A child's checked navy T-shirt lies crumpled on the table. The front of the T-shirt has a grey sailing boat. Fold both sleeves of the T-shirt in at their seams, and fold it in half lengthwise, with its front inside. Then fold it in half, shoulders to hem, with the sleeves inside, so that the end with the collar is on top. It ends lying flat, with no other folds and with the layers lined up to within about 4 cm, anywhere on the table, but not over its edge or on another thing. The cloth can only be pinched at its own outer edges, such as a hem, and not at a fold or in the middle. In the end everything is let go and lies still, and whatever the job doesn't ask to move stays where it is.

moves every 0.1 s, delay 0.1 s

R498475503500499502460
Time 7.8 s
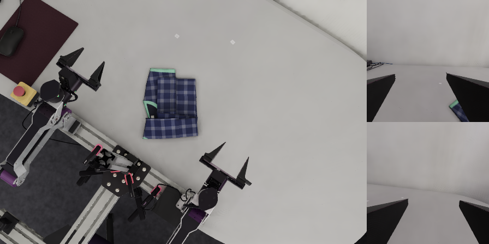C580 R542775274556503583582490444089 L421774354556504583583497444088

R496451505500497503460
R495437516496495506463
R495440524492494509482
R493456541485491513493
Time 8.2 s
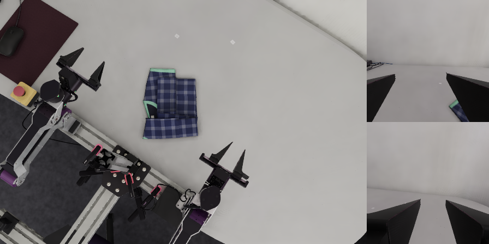C580 R541755278552510585586495449039 L421774354556504583583497444088

R493470551481490515500
R489491560477490515500
R487506563475490514500
R480520562474489512500
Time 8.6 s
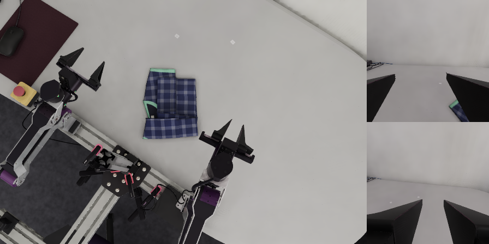C580 R537747297536541584592500460038 L421774354556504583583497444088

R477529559474490511500
R471536554474491509500
R469540550474491507500
R466545543475491505500
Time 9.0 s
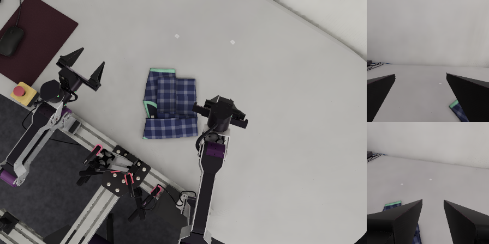C580 R528757314521567571595501470038 L421774354556504583583497444088

R464548539476492504500
R461552531476492503500
R459553526476492501500
R459555521476492500500
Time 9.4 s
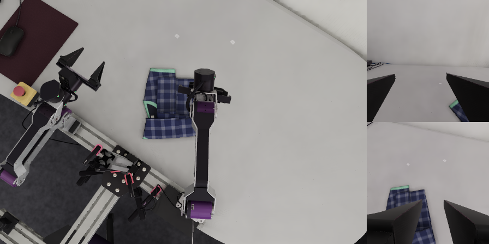C580 R513776328510589545598498481038 L421774354556504583583497444088

R458555519477492500500
R462553522479493501500
R464550527480493502500
R468547532481494504500
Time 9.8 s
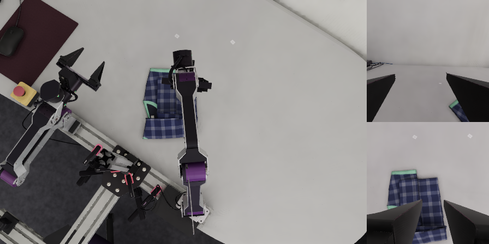C580 R499793336506598520599495491038 L421774354556504583583497444088

R471545535482495506500
R483531524489497504500
R491518513495498502500
R496508505
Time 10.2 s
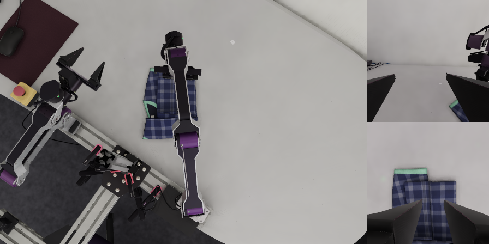C580 R493805345501600504600499495038 L421774354556504583583497444088

R497501501
R497500499
R497500499
R497500499
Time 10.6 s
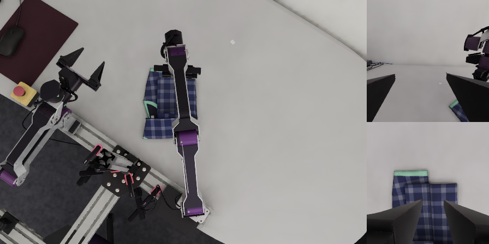C580 R492805345501600505600499495038 L421774354556504583583497444088

R498501499
hold
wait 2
R499503499
R499506500
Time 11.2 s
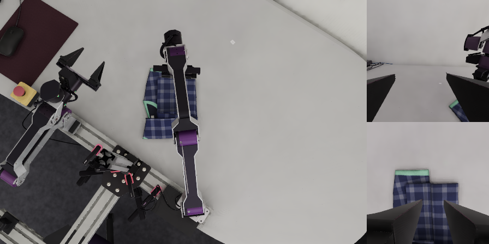C580 R492805345501600504600499496038 L421774354556504583583497444088

R499507500
R499507501501499500500
R499507501
R499506501
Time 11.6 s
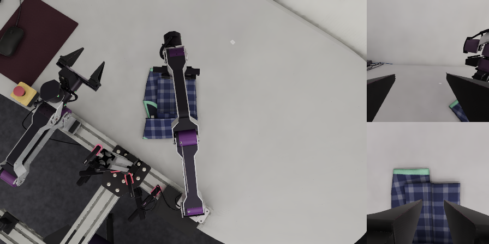C580 R491808344501600503600499497038 L421774354556504583583497444088

R498505502
R498506501501499500500
R499506501
R499506501
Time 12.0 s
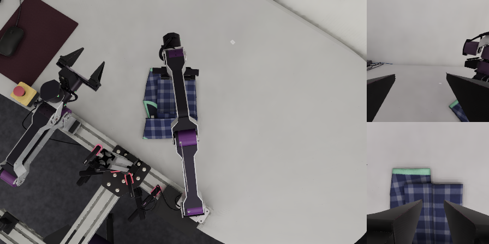C580 R491810344501600504600499498038 L421774354556504583583497444088

R499506502501499500500
R499506501
R499507501
R499507501
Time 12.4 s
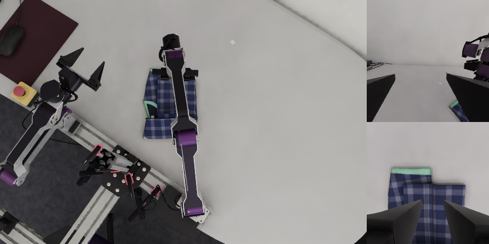C580 R490812345501600504600499498038 L421774354556504583583497444088

R499506501
R499507501500499500500
R498507501
R498506502
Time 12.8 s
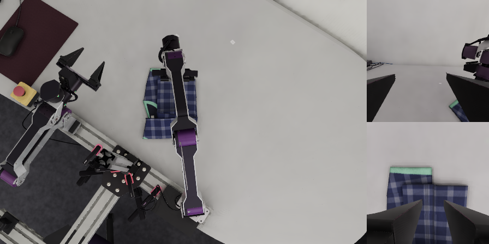C580 R490814345500600504600500499038 L421774354556504583583497444088

R498508501
R499509501500499500500
R499508501
R499509501
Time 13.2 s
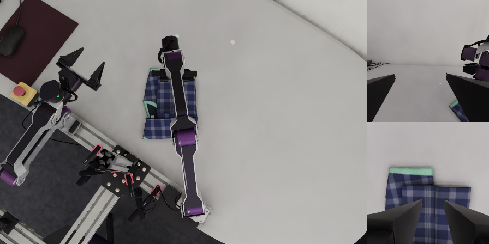C580 R489816345500600504600500500038 L421774354556504583583497444088

R499509501
R500507500
R500507500
R500508501
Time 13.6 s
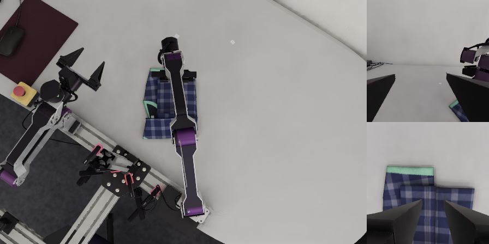C580 R489819345500600504600500501038 L421774354556504583583497444088

R500509501
R500510501
R500510501
R500509501
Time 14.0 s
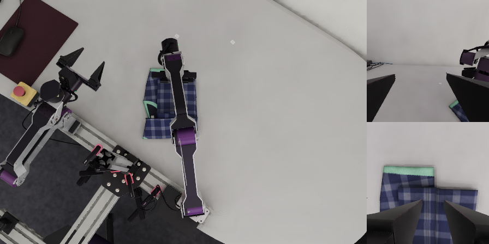C580 R489822345500600504600500501038 L421774354556504583583497444088

R500509500
R500509500
R500509500
R500510501
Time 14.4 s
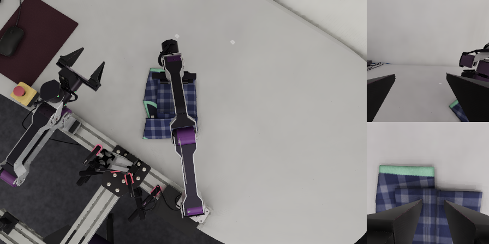C580 R489824345500600504600500501038 L421774354556504583583497444088

R500510501
R500500500
R500500500
hold
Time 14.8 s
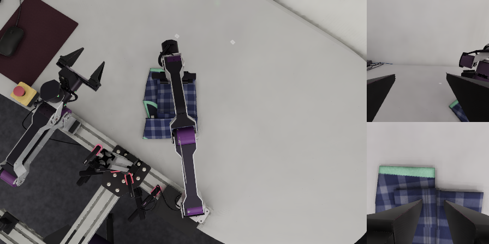C580 R489824345500600505600500501038 L421774354556504583583497444088

hold
R500502500
R500502500
R500500500500500500462
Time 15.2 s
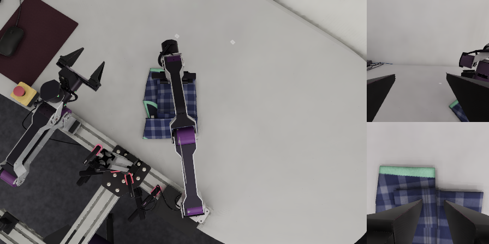C580 R489824345500600505600500501038 L421774354556504583583497444088

R501497500500500500462
R502497500500500500477
R501498500500500500489
R501498500500500500489
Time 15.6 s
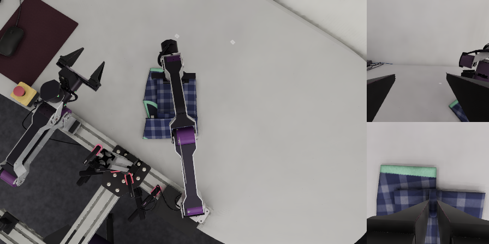C580 R489824345500600504600500501012 L421774354556504583583497444088

R501498500500500500489
R501498500
R501499501
R501499501
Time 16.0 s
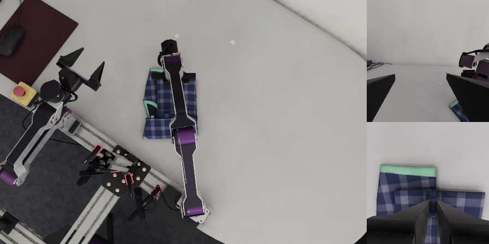C580 R489824345500600504600500501012 L421774354556504583583497444088

hold
hold
hold
R501478509508502495490 L500500500500500500460
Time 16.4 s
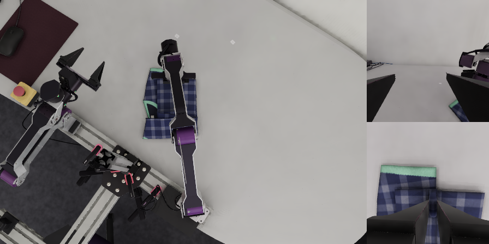C580 R489824345500600504600500501012 L421774354556504583583497444088

R501457518516503489490 L500500500500500500460
R499440524522503487490 L500500500500500500468
R495435526523503488490 L500500500500500500487
R499436522523504489490 L500500500500500500495
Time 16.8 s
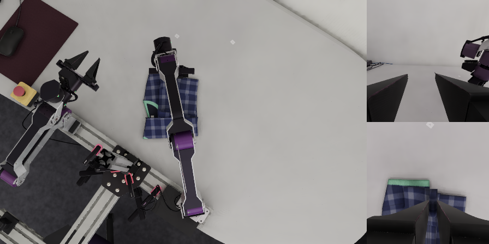C580 R490807352517595525598483495012 L421774354556504583583497444044

R501437519523505490490
R504436513524506491490
R506435509524506491490
R508435505524506491490
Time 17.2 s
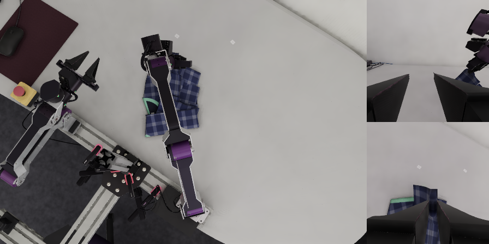C580 R492787357532582547595473483012 L421774354556504583583497444043

R508435503524507492490
R509437500523507494490
R511437499522507496490
R515438496521507499490
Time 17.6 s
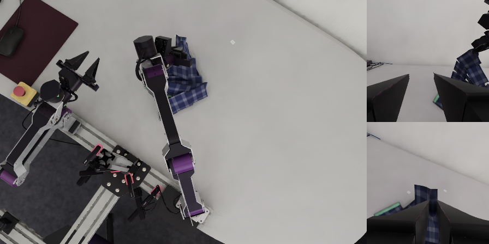C580 R496764359545561565589470466012 L421774354556504583583497444043

R517438494520507501490
R520438491519507503490
R522438490520507504490
R525437489520508505490 L505479495499504496500
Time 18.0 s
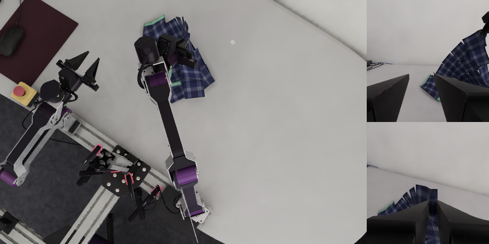C580 R501744357550545574586481453012 L421774354556504583583497444043

R525437488520508506490 L510459491499508492500
R525439487521508510490 L515448487498511491500
R526439486523509513490 L518451486495513492500
R525445485522509516490 L521459486492515493500
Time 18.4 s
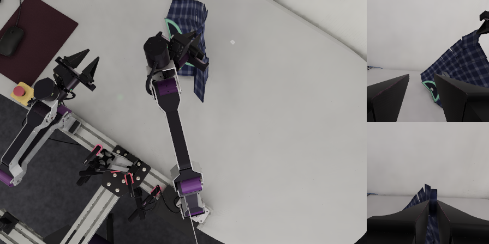C580 R511720352555531578580506441012 L426758350567499574573486433043

R523452485521508518490 L522466487491515494500
R523457485520507518490 L522473487491515496500
R522459486519507518490 L523476486490515497500
R520464486518507519490 L522478487489515497500
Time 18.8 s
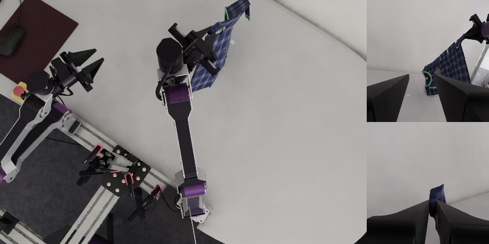C580 R519705348556525579567542439012 L434747344581502559557471423043

R518469488518507519490 L522479486489516497500
R515478491517507519490 L520482487489515498500
R512486493516506519490 L520483487489514499500
R510491494516506520490 L520485487489514499500
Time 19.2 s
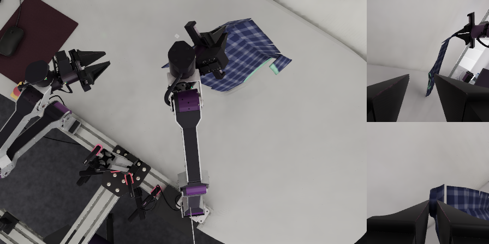C580 R524696344557522579548569446012 L441740339591505542540459418043

R511492493515506520490 L520485486489515499500
R510491493515506520490 L518487487488515500500
R510490492516506520490 L517487487488515500500
R509493494516505519490 L516488487488514501500
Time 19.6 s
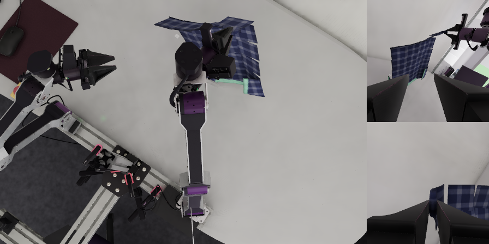C580 R528694342558523579517591461012 L449733333598509518520444419043

R508496494516506519490 L516489487488514501500
R508495493516506520490 L516489487488514501500
R507495494516506520490 L516490487488514501500
R506495495510504512490 L510494492492509501500
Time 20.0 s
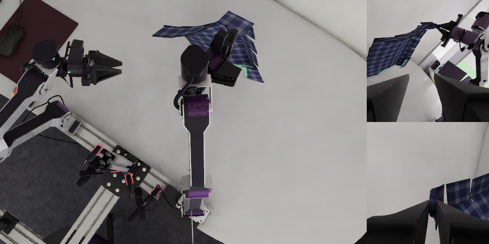C580 R531694341558523578487597481012 L454729327599510498505432427043

R503496497504501503490 L505498498497503501500
R501497498
R501496498
R500495499
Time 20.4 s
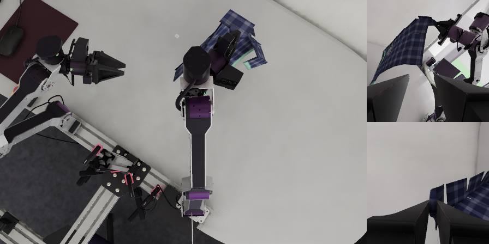C580 R531695340558524578484597482012 L455729327599511495504430429043

R500495499
R501496499
R501497499
R500498499
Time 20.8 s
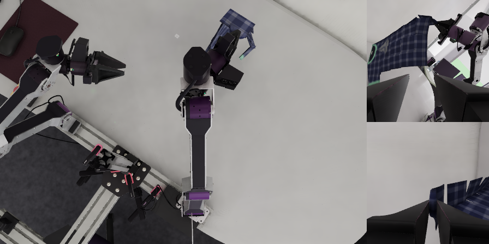C580 R531693340558522579484597484012 L455729326599511494504430429043

hold
hold
hold
hold
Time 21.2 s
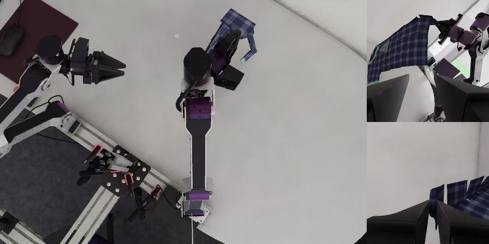C580 R531693340558522579484597484012 L455729326599511494504430429043

hold
hold
hold
hold
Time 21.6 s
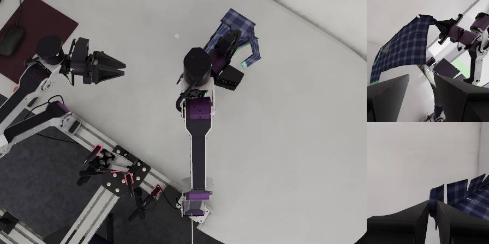C580 R531693340558522579484598485012 L455728326599511494504430429043

hold
hold
hold
hold
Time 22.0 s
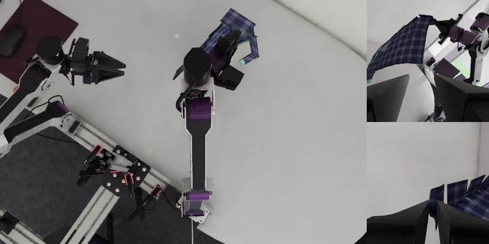C580 R531693340558522579484598485012 L455728326599511494504430429043

hold
hold
hold
hold
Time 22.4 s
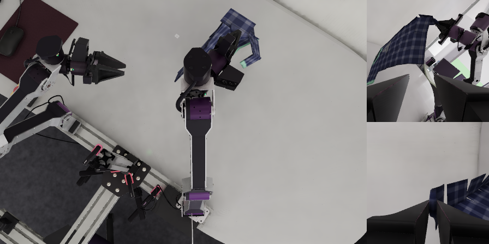C580 R531693340558522579484598485012 L455728326599511494504430429043

hold
hold
hold
hold
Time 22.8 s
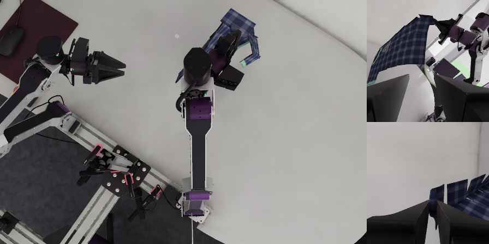C580 R531693340558522579484598485012 L455728326599511494504430429043

hold
hold
hold
hold
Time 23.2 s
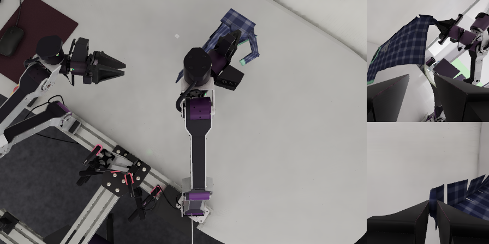C580 R531693340558522579484598485012 L455728326599511494504430429043

hold
hold
hold
hold
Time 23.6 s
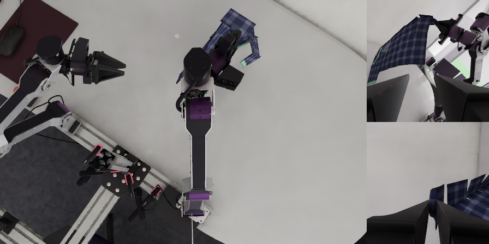C580 R531693340558522579484598485012 L455729326599511494504430429043

hold
hold
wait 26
L515501499500505501500
L530502498500509503500
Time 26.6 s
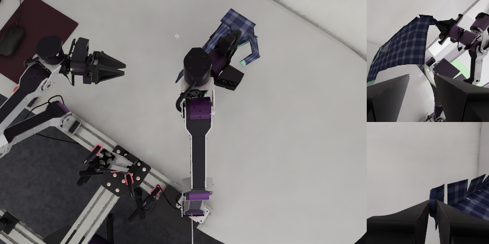C580 R531693340558522579484598485012 L457728326599511493503430429043

L534504499500510504500
L536504499500510504500
L538503499500511504500
L535503499500510504500
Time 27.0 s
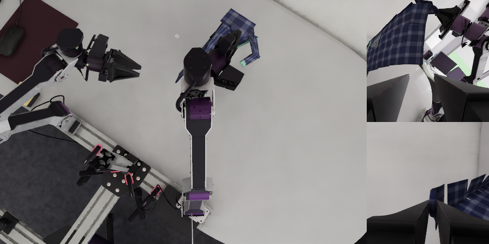C580 R531693340558522579484598485012 L470729326597516480497430429043

L536505499500509504500
L536505497500509503500
L530504496500507503500
L526505496500504502500
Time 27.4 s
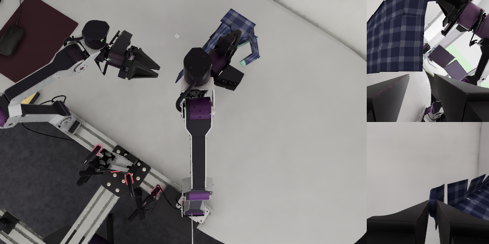C580 R531693340558522579484598485012 L482731325593521470493430429043

L523504495
L520503495500502500500
L513501496
L511502498
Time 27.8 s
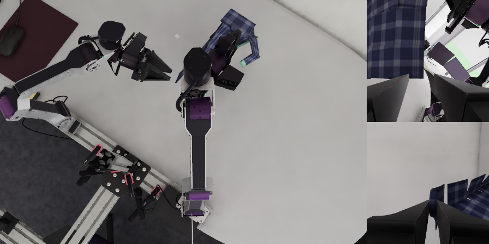C580 R531693340558522579484598485012 L489732323592522467492430429043

L511500498
L510500497
L509500497
L508500498
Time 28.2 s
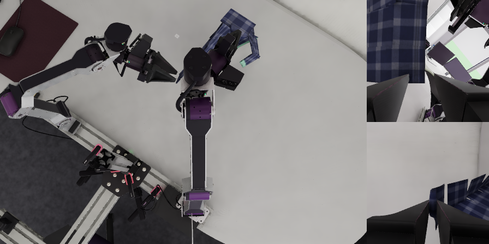C580 R531693340558522579484598485012 L492732323592522467492430429043

L508500498
L508500498
L505500498
L503499499
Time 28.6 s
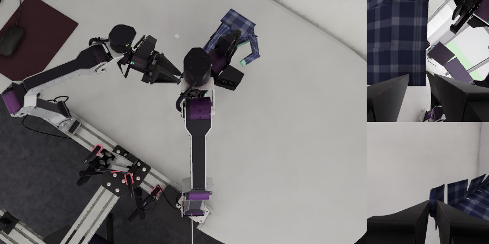C580 R531693340558522579484598485012 L495733322592522467492430429043

L501498500
hold
hold
hold
hold
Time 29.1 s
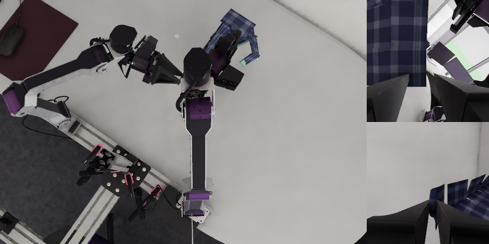C580 R531693340558522579484598485012 L495733322592522467491430429043

hold
L500500500500500500460
L500500500500500500460
L500500500500500500473
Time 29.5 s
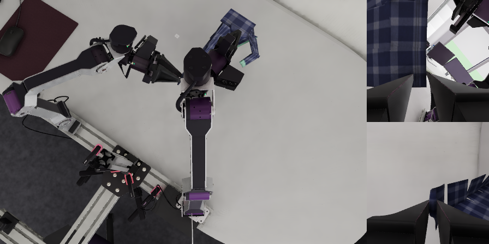C580 R531693340558522579484598485012 L495732322592522467491430429012

L500500500500500500489
L500500500500500500490
L500500500500500500490
hold
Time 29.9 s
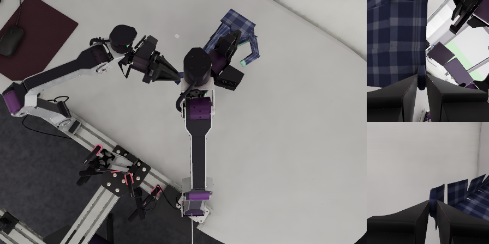C580 R531693340558522579484597485012 L495732322592522467491430429012

hold
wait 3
R501505497499500500490 L497500505508502502490
R501510494497500501490 L494499510515504504490
R500512492497500501490 L492497514517504505490
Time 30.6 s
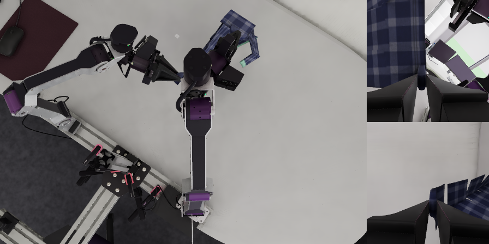C580 R531695339558524578484597482012 L494733322590528467491438422012

R500512491497499501490 L492495515517504505490
R500511490498499502490 L493496515517504505490
R501510490498500502490 L494496515517503505490
R501510491 L494497515517503505490
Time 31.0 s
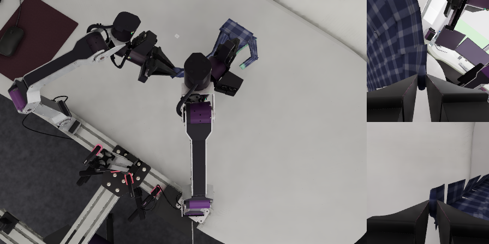C580 R531699336557528578482596479012 L492732326586540469489456411012

R501510492498500501490 L493497514518504505490
R501510492498500501490 L493497514518504505490
R501511492498500501490 L494497514517504505490
R501511491498500502490 L494497514517504505490
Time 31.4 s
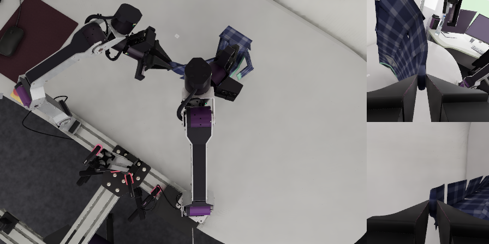C580 R532704333557531576481595476012 L488731331580555477484483403011

R501510492498499502490 L494498514518504505490
R501510492497499501490 L493498513518504505490
R501511491 L493497512517504505490
R500511491498500501490 L493497511517504505490
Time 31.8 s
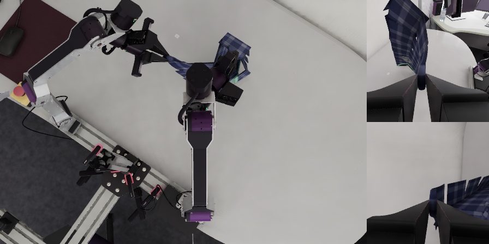C580 R532708331556534576480594473012 L486731337575565489479507403011

R500511492497500502490 L493497512518504505490
R500511492497500502490 L494498510518505506490
R501512492 L494498510517505506490
R501513491497500501490 L494498509517505505490
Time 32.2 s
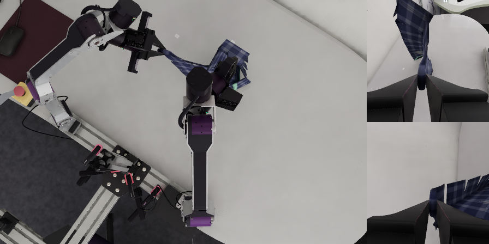C580 R532712328555538574478593470012 L483730342569572503472530409011

R501512491497500501490 L493498510518505505490
R501512491497500501490 L492498509518505505490
R501512491497499502490 L492497510517505505490
R502512492498499502490 L493497511517504505490
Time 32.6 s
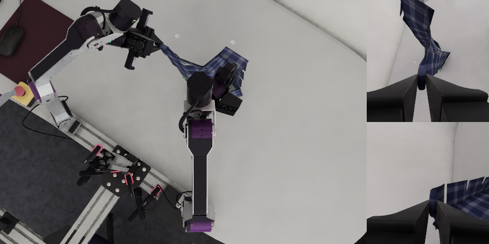C580 R532716325554541574477591466012 L481730347564575517463549421011

R503512493498500501490 L494496512518504504490
R508509501500500499490 L502493517518504499490
R513505510502500498490 L509491522518502496490
R519501517504501497490 L515492527517500493490
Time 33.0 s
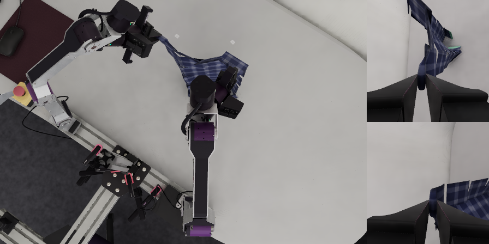C580 R534719325554541573477591466012 L481727353564570532459566437011

R521499521505501497490 L519492528515500491490
R515502516503500498490 L512497519509500495490
R516503517503500497490 L511497521509499495490
R519500521504500496490 L517493526513500492490
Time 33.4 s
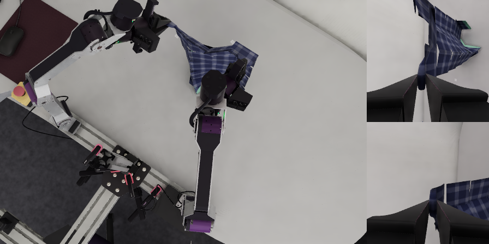C580 R541718332556534576481594472012 L488723362572554544468582452011

R515501516503501498490 L512497521509499494490
R515502517503500498490 L512499522509499494490
R518498521505500497490 L517494527513499492490
R516498515504501497490 L512497522509499495490
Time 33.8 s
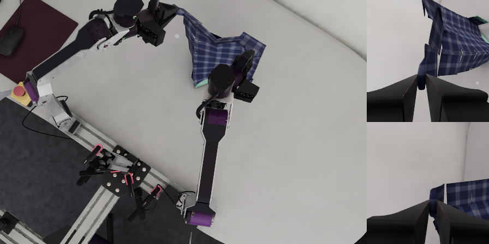C580 R547716338557526578485596479012 L495717371578536552479592468011

R516500517503500497490 L513501522508499496490
R518498522505499496490 L518497528512500493490
R517498519505500497490 L515498525510499494490
R518501522504501497490 L516503527507499496490
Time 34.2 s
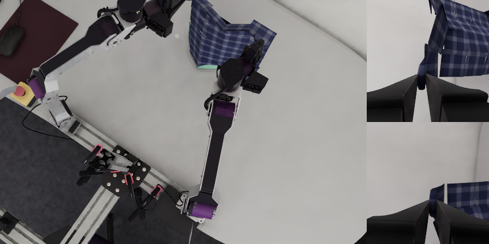C580 R552715344558520579488598484012 L500715378580523556487597480011

R520498526506500495490 L519500530509500495490
R523497530507500495490 L521499534510500493490
R525500531507500495490 L521499535509500494490
R524500532507500494490 L521500536509500495490
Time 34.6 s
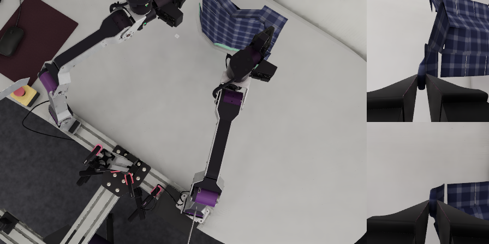C580 R560713355559508581495600494012 L509714390581508558495600493011

R523500531507501495490 L519499535508499495490
R516502522505500497490 L513501525505499497490
R513501519504500497490 L511501521504500498490
R513499517504500496490 L511500519505500498490
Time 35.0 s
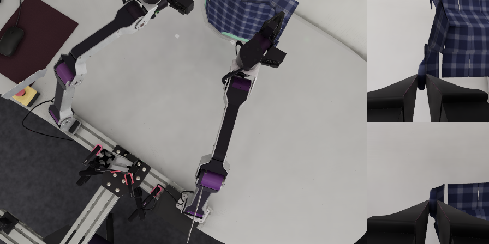C580 R567714365559500580500600500012 L515715399581500559500600501011

R512497515505500496490 L508496518505500497490
R511499513504500497490 L507499516504500497490
R508500511 L505499514503500498490
R507501509502500499490 L504499511503500499490
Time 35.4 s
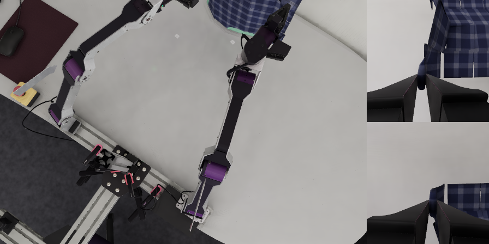C580 R570713369559493580504600506012 L518713404581492558505600506011

R506500507 L503500510
R506499507502500498490 L503500509502500499490
R506498507502500498490 L502499510
R506499507502500498490 L503501510502499499490
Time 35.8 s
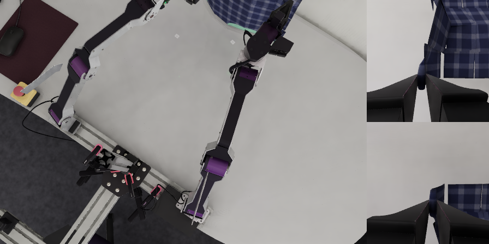C580 R572712372559490580505600509012 L520712407581490558506599509011

R504500504 L501500507
R502500502 L499502504
L498500503
L498499503
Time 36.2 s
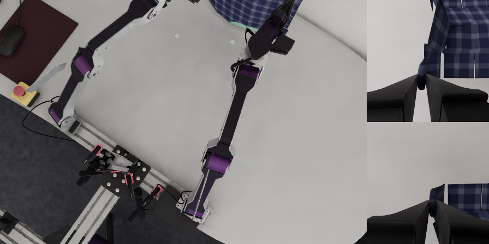C580 R573713373559489580506599509012 L521713408581489558507599509011

L498499503
L498499502
L498500502
L498500502
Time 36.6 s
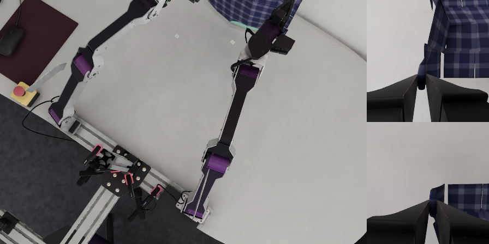C580 R573712373559489580506599509012 L521713409580489558507599510011

L499501501
hold
hold
hold
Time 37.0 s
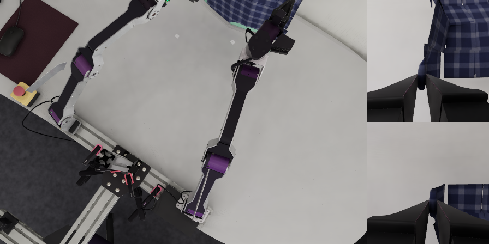C580 R573712373559489580506599510012 L521713409580489559506599510011

hold
hold
hold
hold
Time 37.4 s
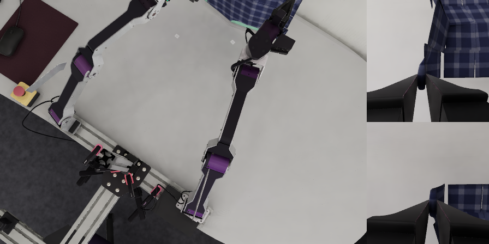C580 R573712373559489580506599510012 L521713409580489559507599510011

hold
hold
hold
hold
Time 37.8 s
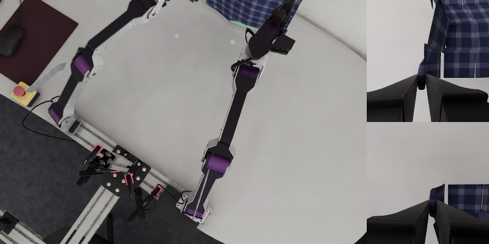C580 R573712373559489580506599510012 L520713409580489559507599510011

hold
hold
hold
hold
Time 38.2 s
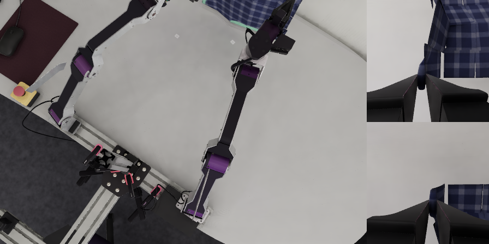C580 R573712373559489580506599510012 L520713409580489559507599510011

hold
hold
hold
hold
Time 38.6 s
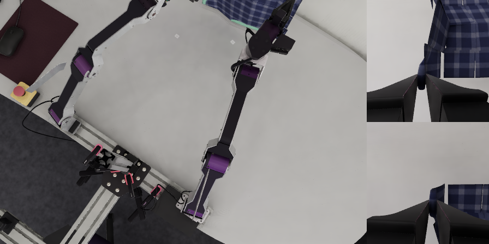C580 R573712373559489580506599510012 L520713409580489559507599510011

hold
hold
hold
hold
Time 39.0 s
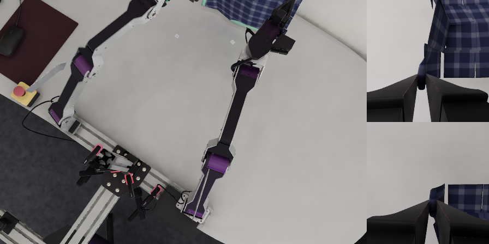C580 R573712373559489580506599510012 L520713409580489559507599510011

hold
hold
hold
hold
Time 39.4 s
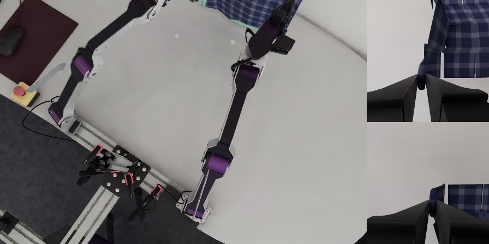C580 R573712373559489580506599510012 L520713409580489559507599510011

hold
hold
hold
hold
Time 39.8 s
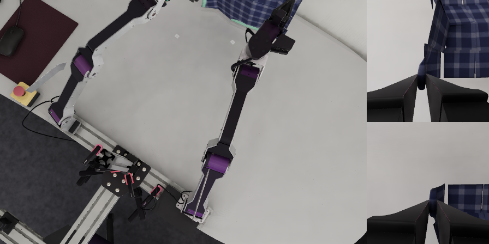C580 R573712373559489580506599510012 L520713409580489559507599510011

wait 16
R482507472495500503490 L481507473495501504490
R463514445490500507490 L462514446490501507490
R452526430483500513490 L450526429482501512490
R449534428478500516490 L446535421476501515490
R456545435474500517490 L449547426472501519490
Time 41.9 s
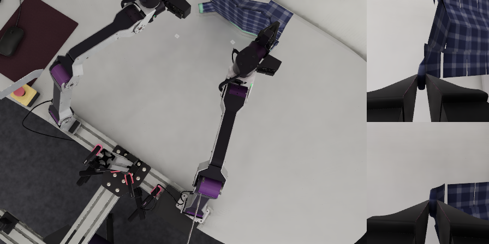C580 R559723352559515579491599488012 L507724390580513558493599488011

R461552442472499518490 L457552437472501520490
R464558447472499518490 L463554446474500519490
R465559449473500518490 L466560449474500519490
R464562450474499517490 L466562449475501518490
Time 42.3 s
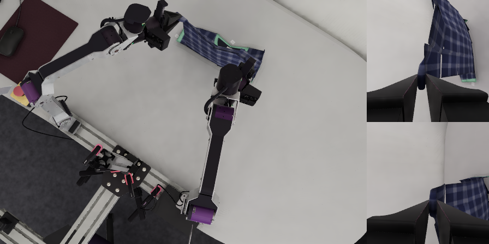C580 R546746331550557565467582453012 L492746368571553546469582452011

R465562451475499515490 L467563450476501517490
R466563450476498514490 L467561450478501516490
R466563450477498514490 L467562450479501515490
R466560450478497512490 L467559451481501514490
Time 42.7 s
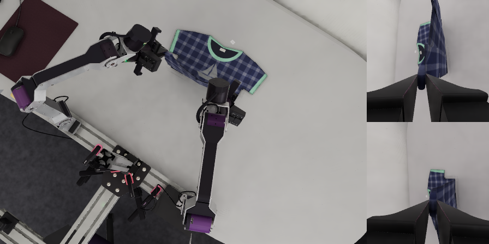C580 R533769314534583544453556431012 L480769349558577524455556431011

R467557450479495510490 L466557451482501514490
R467553450481493509490 L466553452483501512490
R468550451482493508490 L466550453485501511490
R469547451483492507490 L467547454486501511490
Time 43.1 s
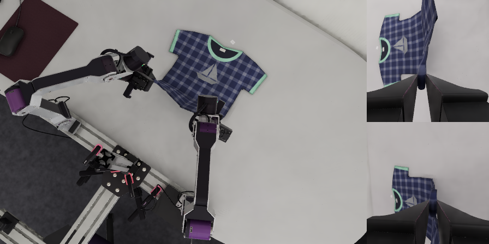C580 R521789297520595525454531417012 L468789331545589505448531421011

R470545452484491507490 L469545455487501510490
R471542453486490506490 L471541457489501508490
R472538455488489505490 L471538458491502507490
R474535459490489504490 L472534460492502506490
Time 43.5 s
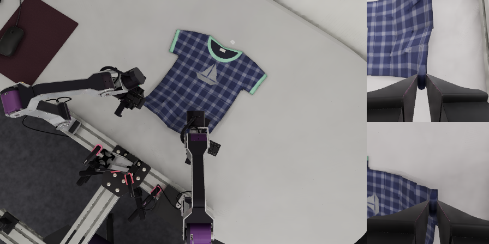C580 R510805280510599509463512408012 L458804315536593491445514417011

R475533460491488503490 L472533461493501506490
R480532468492490503490 L478532469494501505490
R485531475494493502490 L483532476495502504490
R490530482495496501490 L487531484496501504490
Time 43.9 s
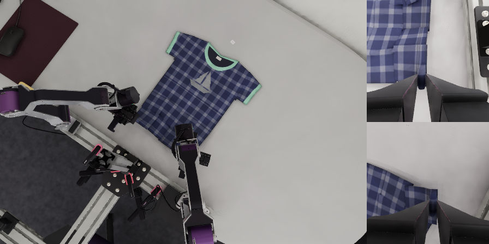C580 R503815271505600503473504404012 L451814305533593485445506417011

R492530483495496501490 L488531487497501505490
R496519488496498501490 L491520492498501504490
R499509491497499500490 L494510495
R500503495 L497503498
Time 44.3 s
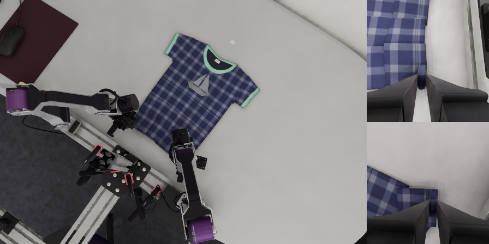C580 R500823267504600499477500403012 L448823301530594482444501417011

R500502496 L499501498
R500501496 L499501498
R500501496 L499501498
R500501497
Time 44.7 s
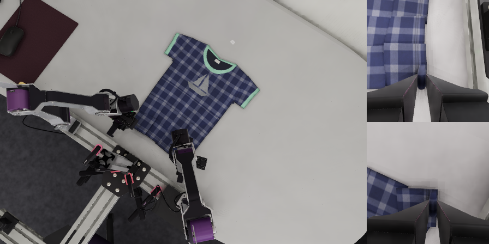C580 R500823266504600499477500403012 L448823301530594481444501417011

R500501498
hold
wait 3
R500489500499500500525 L497490503500500500526
R500479500499500500525 L494480505500499500526
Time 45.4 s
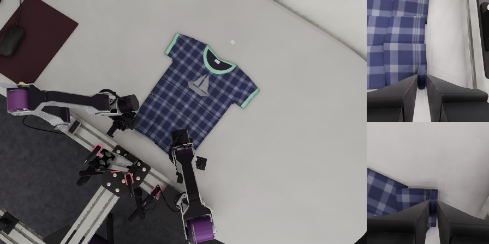C580 R500823265504600496477497403017 L447823300527594480444499417017

R508477512502496499519 L501478517501493498519
R516480523504492498500 L512480528501487495500
R523488526503492497500 L516488534501482495500
R526494526502492496500 L515495535502480497500
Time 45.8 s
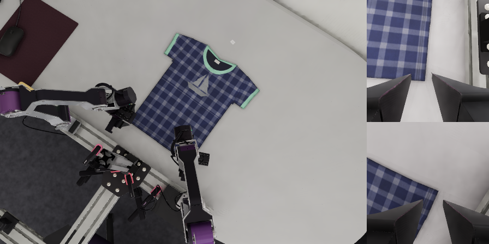C580 R503817269506600499487500401035 L448817306532593483453501412035

R527498525501492496500 L516497535502480497500
R526498526502491496500 L516498535502480497500
R526498526502491496500 L516499534502480497500
R526498525502492495500 L515499533501481497500
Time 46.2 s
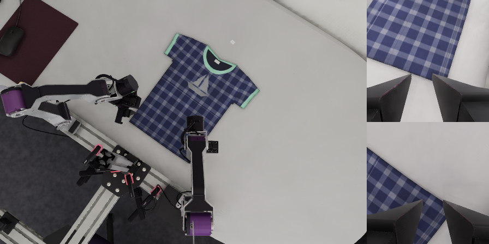C580 R513816278511599501502501400035 L453816318538592494478503402035

R526498525502492495500 L514499533501481498500
R525498524502491496500 L514499534502480498500
R525497524502492496500 L515498533502481497500
R525497524502492496500 L514498532502481497500
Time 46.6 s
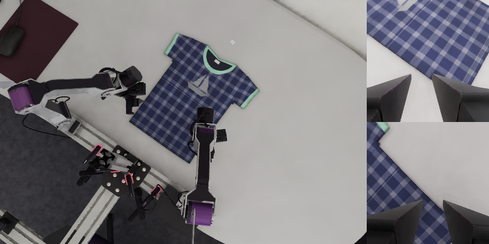C580 R523815287516599505519502402035 L460816331542591507508504400035

R525497524502491496500 L514499532502481498500
R526498524503492496500 L514499532502481498500
R526498524503492496500 L514499532501481497500
R526498523502492495500 L514499533501481497500
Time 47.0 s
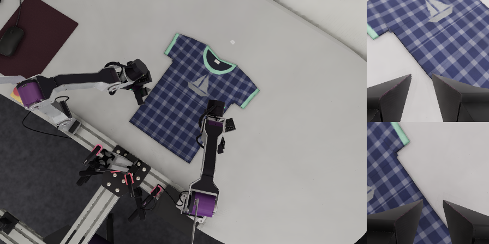C580 R531815296520598510533503406035 L465815342541589519534504406035

R526498523502492495500 L513499533502481498500
R526498524502491496500 L514499533502481498500
R527497524502491496500 L514498533502481498500
R527497524502491496500 L514498534502481497500
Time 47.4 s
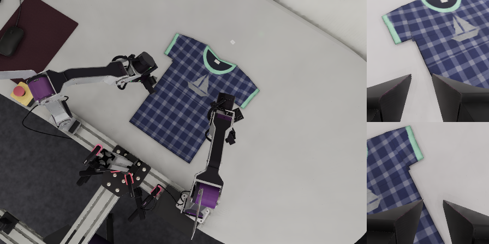C580 R540814304523596515547502412035 L470815353538588530558504419035

R527497524502491496500 L514499534501481497500
R527498525502491496500 L514499534501481498500
R526498524502492496500 L513499533502482499500
R523498521502493496500 L511500529501485499500
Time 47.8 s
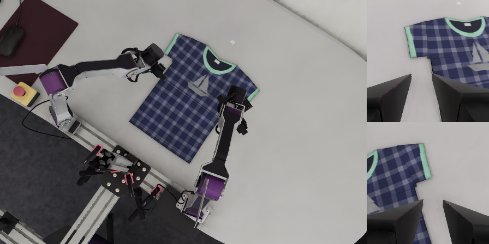C580 R549813313526595519559500419035 L476814365532586541577502436035

R519498517502494497500 L508501524501488499500
R516498514502496498500 L506500520501490500500
R513498512502497498500 L504500516501492500500
R511498510502497499500 L504499515501494500500
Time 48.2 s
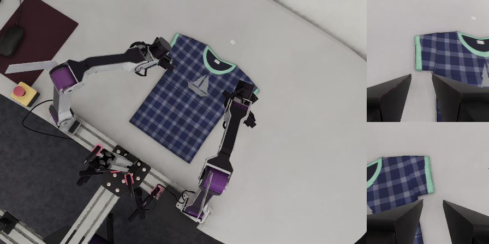C580 R555813318528593522565499424035 L479814371528585545585500447035

R510498508501497499500 L502499513501495500500
R510498508 L502499512501495500500
R508498507501499499500 L501499511501495500500
R508498507501498499500 L501499511500495500500
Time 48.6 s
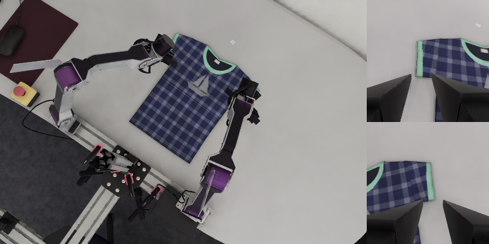C580 R557813320528593524568499426035 L481814375526585547588500452035

R508498506501498499500 L501499511500495500500
R506498504 L500499509501496500500
R503499502 L498499505
R502499502 L498499503
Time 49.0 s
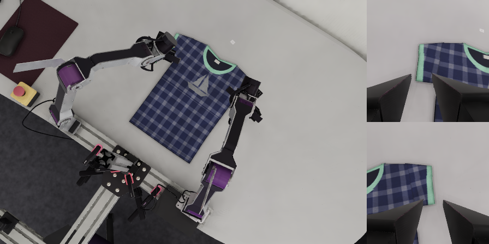C580 R559813321528593524569498427035 L481814376524585548590499455035

R502498502 L498499503
R502498501 L498499503
R502498501 L498499503
R502498501 L498499503
R502498501 L499499502
hold
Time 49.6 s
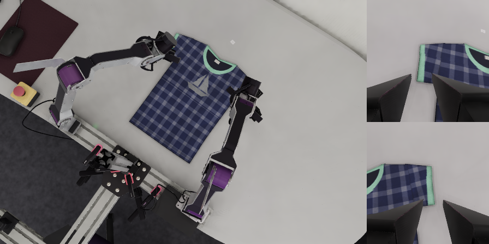C580 R559813322528593525569498427035 L481814377523584548590500456035

hold
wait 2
R503508505500498500500 L503507506500502500500
R506516509501497500500 L505514511
R505515506 L504513509
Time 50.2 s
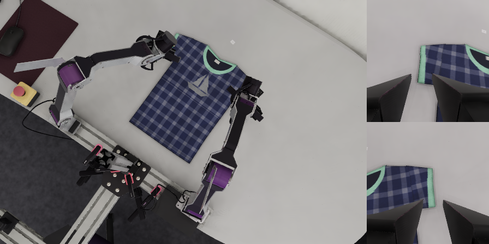C580 R560814324528592528571500429035 L482815379524584549590500456035

R504516503499498501500 L504513507499502500500
R505514506 L506512508500503499500
R506514507500498500500 L506511509500502499500
R503511503 L503509505
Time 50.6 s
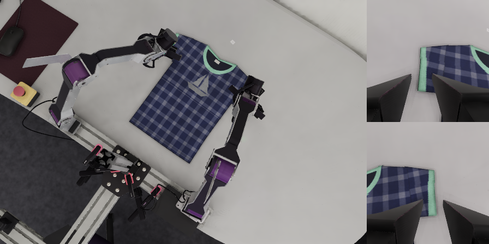C580 R562819326527592528572500431036 L483819382524584548589500454035

R502509502 L504507504
R502507503499499500500 L505506504500502499500
R503508504 L505506504
R503508504500499501500 L503507504
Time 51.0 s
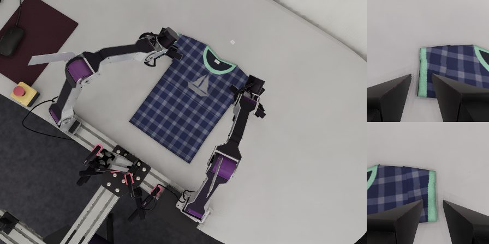C580 R563821327527592528573499432036 L484822384525584547588500453035

R503509503 L504507505500502500500
R503508502500499500500 L504507505
R501506501 L503505503
R500504501 L503502501
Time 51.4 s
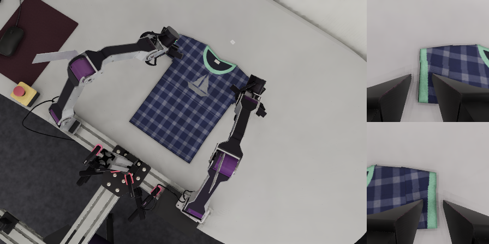C580 R564824328526592529574500433036 L484824385525585547588501452035

L503500500
L502500500
hold
hold
hold
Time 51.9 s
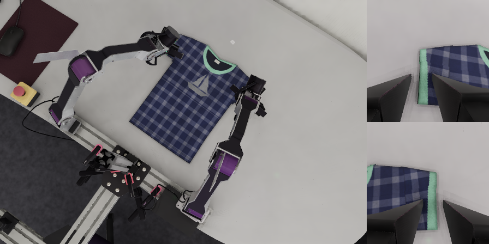C580 R564824328526592529574500433035 L485824386525585547587501452035

hold
R500500500500500500464 L500501499500501500465
R500500500500500500464 L500501499500500500465
R500499500500500500478 L500500500500500500479
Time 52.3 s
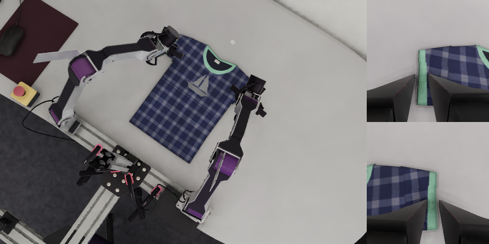C580 R564825328526592528574500433017 L485824386526584547587500451016

R500500500500500500489 L500500500500500500491
R500500500500500500489 L500500500500500500491
R500500500500500500489 L499500500500500500491
L500500500
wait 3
L501492498505500505491
L502484495510500510491
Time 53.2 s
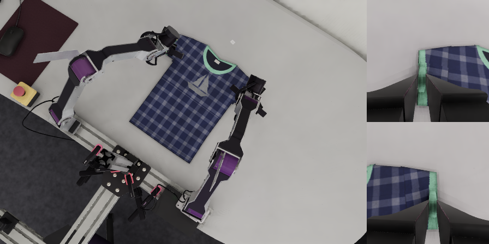C580 R564825328526592529574500433012 L485824386525584548587502452011

L506479491513502513491
L510477489513503513491
L512478489513503512491
L515479489513503512491
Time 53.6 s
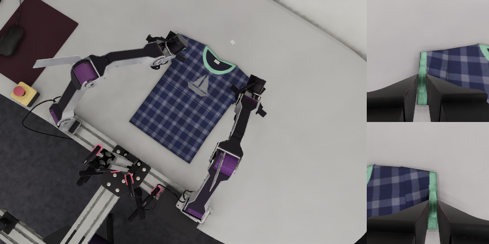C580 R564825328526592529574500433012 L485816384509577564584528454011

L517481488513503513491
L518483487513504513491
L521488485512505514491
L522492484512504514491
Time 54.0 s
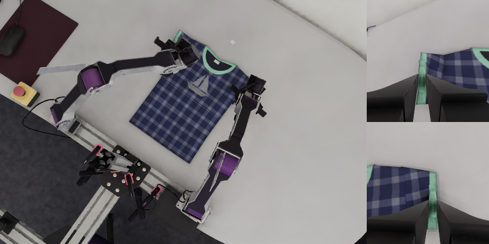C580 R564825328526592529574500433012 L490809381498565576576551459011

L523495483512504514491
L523498482511505514491
L522503483510505513491
L519506485509504511491
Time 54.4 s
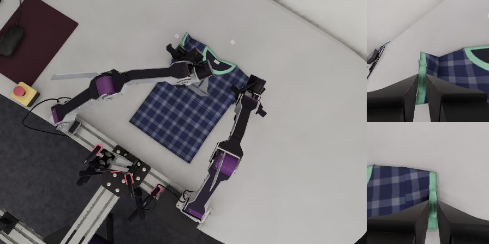C580 R564825328526592529574500433012 L498807375491551586563570466010

L516508488507504510491
L510506492503502506491
L508504493503502505491
L507502494504502505491
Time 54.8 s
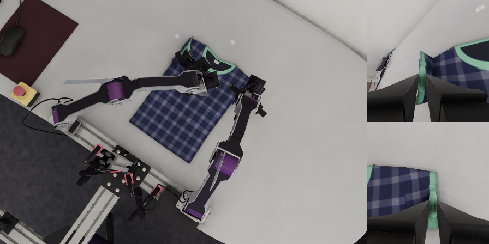C580 R564825328526592529574500433012 L502809373488544589554578469010

L509502493504502505491
L508503492503502505491
L508504493503502505491
L507503493504502505491
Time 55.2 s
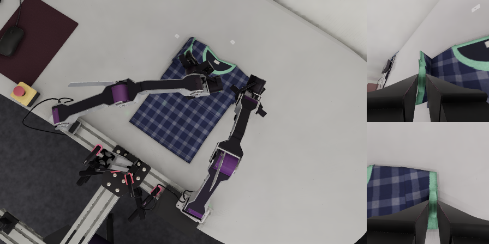C580 R564825328526592529574500433012 L504810371488539591549582471010

L507502494503501504491
L504501496
L503500497
L501499498
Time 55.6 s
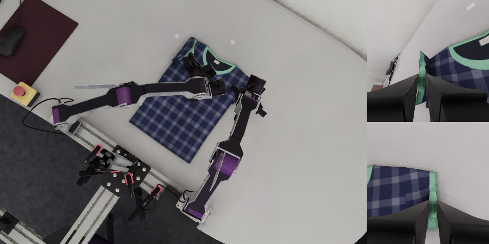C580 R564825328526592529574500433012 L505811370487537592546585473010

L501498498
L501498498
L501498498
L501499498
L501499498
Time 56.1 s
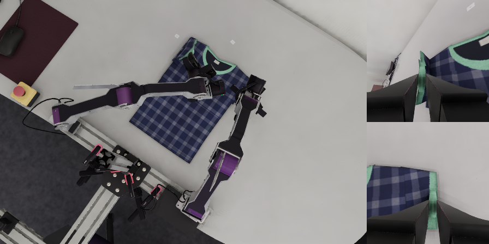C580 R564825328526592529574500433012 L506811370487536592546585473010

hold
hold
hold
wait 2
L506499496495501493536
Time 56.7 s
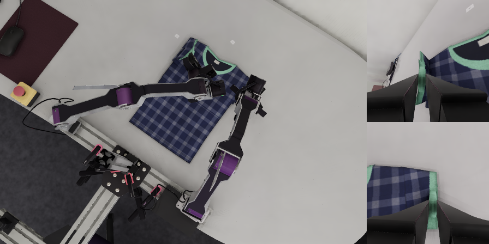C580 R564825329526592529574500433012 L506810370487536592546585473010

L512498491490502487536
L510490490487501484527
L506481491487499484507
L499476494487496484500
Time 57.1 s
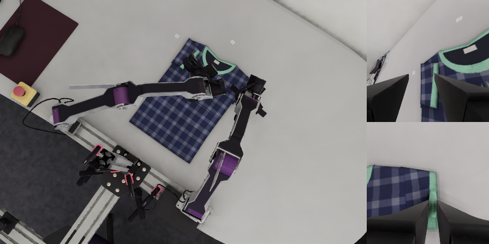C580 R564825329526592529574500433012 L510809366496552585560569460044

L495475496487495485500
R498491500496500494490 L491475498487495486500
R496483501492499488490 L490474499487495486500
R492477503490498485490 L485474499486495486500
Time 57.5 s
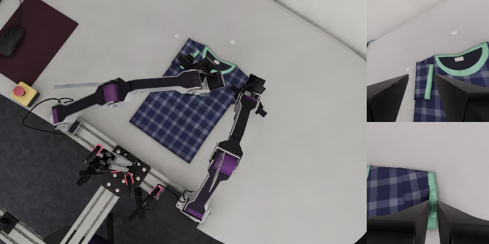C580 R565823328533592523574490433012 L509801363504567574575547453044

R491475505491499485490 L480474499486495486500
R491479506492499487490 L470478503489496490500
R490483507493499489490 L463482505492497493500
R490486507494499490490 L458487505493498494500
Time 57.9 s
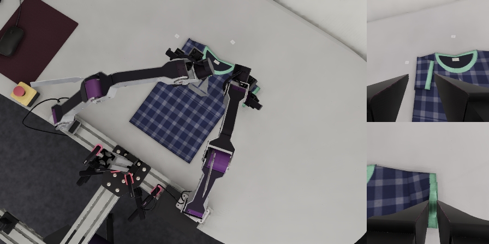C580 R562814330550586514571469436012 L500793362511577563582528451044

R493493504495499494490 L471491504496499496500
R493494504495499494490 L471493505497499498500
R493491504494500492490 L467495504496500498500
R491489506493499490490 L459497506496500499500
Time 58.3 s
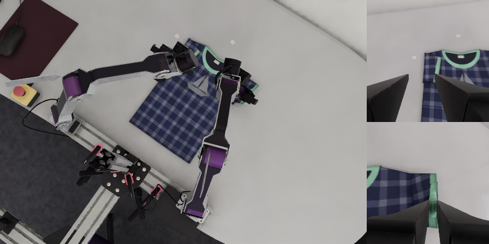C580 R559811331558581508567458439012 L488791363514580558584522450044

R492493505496498493490 L470496505
R491496506496499494490 L471494505498500498500
R491496506494499492490 L467496504496501498500
R489496508492499491490 L458497506496499499500
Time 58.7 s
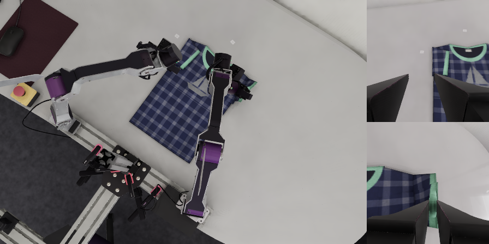C580 R557809333565576505564449443012 L478790364515582556583520448044

R489498506495499494490 L471495505
R490499507495499493490 L472495504498500498500
R490497507494499491490 L467496504497501498500
R488498509492498491490 L458497506496499498500
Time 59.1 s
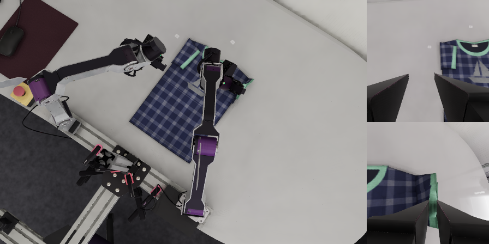C580 R553807336572569500558438447012 L467788365516584553583517447044

R489500507495498494490 L471495505498499498500
R491502506495499494490 L472495504498499498500
R491503506493499491490 L467496504497500498500
R489506508492498490490 L458497505496499498500
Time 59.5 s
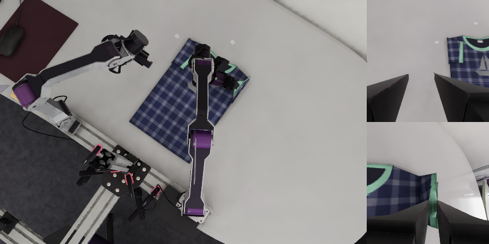C580 R549807338580560495551428454012 L454787367518586548583513446044

R490507506494498494490 L471496504498499498500
R491506506494498494490 L470497503498499498500
R491504507493499492490 L466497503497500498500
R489505509493499491490 L457498505496499499500
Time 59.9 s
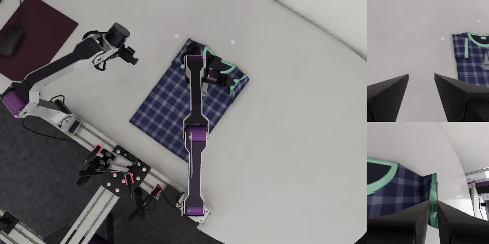C580 R546808341585551492544419461012 L442786368520587545583509445044

R490508507495498494490 L471496504498499499500
R495506504497498497490 L470497503498498498500
L466498502496500498500
R501497500 L460498504496498499500
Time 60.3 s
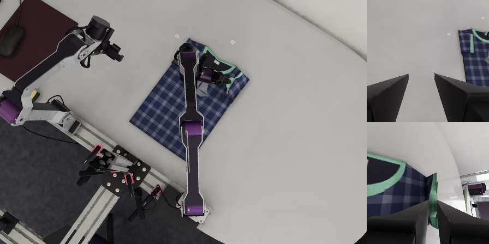C580 R543811343588547491541416466012 L430784369522588541582506443044

R501497499 L471497504498498499500
R501497499 L476498502498498499500
R500498499 L478499501498499499500
L479499502498499499500
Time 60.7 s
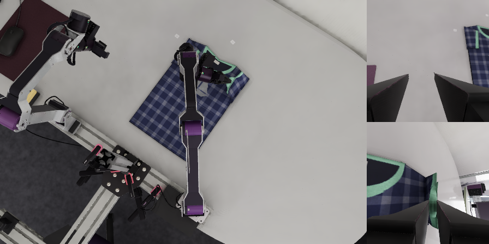C580 R543811343588546491541415466012 L421783370523589539583504444044

L483500501
L486500501498499499500
L488499500
L489499500
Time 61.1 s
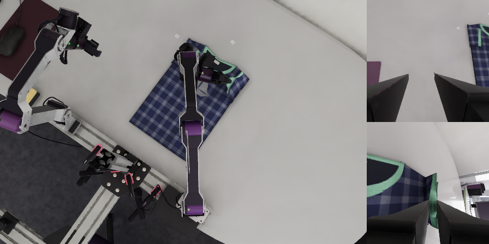C580 R543811343588546491541415466012 L415783371523590537583502444044

L491500501
L491500501499500499500
L491500500
L493500500
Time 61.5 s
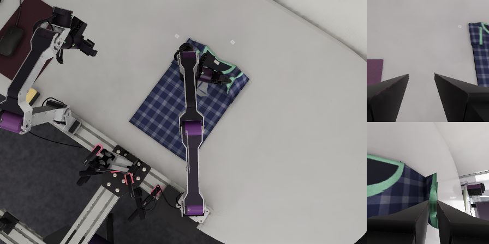C580 R543811342588546491541415466012 L412783371523590536583501444044

L497499500
hold
hold
hold
R495499504504500506529
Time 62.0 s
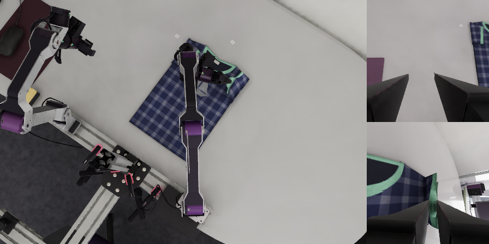C580 R543811342588546491541415466012 L411783371523591536583501444044

R489497509508500512529
R484493512511500516522
R481490512512501516500
R478489511512502515500
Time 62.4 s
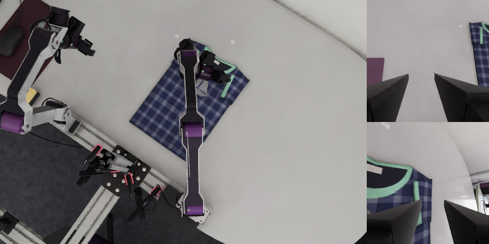C580 R539810345580560495553426459039 L411783371523590536583500444044

R474489511512502515500
R471488512512502516500
R472486512512503516500
R471487512511503515500
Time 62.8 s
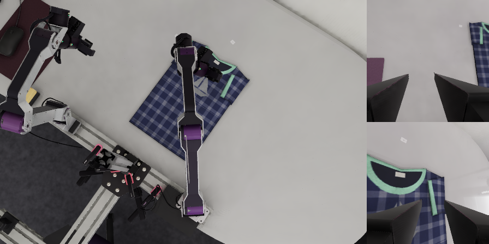C580 R530806348565576502565445447039 L411783371524590536583500444044

R468489511511502515500
R463496509510500514500
R460499508510499512500
R465502505507499510500
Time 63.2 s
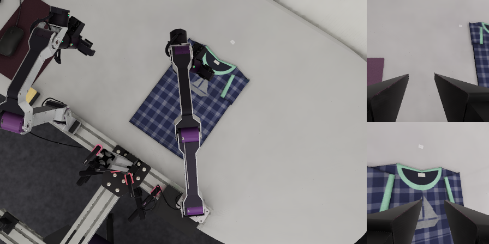C580 R517803352550586512571467438039 L411783371524590536583500444044

R465506503506498508500
R464509503506497507500
R463511502506496507500
R461511501506496507500
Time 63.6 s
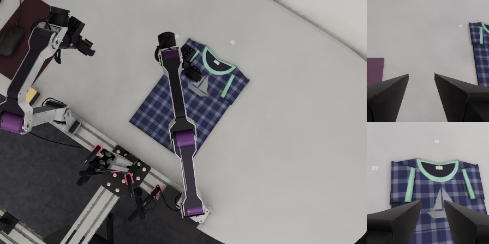C580 R504806353541589520575480437039 L411783371524590536583500444044

R462511501505497506500
R464510501504497506500
R475507501503498504500
R481506501503498504500
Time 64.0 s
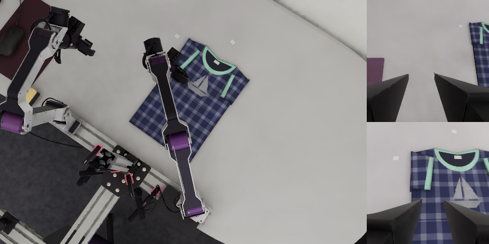C580 R490810353533590528579490439039 L411783371524590536583500444044

R481505502503498504500
R482505501503498503500
R483505501503498503500
R485504501502499503500
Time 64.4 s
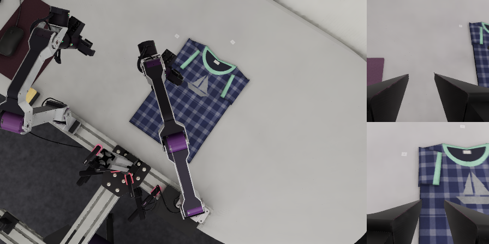C580 R485812354529590532580495440039 L411783371524590536583500444044

R488503501501499503500
R489503502502499502500
R489503502502499502500
R490504501
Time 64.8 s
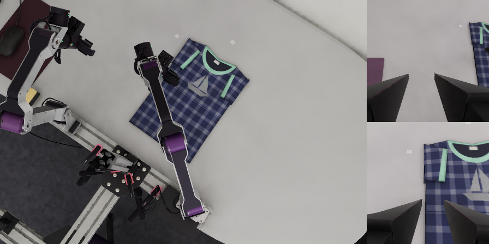C580 R482812354528590533580497440039 L411783371524590536583500444044

R491503501501499502500
R493502502
R495502501
R497502501
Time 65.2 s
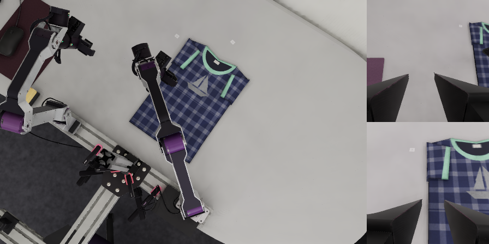C580 R480813354527590534580498441039 L411783371524590536583500444044

R497501501
R497501501
R497502501
R498501501
hold
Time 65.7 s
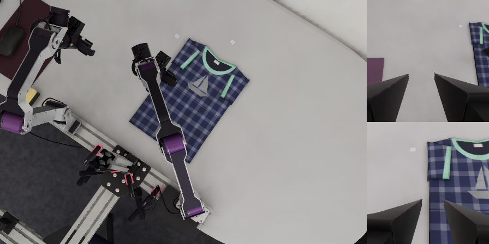C580 R480813354526590534581499441039 L411783371524590536583500444044

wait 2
R502508505
R505515509500498500500
R505514507
R507514506
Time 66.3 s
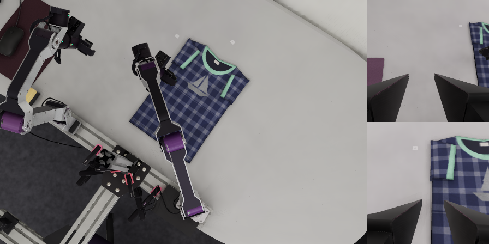C580 R480817356525590535582499443039 L411783371524590536583500444044

R507512508
R507512508501499500500
R506509505
R505508503
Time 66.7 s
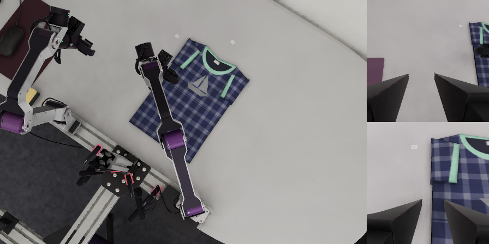C580 R481820358524590536582500443039 L411783371524590536583500444044

R504508503
R505508504
R505508504
R505507505
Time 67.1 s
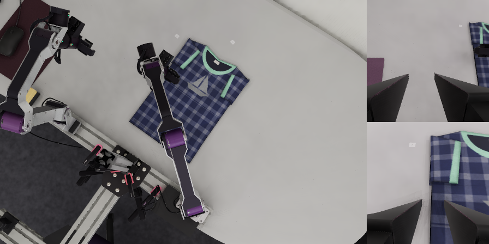C580 R482823359524590536582500443039 L411783371524590536583500444044

R504507505
R504505503
R503502502
R502500501
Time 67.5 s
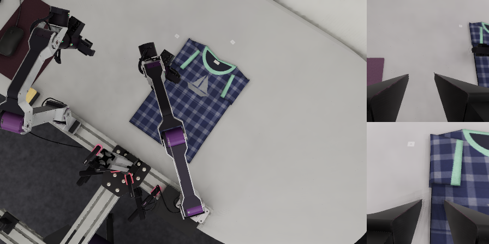C580 R483824360524590536582500443039 L411783371524590536583500444044

R502500501
R502500501
R502500501
R502500501
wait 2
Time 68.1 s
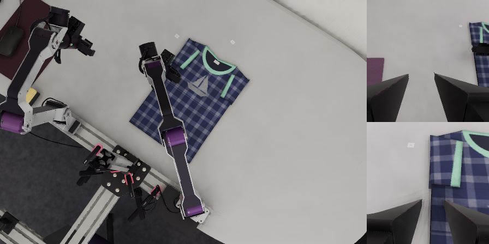C580 R483824361525590536582500443039 L411783371524590536583500444044

hold
hold
R500500500500499500460
R500500500500499500460
R500500499500500500475
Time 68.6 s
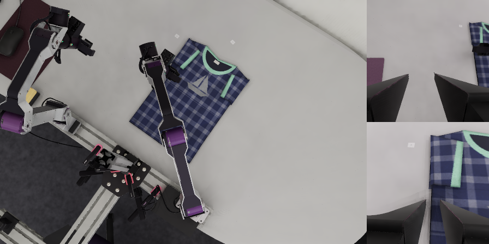C580 R483824361524590536583500444012 L411783371524590536583500444044

R500500500500500500489
R500500500500500500489
R500500500500500500489
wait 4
R504480497501500502490
R507460494502500504490
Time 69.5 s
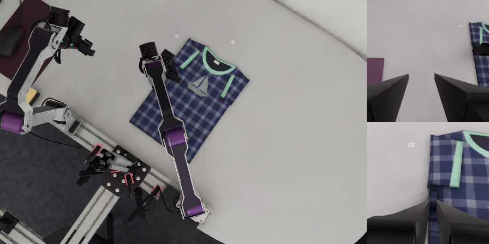C580 R483824360523591535583500444012 L411783371524590536583500444044

R514447491504500506490
R518443489505500507490
R524448484504501509490
R527453482503501510490
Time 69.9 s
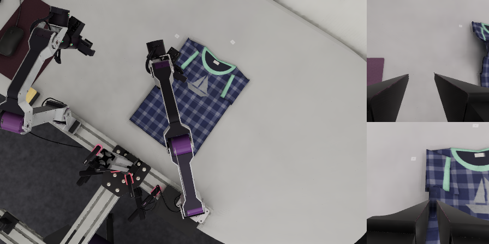C580 R488808357515591539583510445012 L411783371524590536583500444044

R533458479503500511490
R536463476504500511490
R537472475504501511490
R534478477503500510490
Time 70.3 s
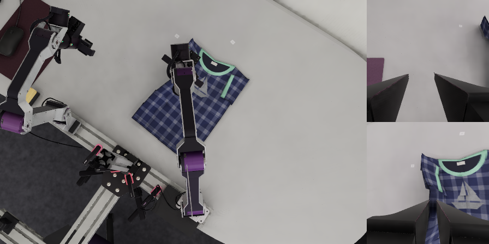C580 R501792348499590543580527446012 L411783371524590536583500444044

R529484480502500508490
R529490481503500509490
R530494479504499511490
R531497479503500510490
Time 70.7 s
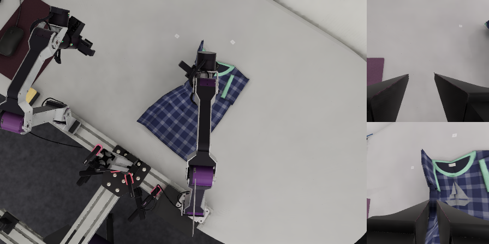C580 R509788342486588545577538449012 L411783371524590536583500444044

R531503479503501510490
R530509480504500512490
R529512480503500511490
R528517481503500510490
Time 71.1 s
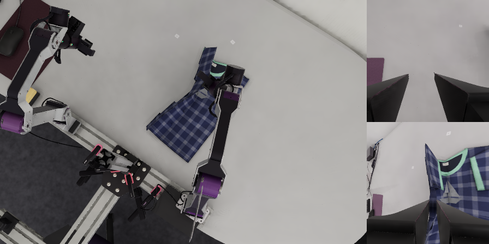C580 R522790334470582550570554453012 L411783371524590536583500444044

R525520483504499510490
R523521483503499510490
R515516488500500507490
R511516492500501506490
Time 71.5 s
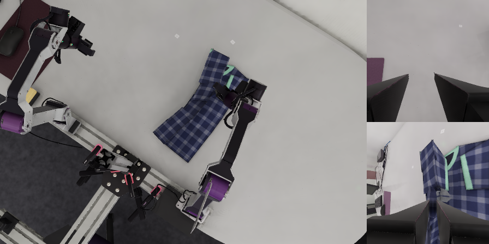C580 R531796328460575553563564457012 L411783371524590536583500444044

R507514494502499506490
R508515493502499505490
R507515494501500504490
R505512496500500504490
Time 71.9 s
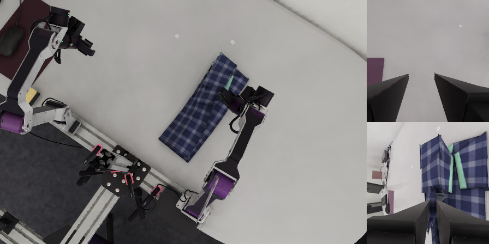C580 R533800326455570555560570461012 L411783371524590536583500444044

R504509496500500504490
R504508496500500503490
R504508497501499503490
R504508497501499503490
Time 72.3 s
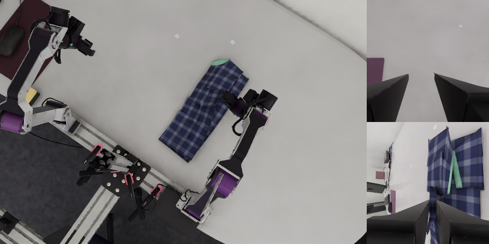C580 R534803325451567556557573462012 L411783371524590536583500444044

R503507497
R502504499
hold
hold
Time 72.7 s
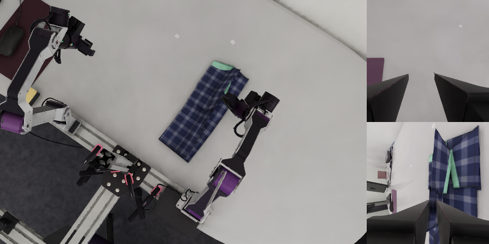C580 R535804325450566556556574462012 L411783371524590536583500444044

hold
hold
hold
hold
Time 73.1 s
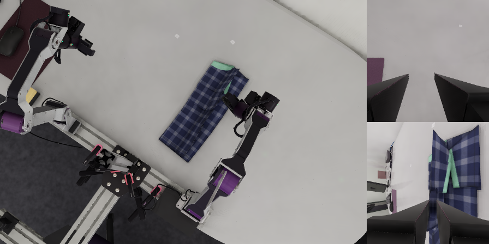C580 R535805325450566555556574462012 L411783371524590536583500444044

R507498494499499496523
R515495489498497491523
R519492492497495488517
R518488499499493486500
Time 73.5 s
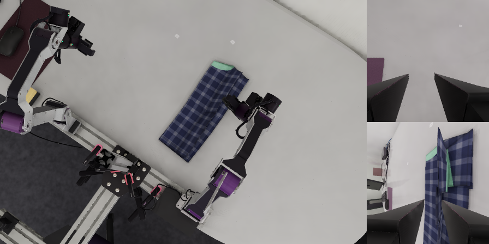C580 R538805322452571552562569463032 L411783371524590536583500444044

R512488507501490485500
R508490511501488485500
R506490513501487486500
R504492514501487486500
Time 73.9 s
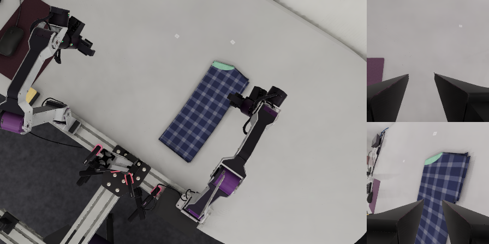C580 R544800325462580547582553477033 L411783371524590536583500444044

R505493514501487486500
R505493514501487486500
R505497515500487486500
R504500515499487486500
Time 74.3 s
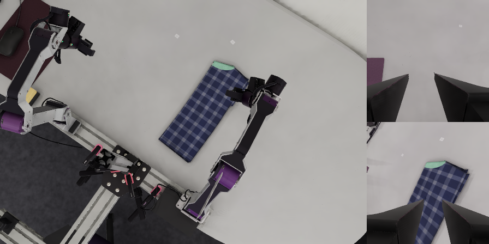C580 R547798330470585543593536494033 L411783371524590536583500444044

R503504516498486487500
R502507516498485488500
R502510517497485488500
R502512517497486488500
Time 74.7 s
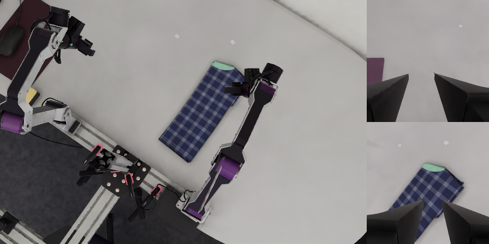C580 R548799336478591536597518513033 L411783371524590536583500444044

R502512517497486488500
R502512516497486488500
R502512516497485488500
R502512516496485487500
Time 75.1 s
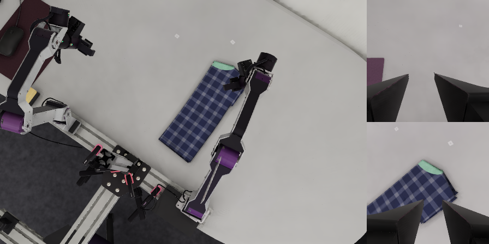C580 R550803341486594530595504531033 L411783371524590536583500444044

R502512516496486487500
R501511517497485488500
R501511516497486489500
R502510513498489490500
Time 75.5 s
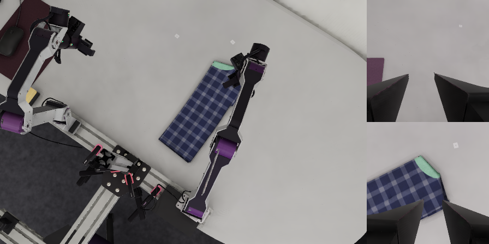C580 R552807348499597525585488552033 L411783371524590536583500444044

R501508511498491492500
R500504506499495496500
R500503505499496496500
R501504505498495495500
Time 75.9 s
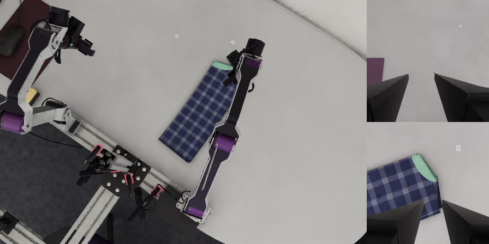C580 R552809351504597524579482559033 L411783371524590536583500444044

R500504506498495495500
R500505506498494495500
R500505506499494494500
R500503504499497496500
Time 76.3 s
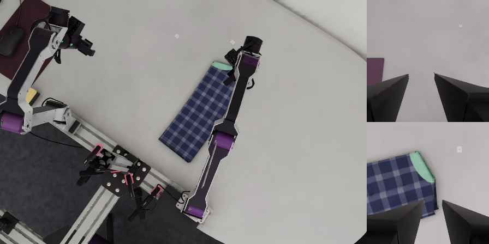C580 R553811353508597523572479566033 L411783371524590536583500444044

R498501502
hold
hold
hold
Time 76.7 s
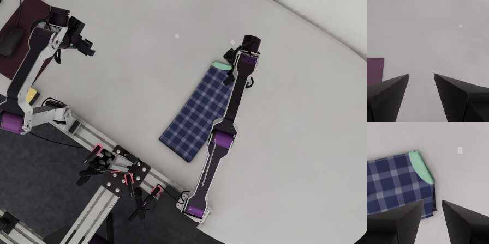C580 R553811354509597523572478566033 L411783371524590536583500444044

R500503501
R500505502
R499507502
R500507502499499500500
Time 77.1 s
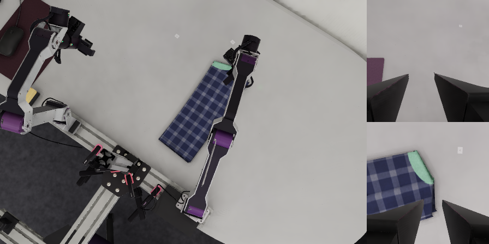C580 R553813354510597522571478566033 L411783371524590536583500444044

R500507503
R500506503
R499507502
R499507503499500501500
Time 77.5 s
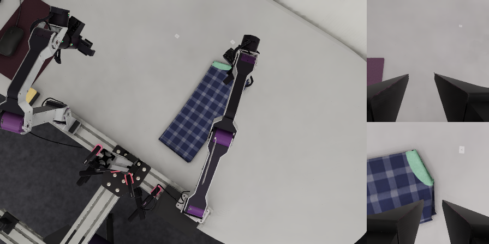C580 R553815355509597522571478567033 L411783371524590536583500444044

R499506503
R500507503
R499508503
R499507503499500500500
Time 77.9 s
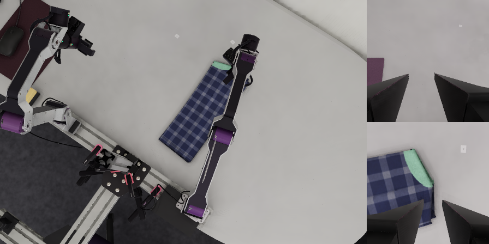C580 R553817357509597522571478567033 L411783371524590536583500444044

R499507502
R499507503
R499506502
R499507501499500501500
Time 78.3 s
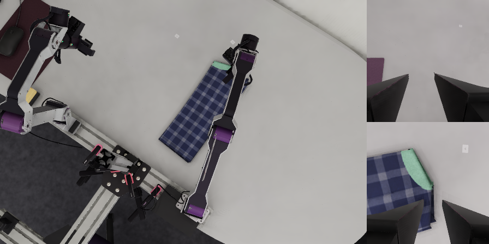C580 R553819358509597521571479567033 L411783371524590536583500444044

R499507501
R499506501
R499507500
R500507500
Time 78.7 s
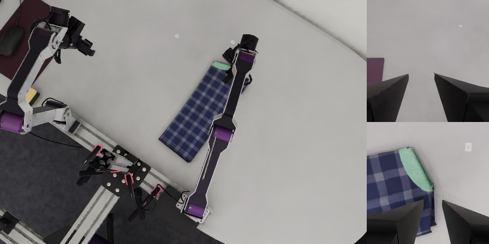C580 R553822358509598520571480568033 L411783371524590536583500444044

R499508500
R499508500
R499508500
R499511498
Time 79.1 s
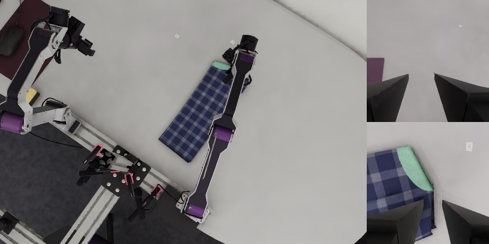C580 R553823359509597521571479567033 L411783371524590536583500444044

R499511498
R500500500500500500500
hold
hold
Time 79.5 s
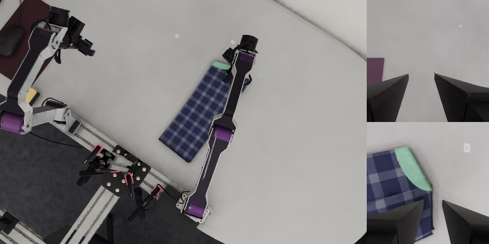C580 R554823359509597523571477567033 L411783371524590536583500444044

R499502499
R499502499
R500501500500500500467
R500500500500500500467
R500500500500500500481
R500499500500500500489
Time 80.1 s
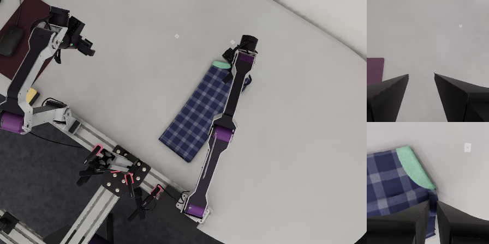C580 R554823359509597523571478567012 L411783371524590536583500444044

R500499500500500500489
R500499500500500500489
hold
hold
hold
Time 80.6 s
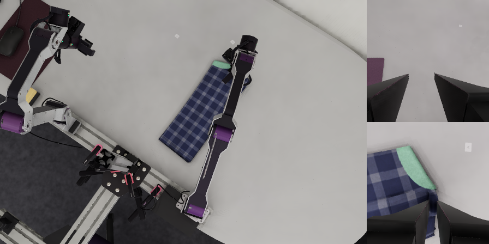C580 R554823359509597522571478567012 L411783371524590536583500444044

hold
hold
hold
R497482496508500498490
R495464491515499496490
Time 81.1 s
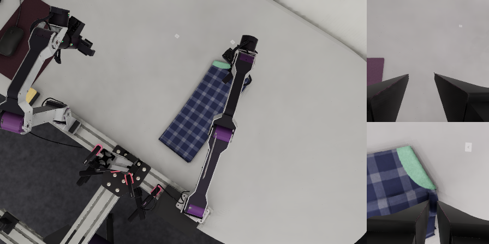C580 R554823359510596524571476567012 L411783371524590536583500444044

R491447483519499495490
R489437479522498494490
R484435473521497494490
R480437468518496494490
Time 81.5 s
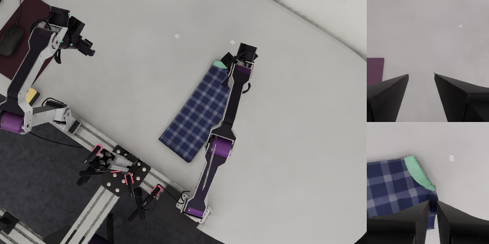C580 R551807354515588545568458560012 L411783371524590536583500444044

R477441466515495495490
R477447468513495496490
R476455467511495496490
R474459465510495496490
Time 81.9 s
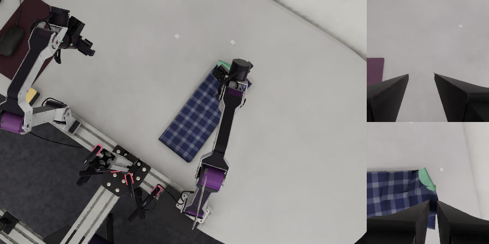C580 R544791343517580558562446557012 L411783371524590536583500444044

R475467467507496497490
R478472469506497498490
R480478473504497498490
R480483471504497498490
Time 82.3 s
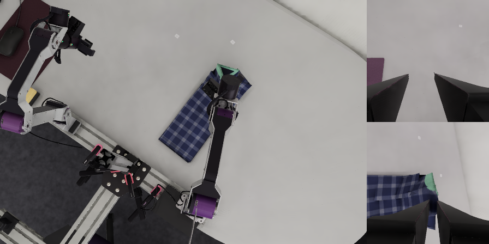C580 R534779331516574566557439555012 L411783371524590536583500444044

R479485470503498498490
R480487470503498498490
R479491470503498498490
R478495468503498499490
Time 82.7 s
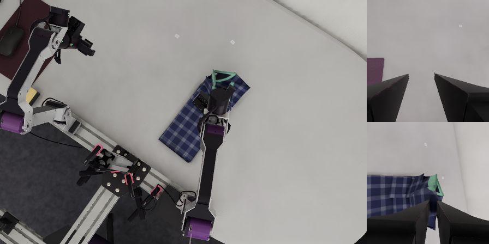C580 R526775320516571568554436555012 L411783371524590536583500444044

R478498468502498499490
R479501469502498499490
R478505469501497499490
R479507470
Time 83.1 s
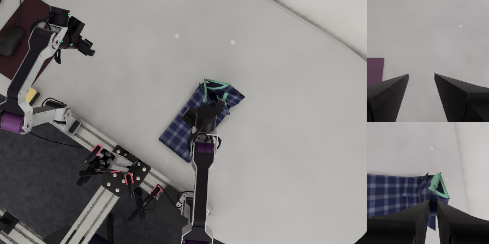C580 R518776308514571569551435556012 L411783371524590536583500444044

R480510470500497499490
R480514471500497499490
R481516472
R482519474501497499490
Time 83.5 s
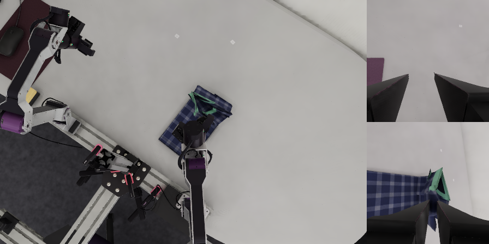C580 R511781298513571569550435557012 L411783371524590536583500444044

R483522475503497498490
R484524477503498498490
R484526479504497497490
R486528482504497497490
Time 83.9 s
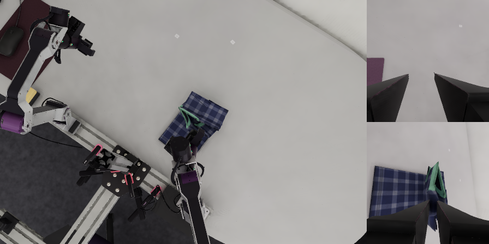C580 R506789290514569571547433557012 L411783371524590536583500444044

R487528483503497498490
R491518489
R493515493502499498490
R495514495503499499490
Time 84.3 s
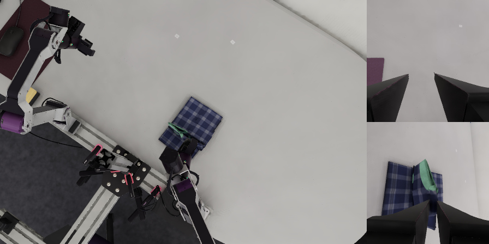C580 R502798284515566573543429555012 L411783371524590536583500444044

R495516494
R497514494501500499490
R497510497
R497509497501499499490
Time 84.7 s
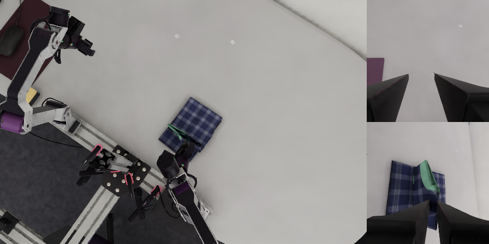C580 R500803282515565574542428555012 L411783371524590536583500444044

R498508497
R498507497
R498508498501499499490
R499507498
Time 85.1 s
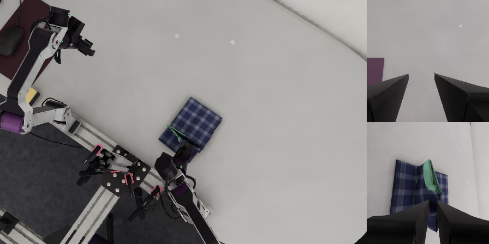C580 R499806281515565575541427555012 L411783371524590536583500444044

R500504498
hold
hold
hold
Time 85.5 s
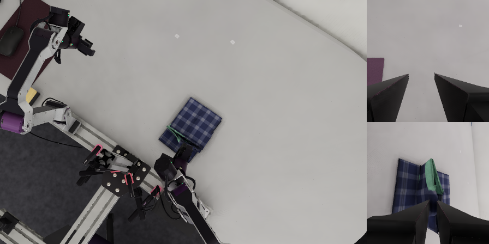C580 R499807281515565575540427555012 L411783371524590536583500444044

R496499495495502505539
R493498490489504510539
R490493490486502512530
R491489493487501512510
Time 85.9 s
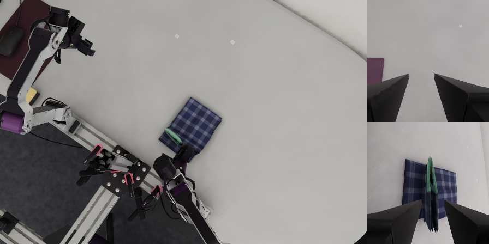C580 R497808277510576565548439563049 L411783371524590536583500444044

R494488494487502512500
R495488494486502512500
R502484495489509510500
R509481497492515507500
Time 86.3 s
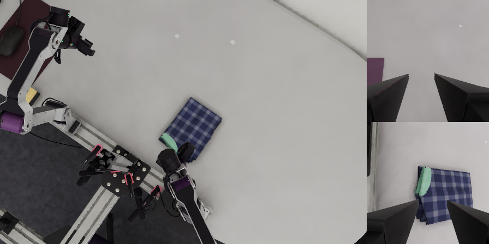C580 R495803274500587550560460570050 L411783371524590536583500444044

R511480498494516506500
R512479499495517505500
R513479498495518505500
R514480498495517506500
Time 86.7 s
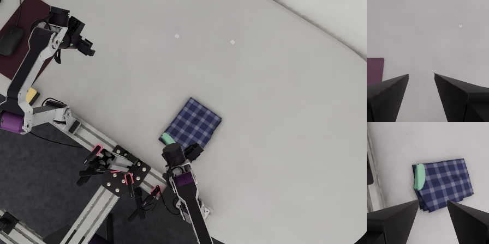C580 R500796272505591542577470556050 L411783371524590536583500444044

R520481498495517506500
R526483499496519506500
R532485499497519506500
R536488499497517506500
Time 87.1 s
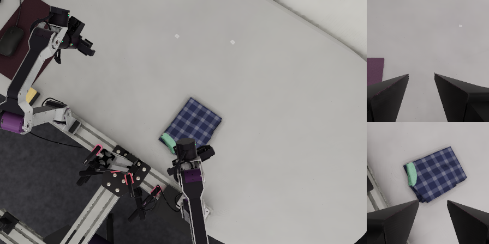C580 R507791271506593536589479541050 L411783371524590536583500444044

R529491499498513504500
R530493500498513504500
R533493499498513506500
R534494499498514505500
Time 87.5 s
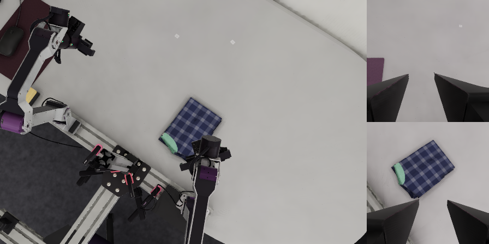C580 R519787271506594532596485526050 L411783371524590536583500444044

R535494499498514505500
R534494499498513505500
R533494499499513505500
R520496500499508504500
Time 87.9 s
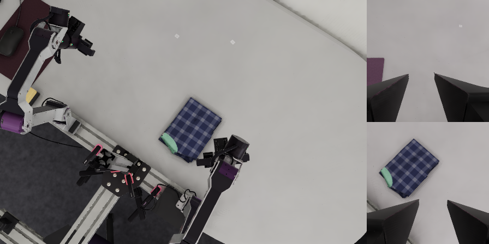C580 R533785271505596529599492507050 L411783371524590536583500444044

R516497499499506503500
R515497500499505503500
R516497500499506503500
R514497500499505503500
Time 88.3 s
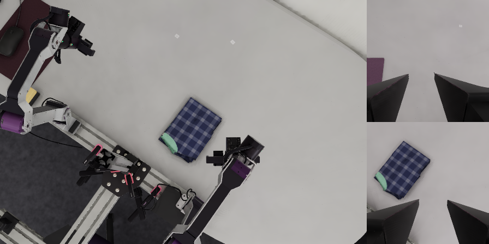C580 R539784271505596527600495499050 L411783371524590536583500444044

R511498500500504502500
R509498500500503502500
R508498500500503502500
R508498500500503502500
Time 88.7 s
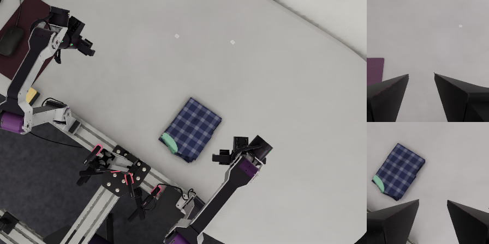C580 R543783271504596527600497495050 L411783371524590536583500444044

R507498500
R505499500500502501500
R503499500
hold
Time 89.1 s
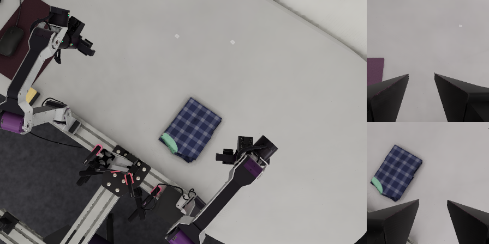C580 R545783271504596526600498492050 L411783371524590536583500444044

hold
hold
hold
hold
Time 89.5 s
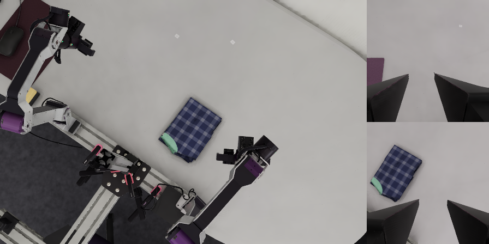C580 R545783271504596526600498492050 L411783371524590536583500444044

hold
hold
hold
hold
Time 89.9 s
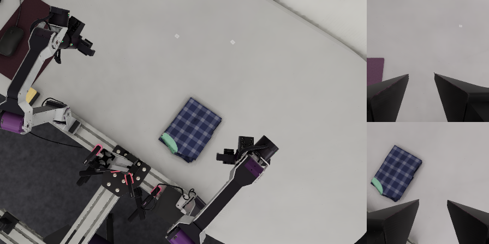C580 R545782271503596526600499492050 L411783371524590536583500444044

hold
hold
hold
hold
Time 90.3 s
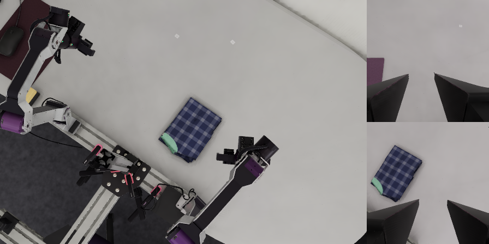C580 R545782271503596526600499492050 L411783371524590536583500444044

done
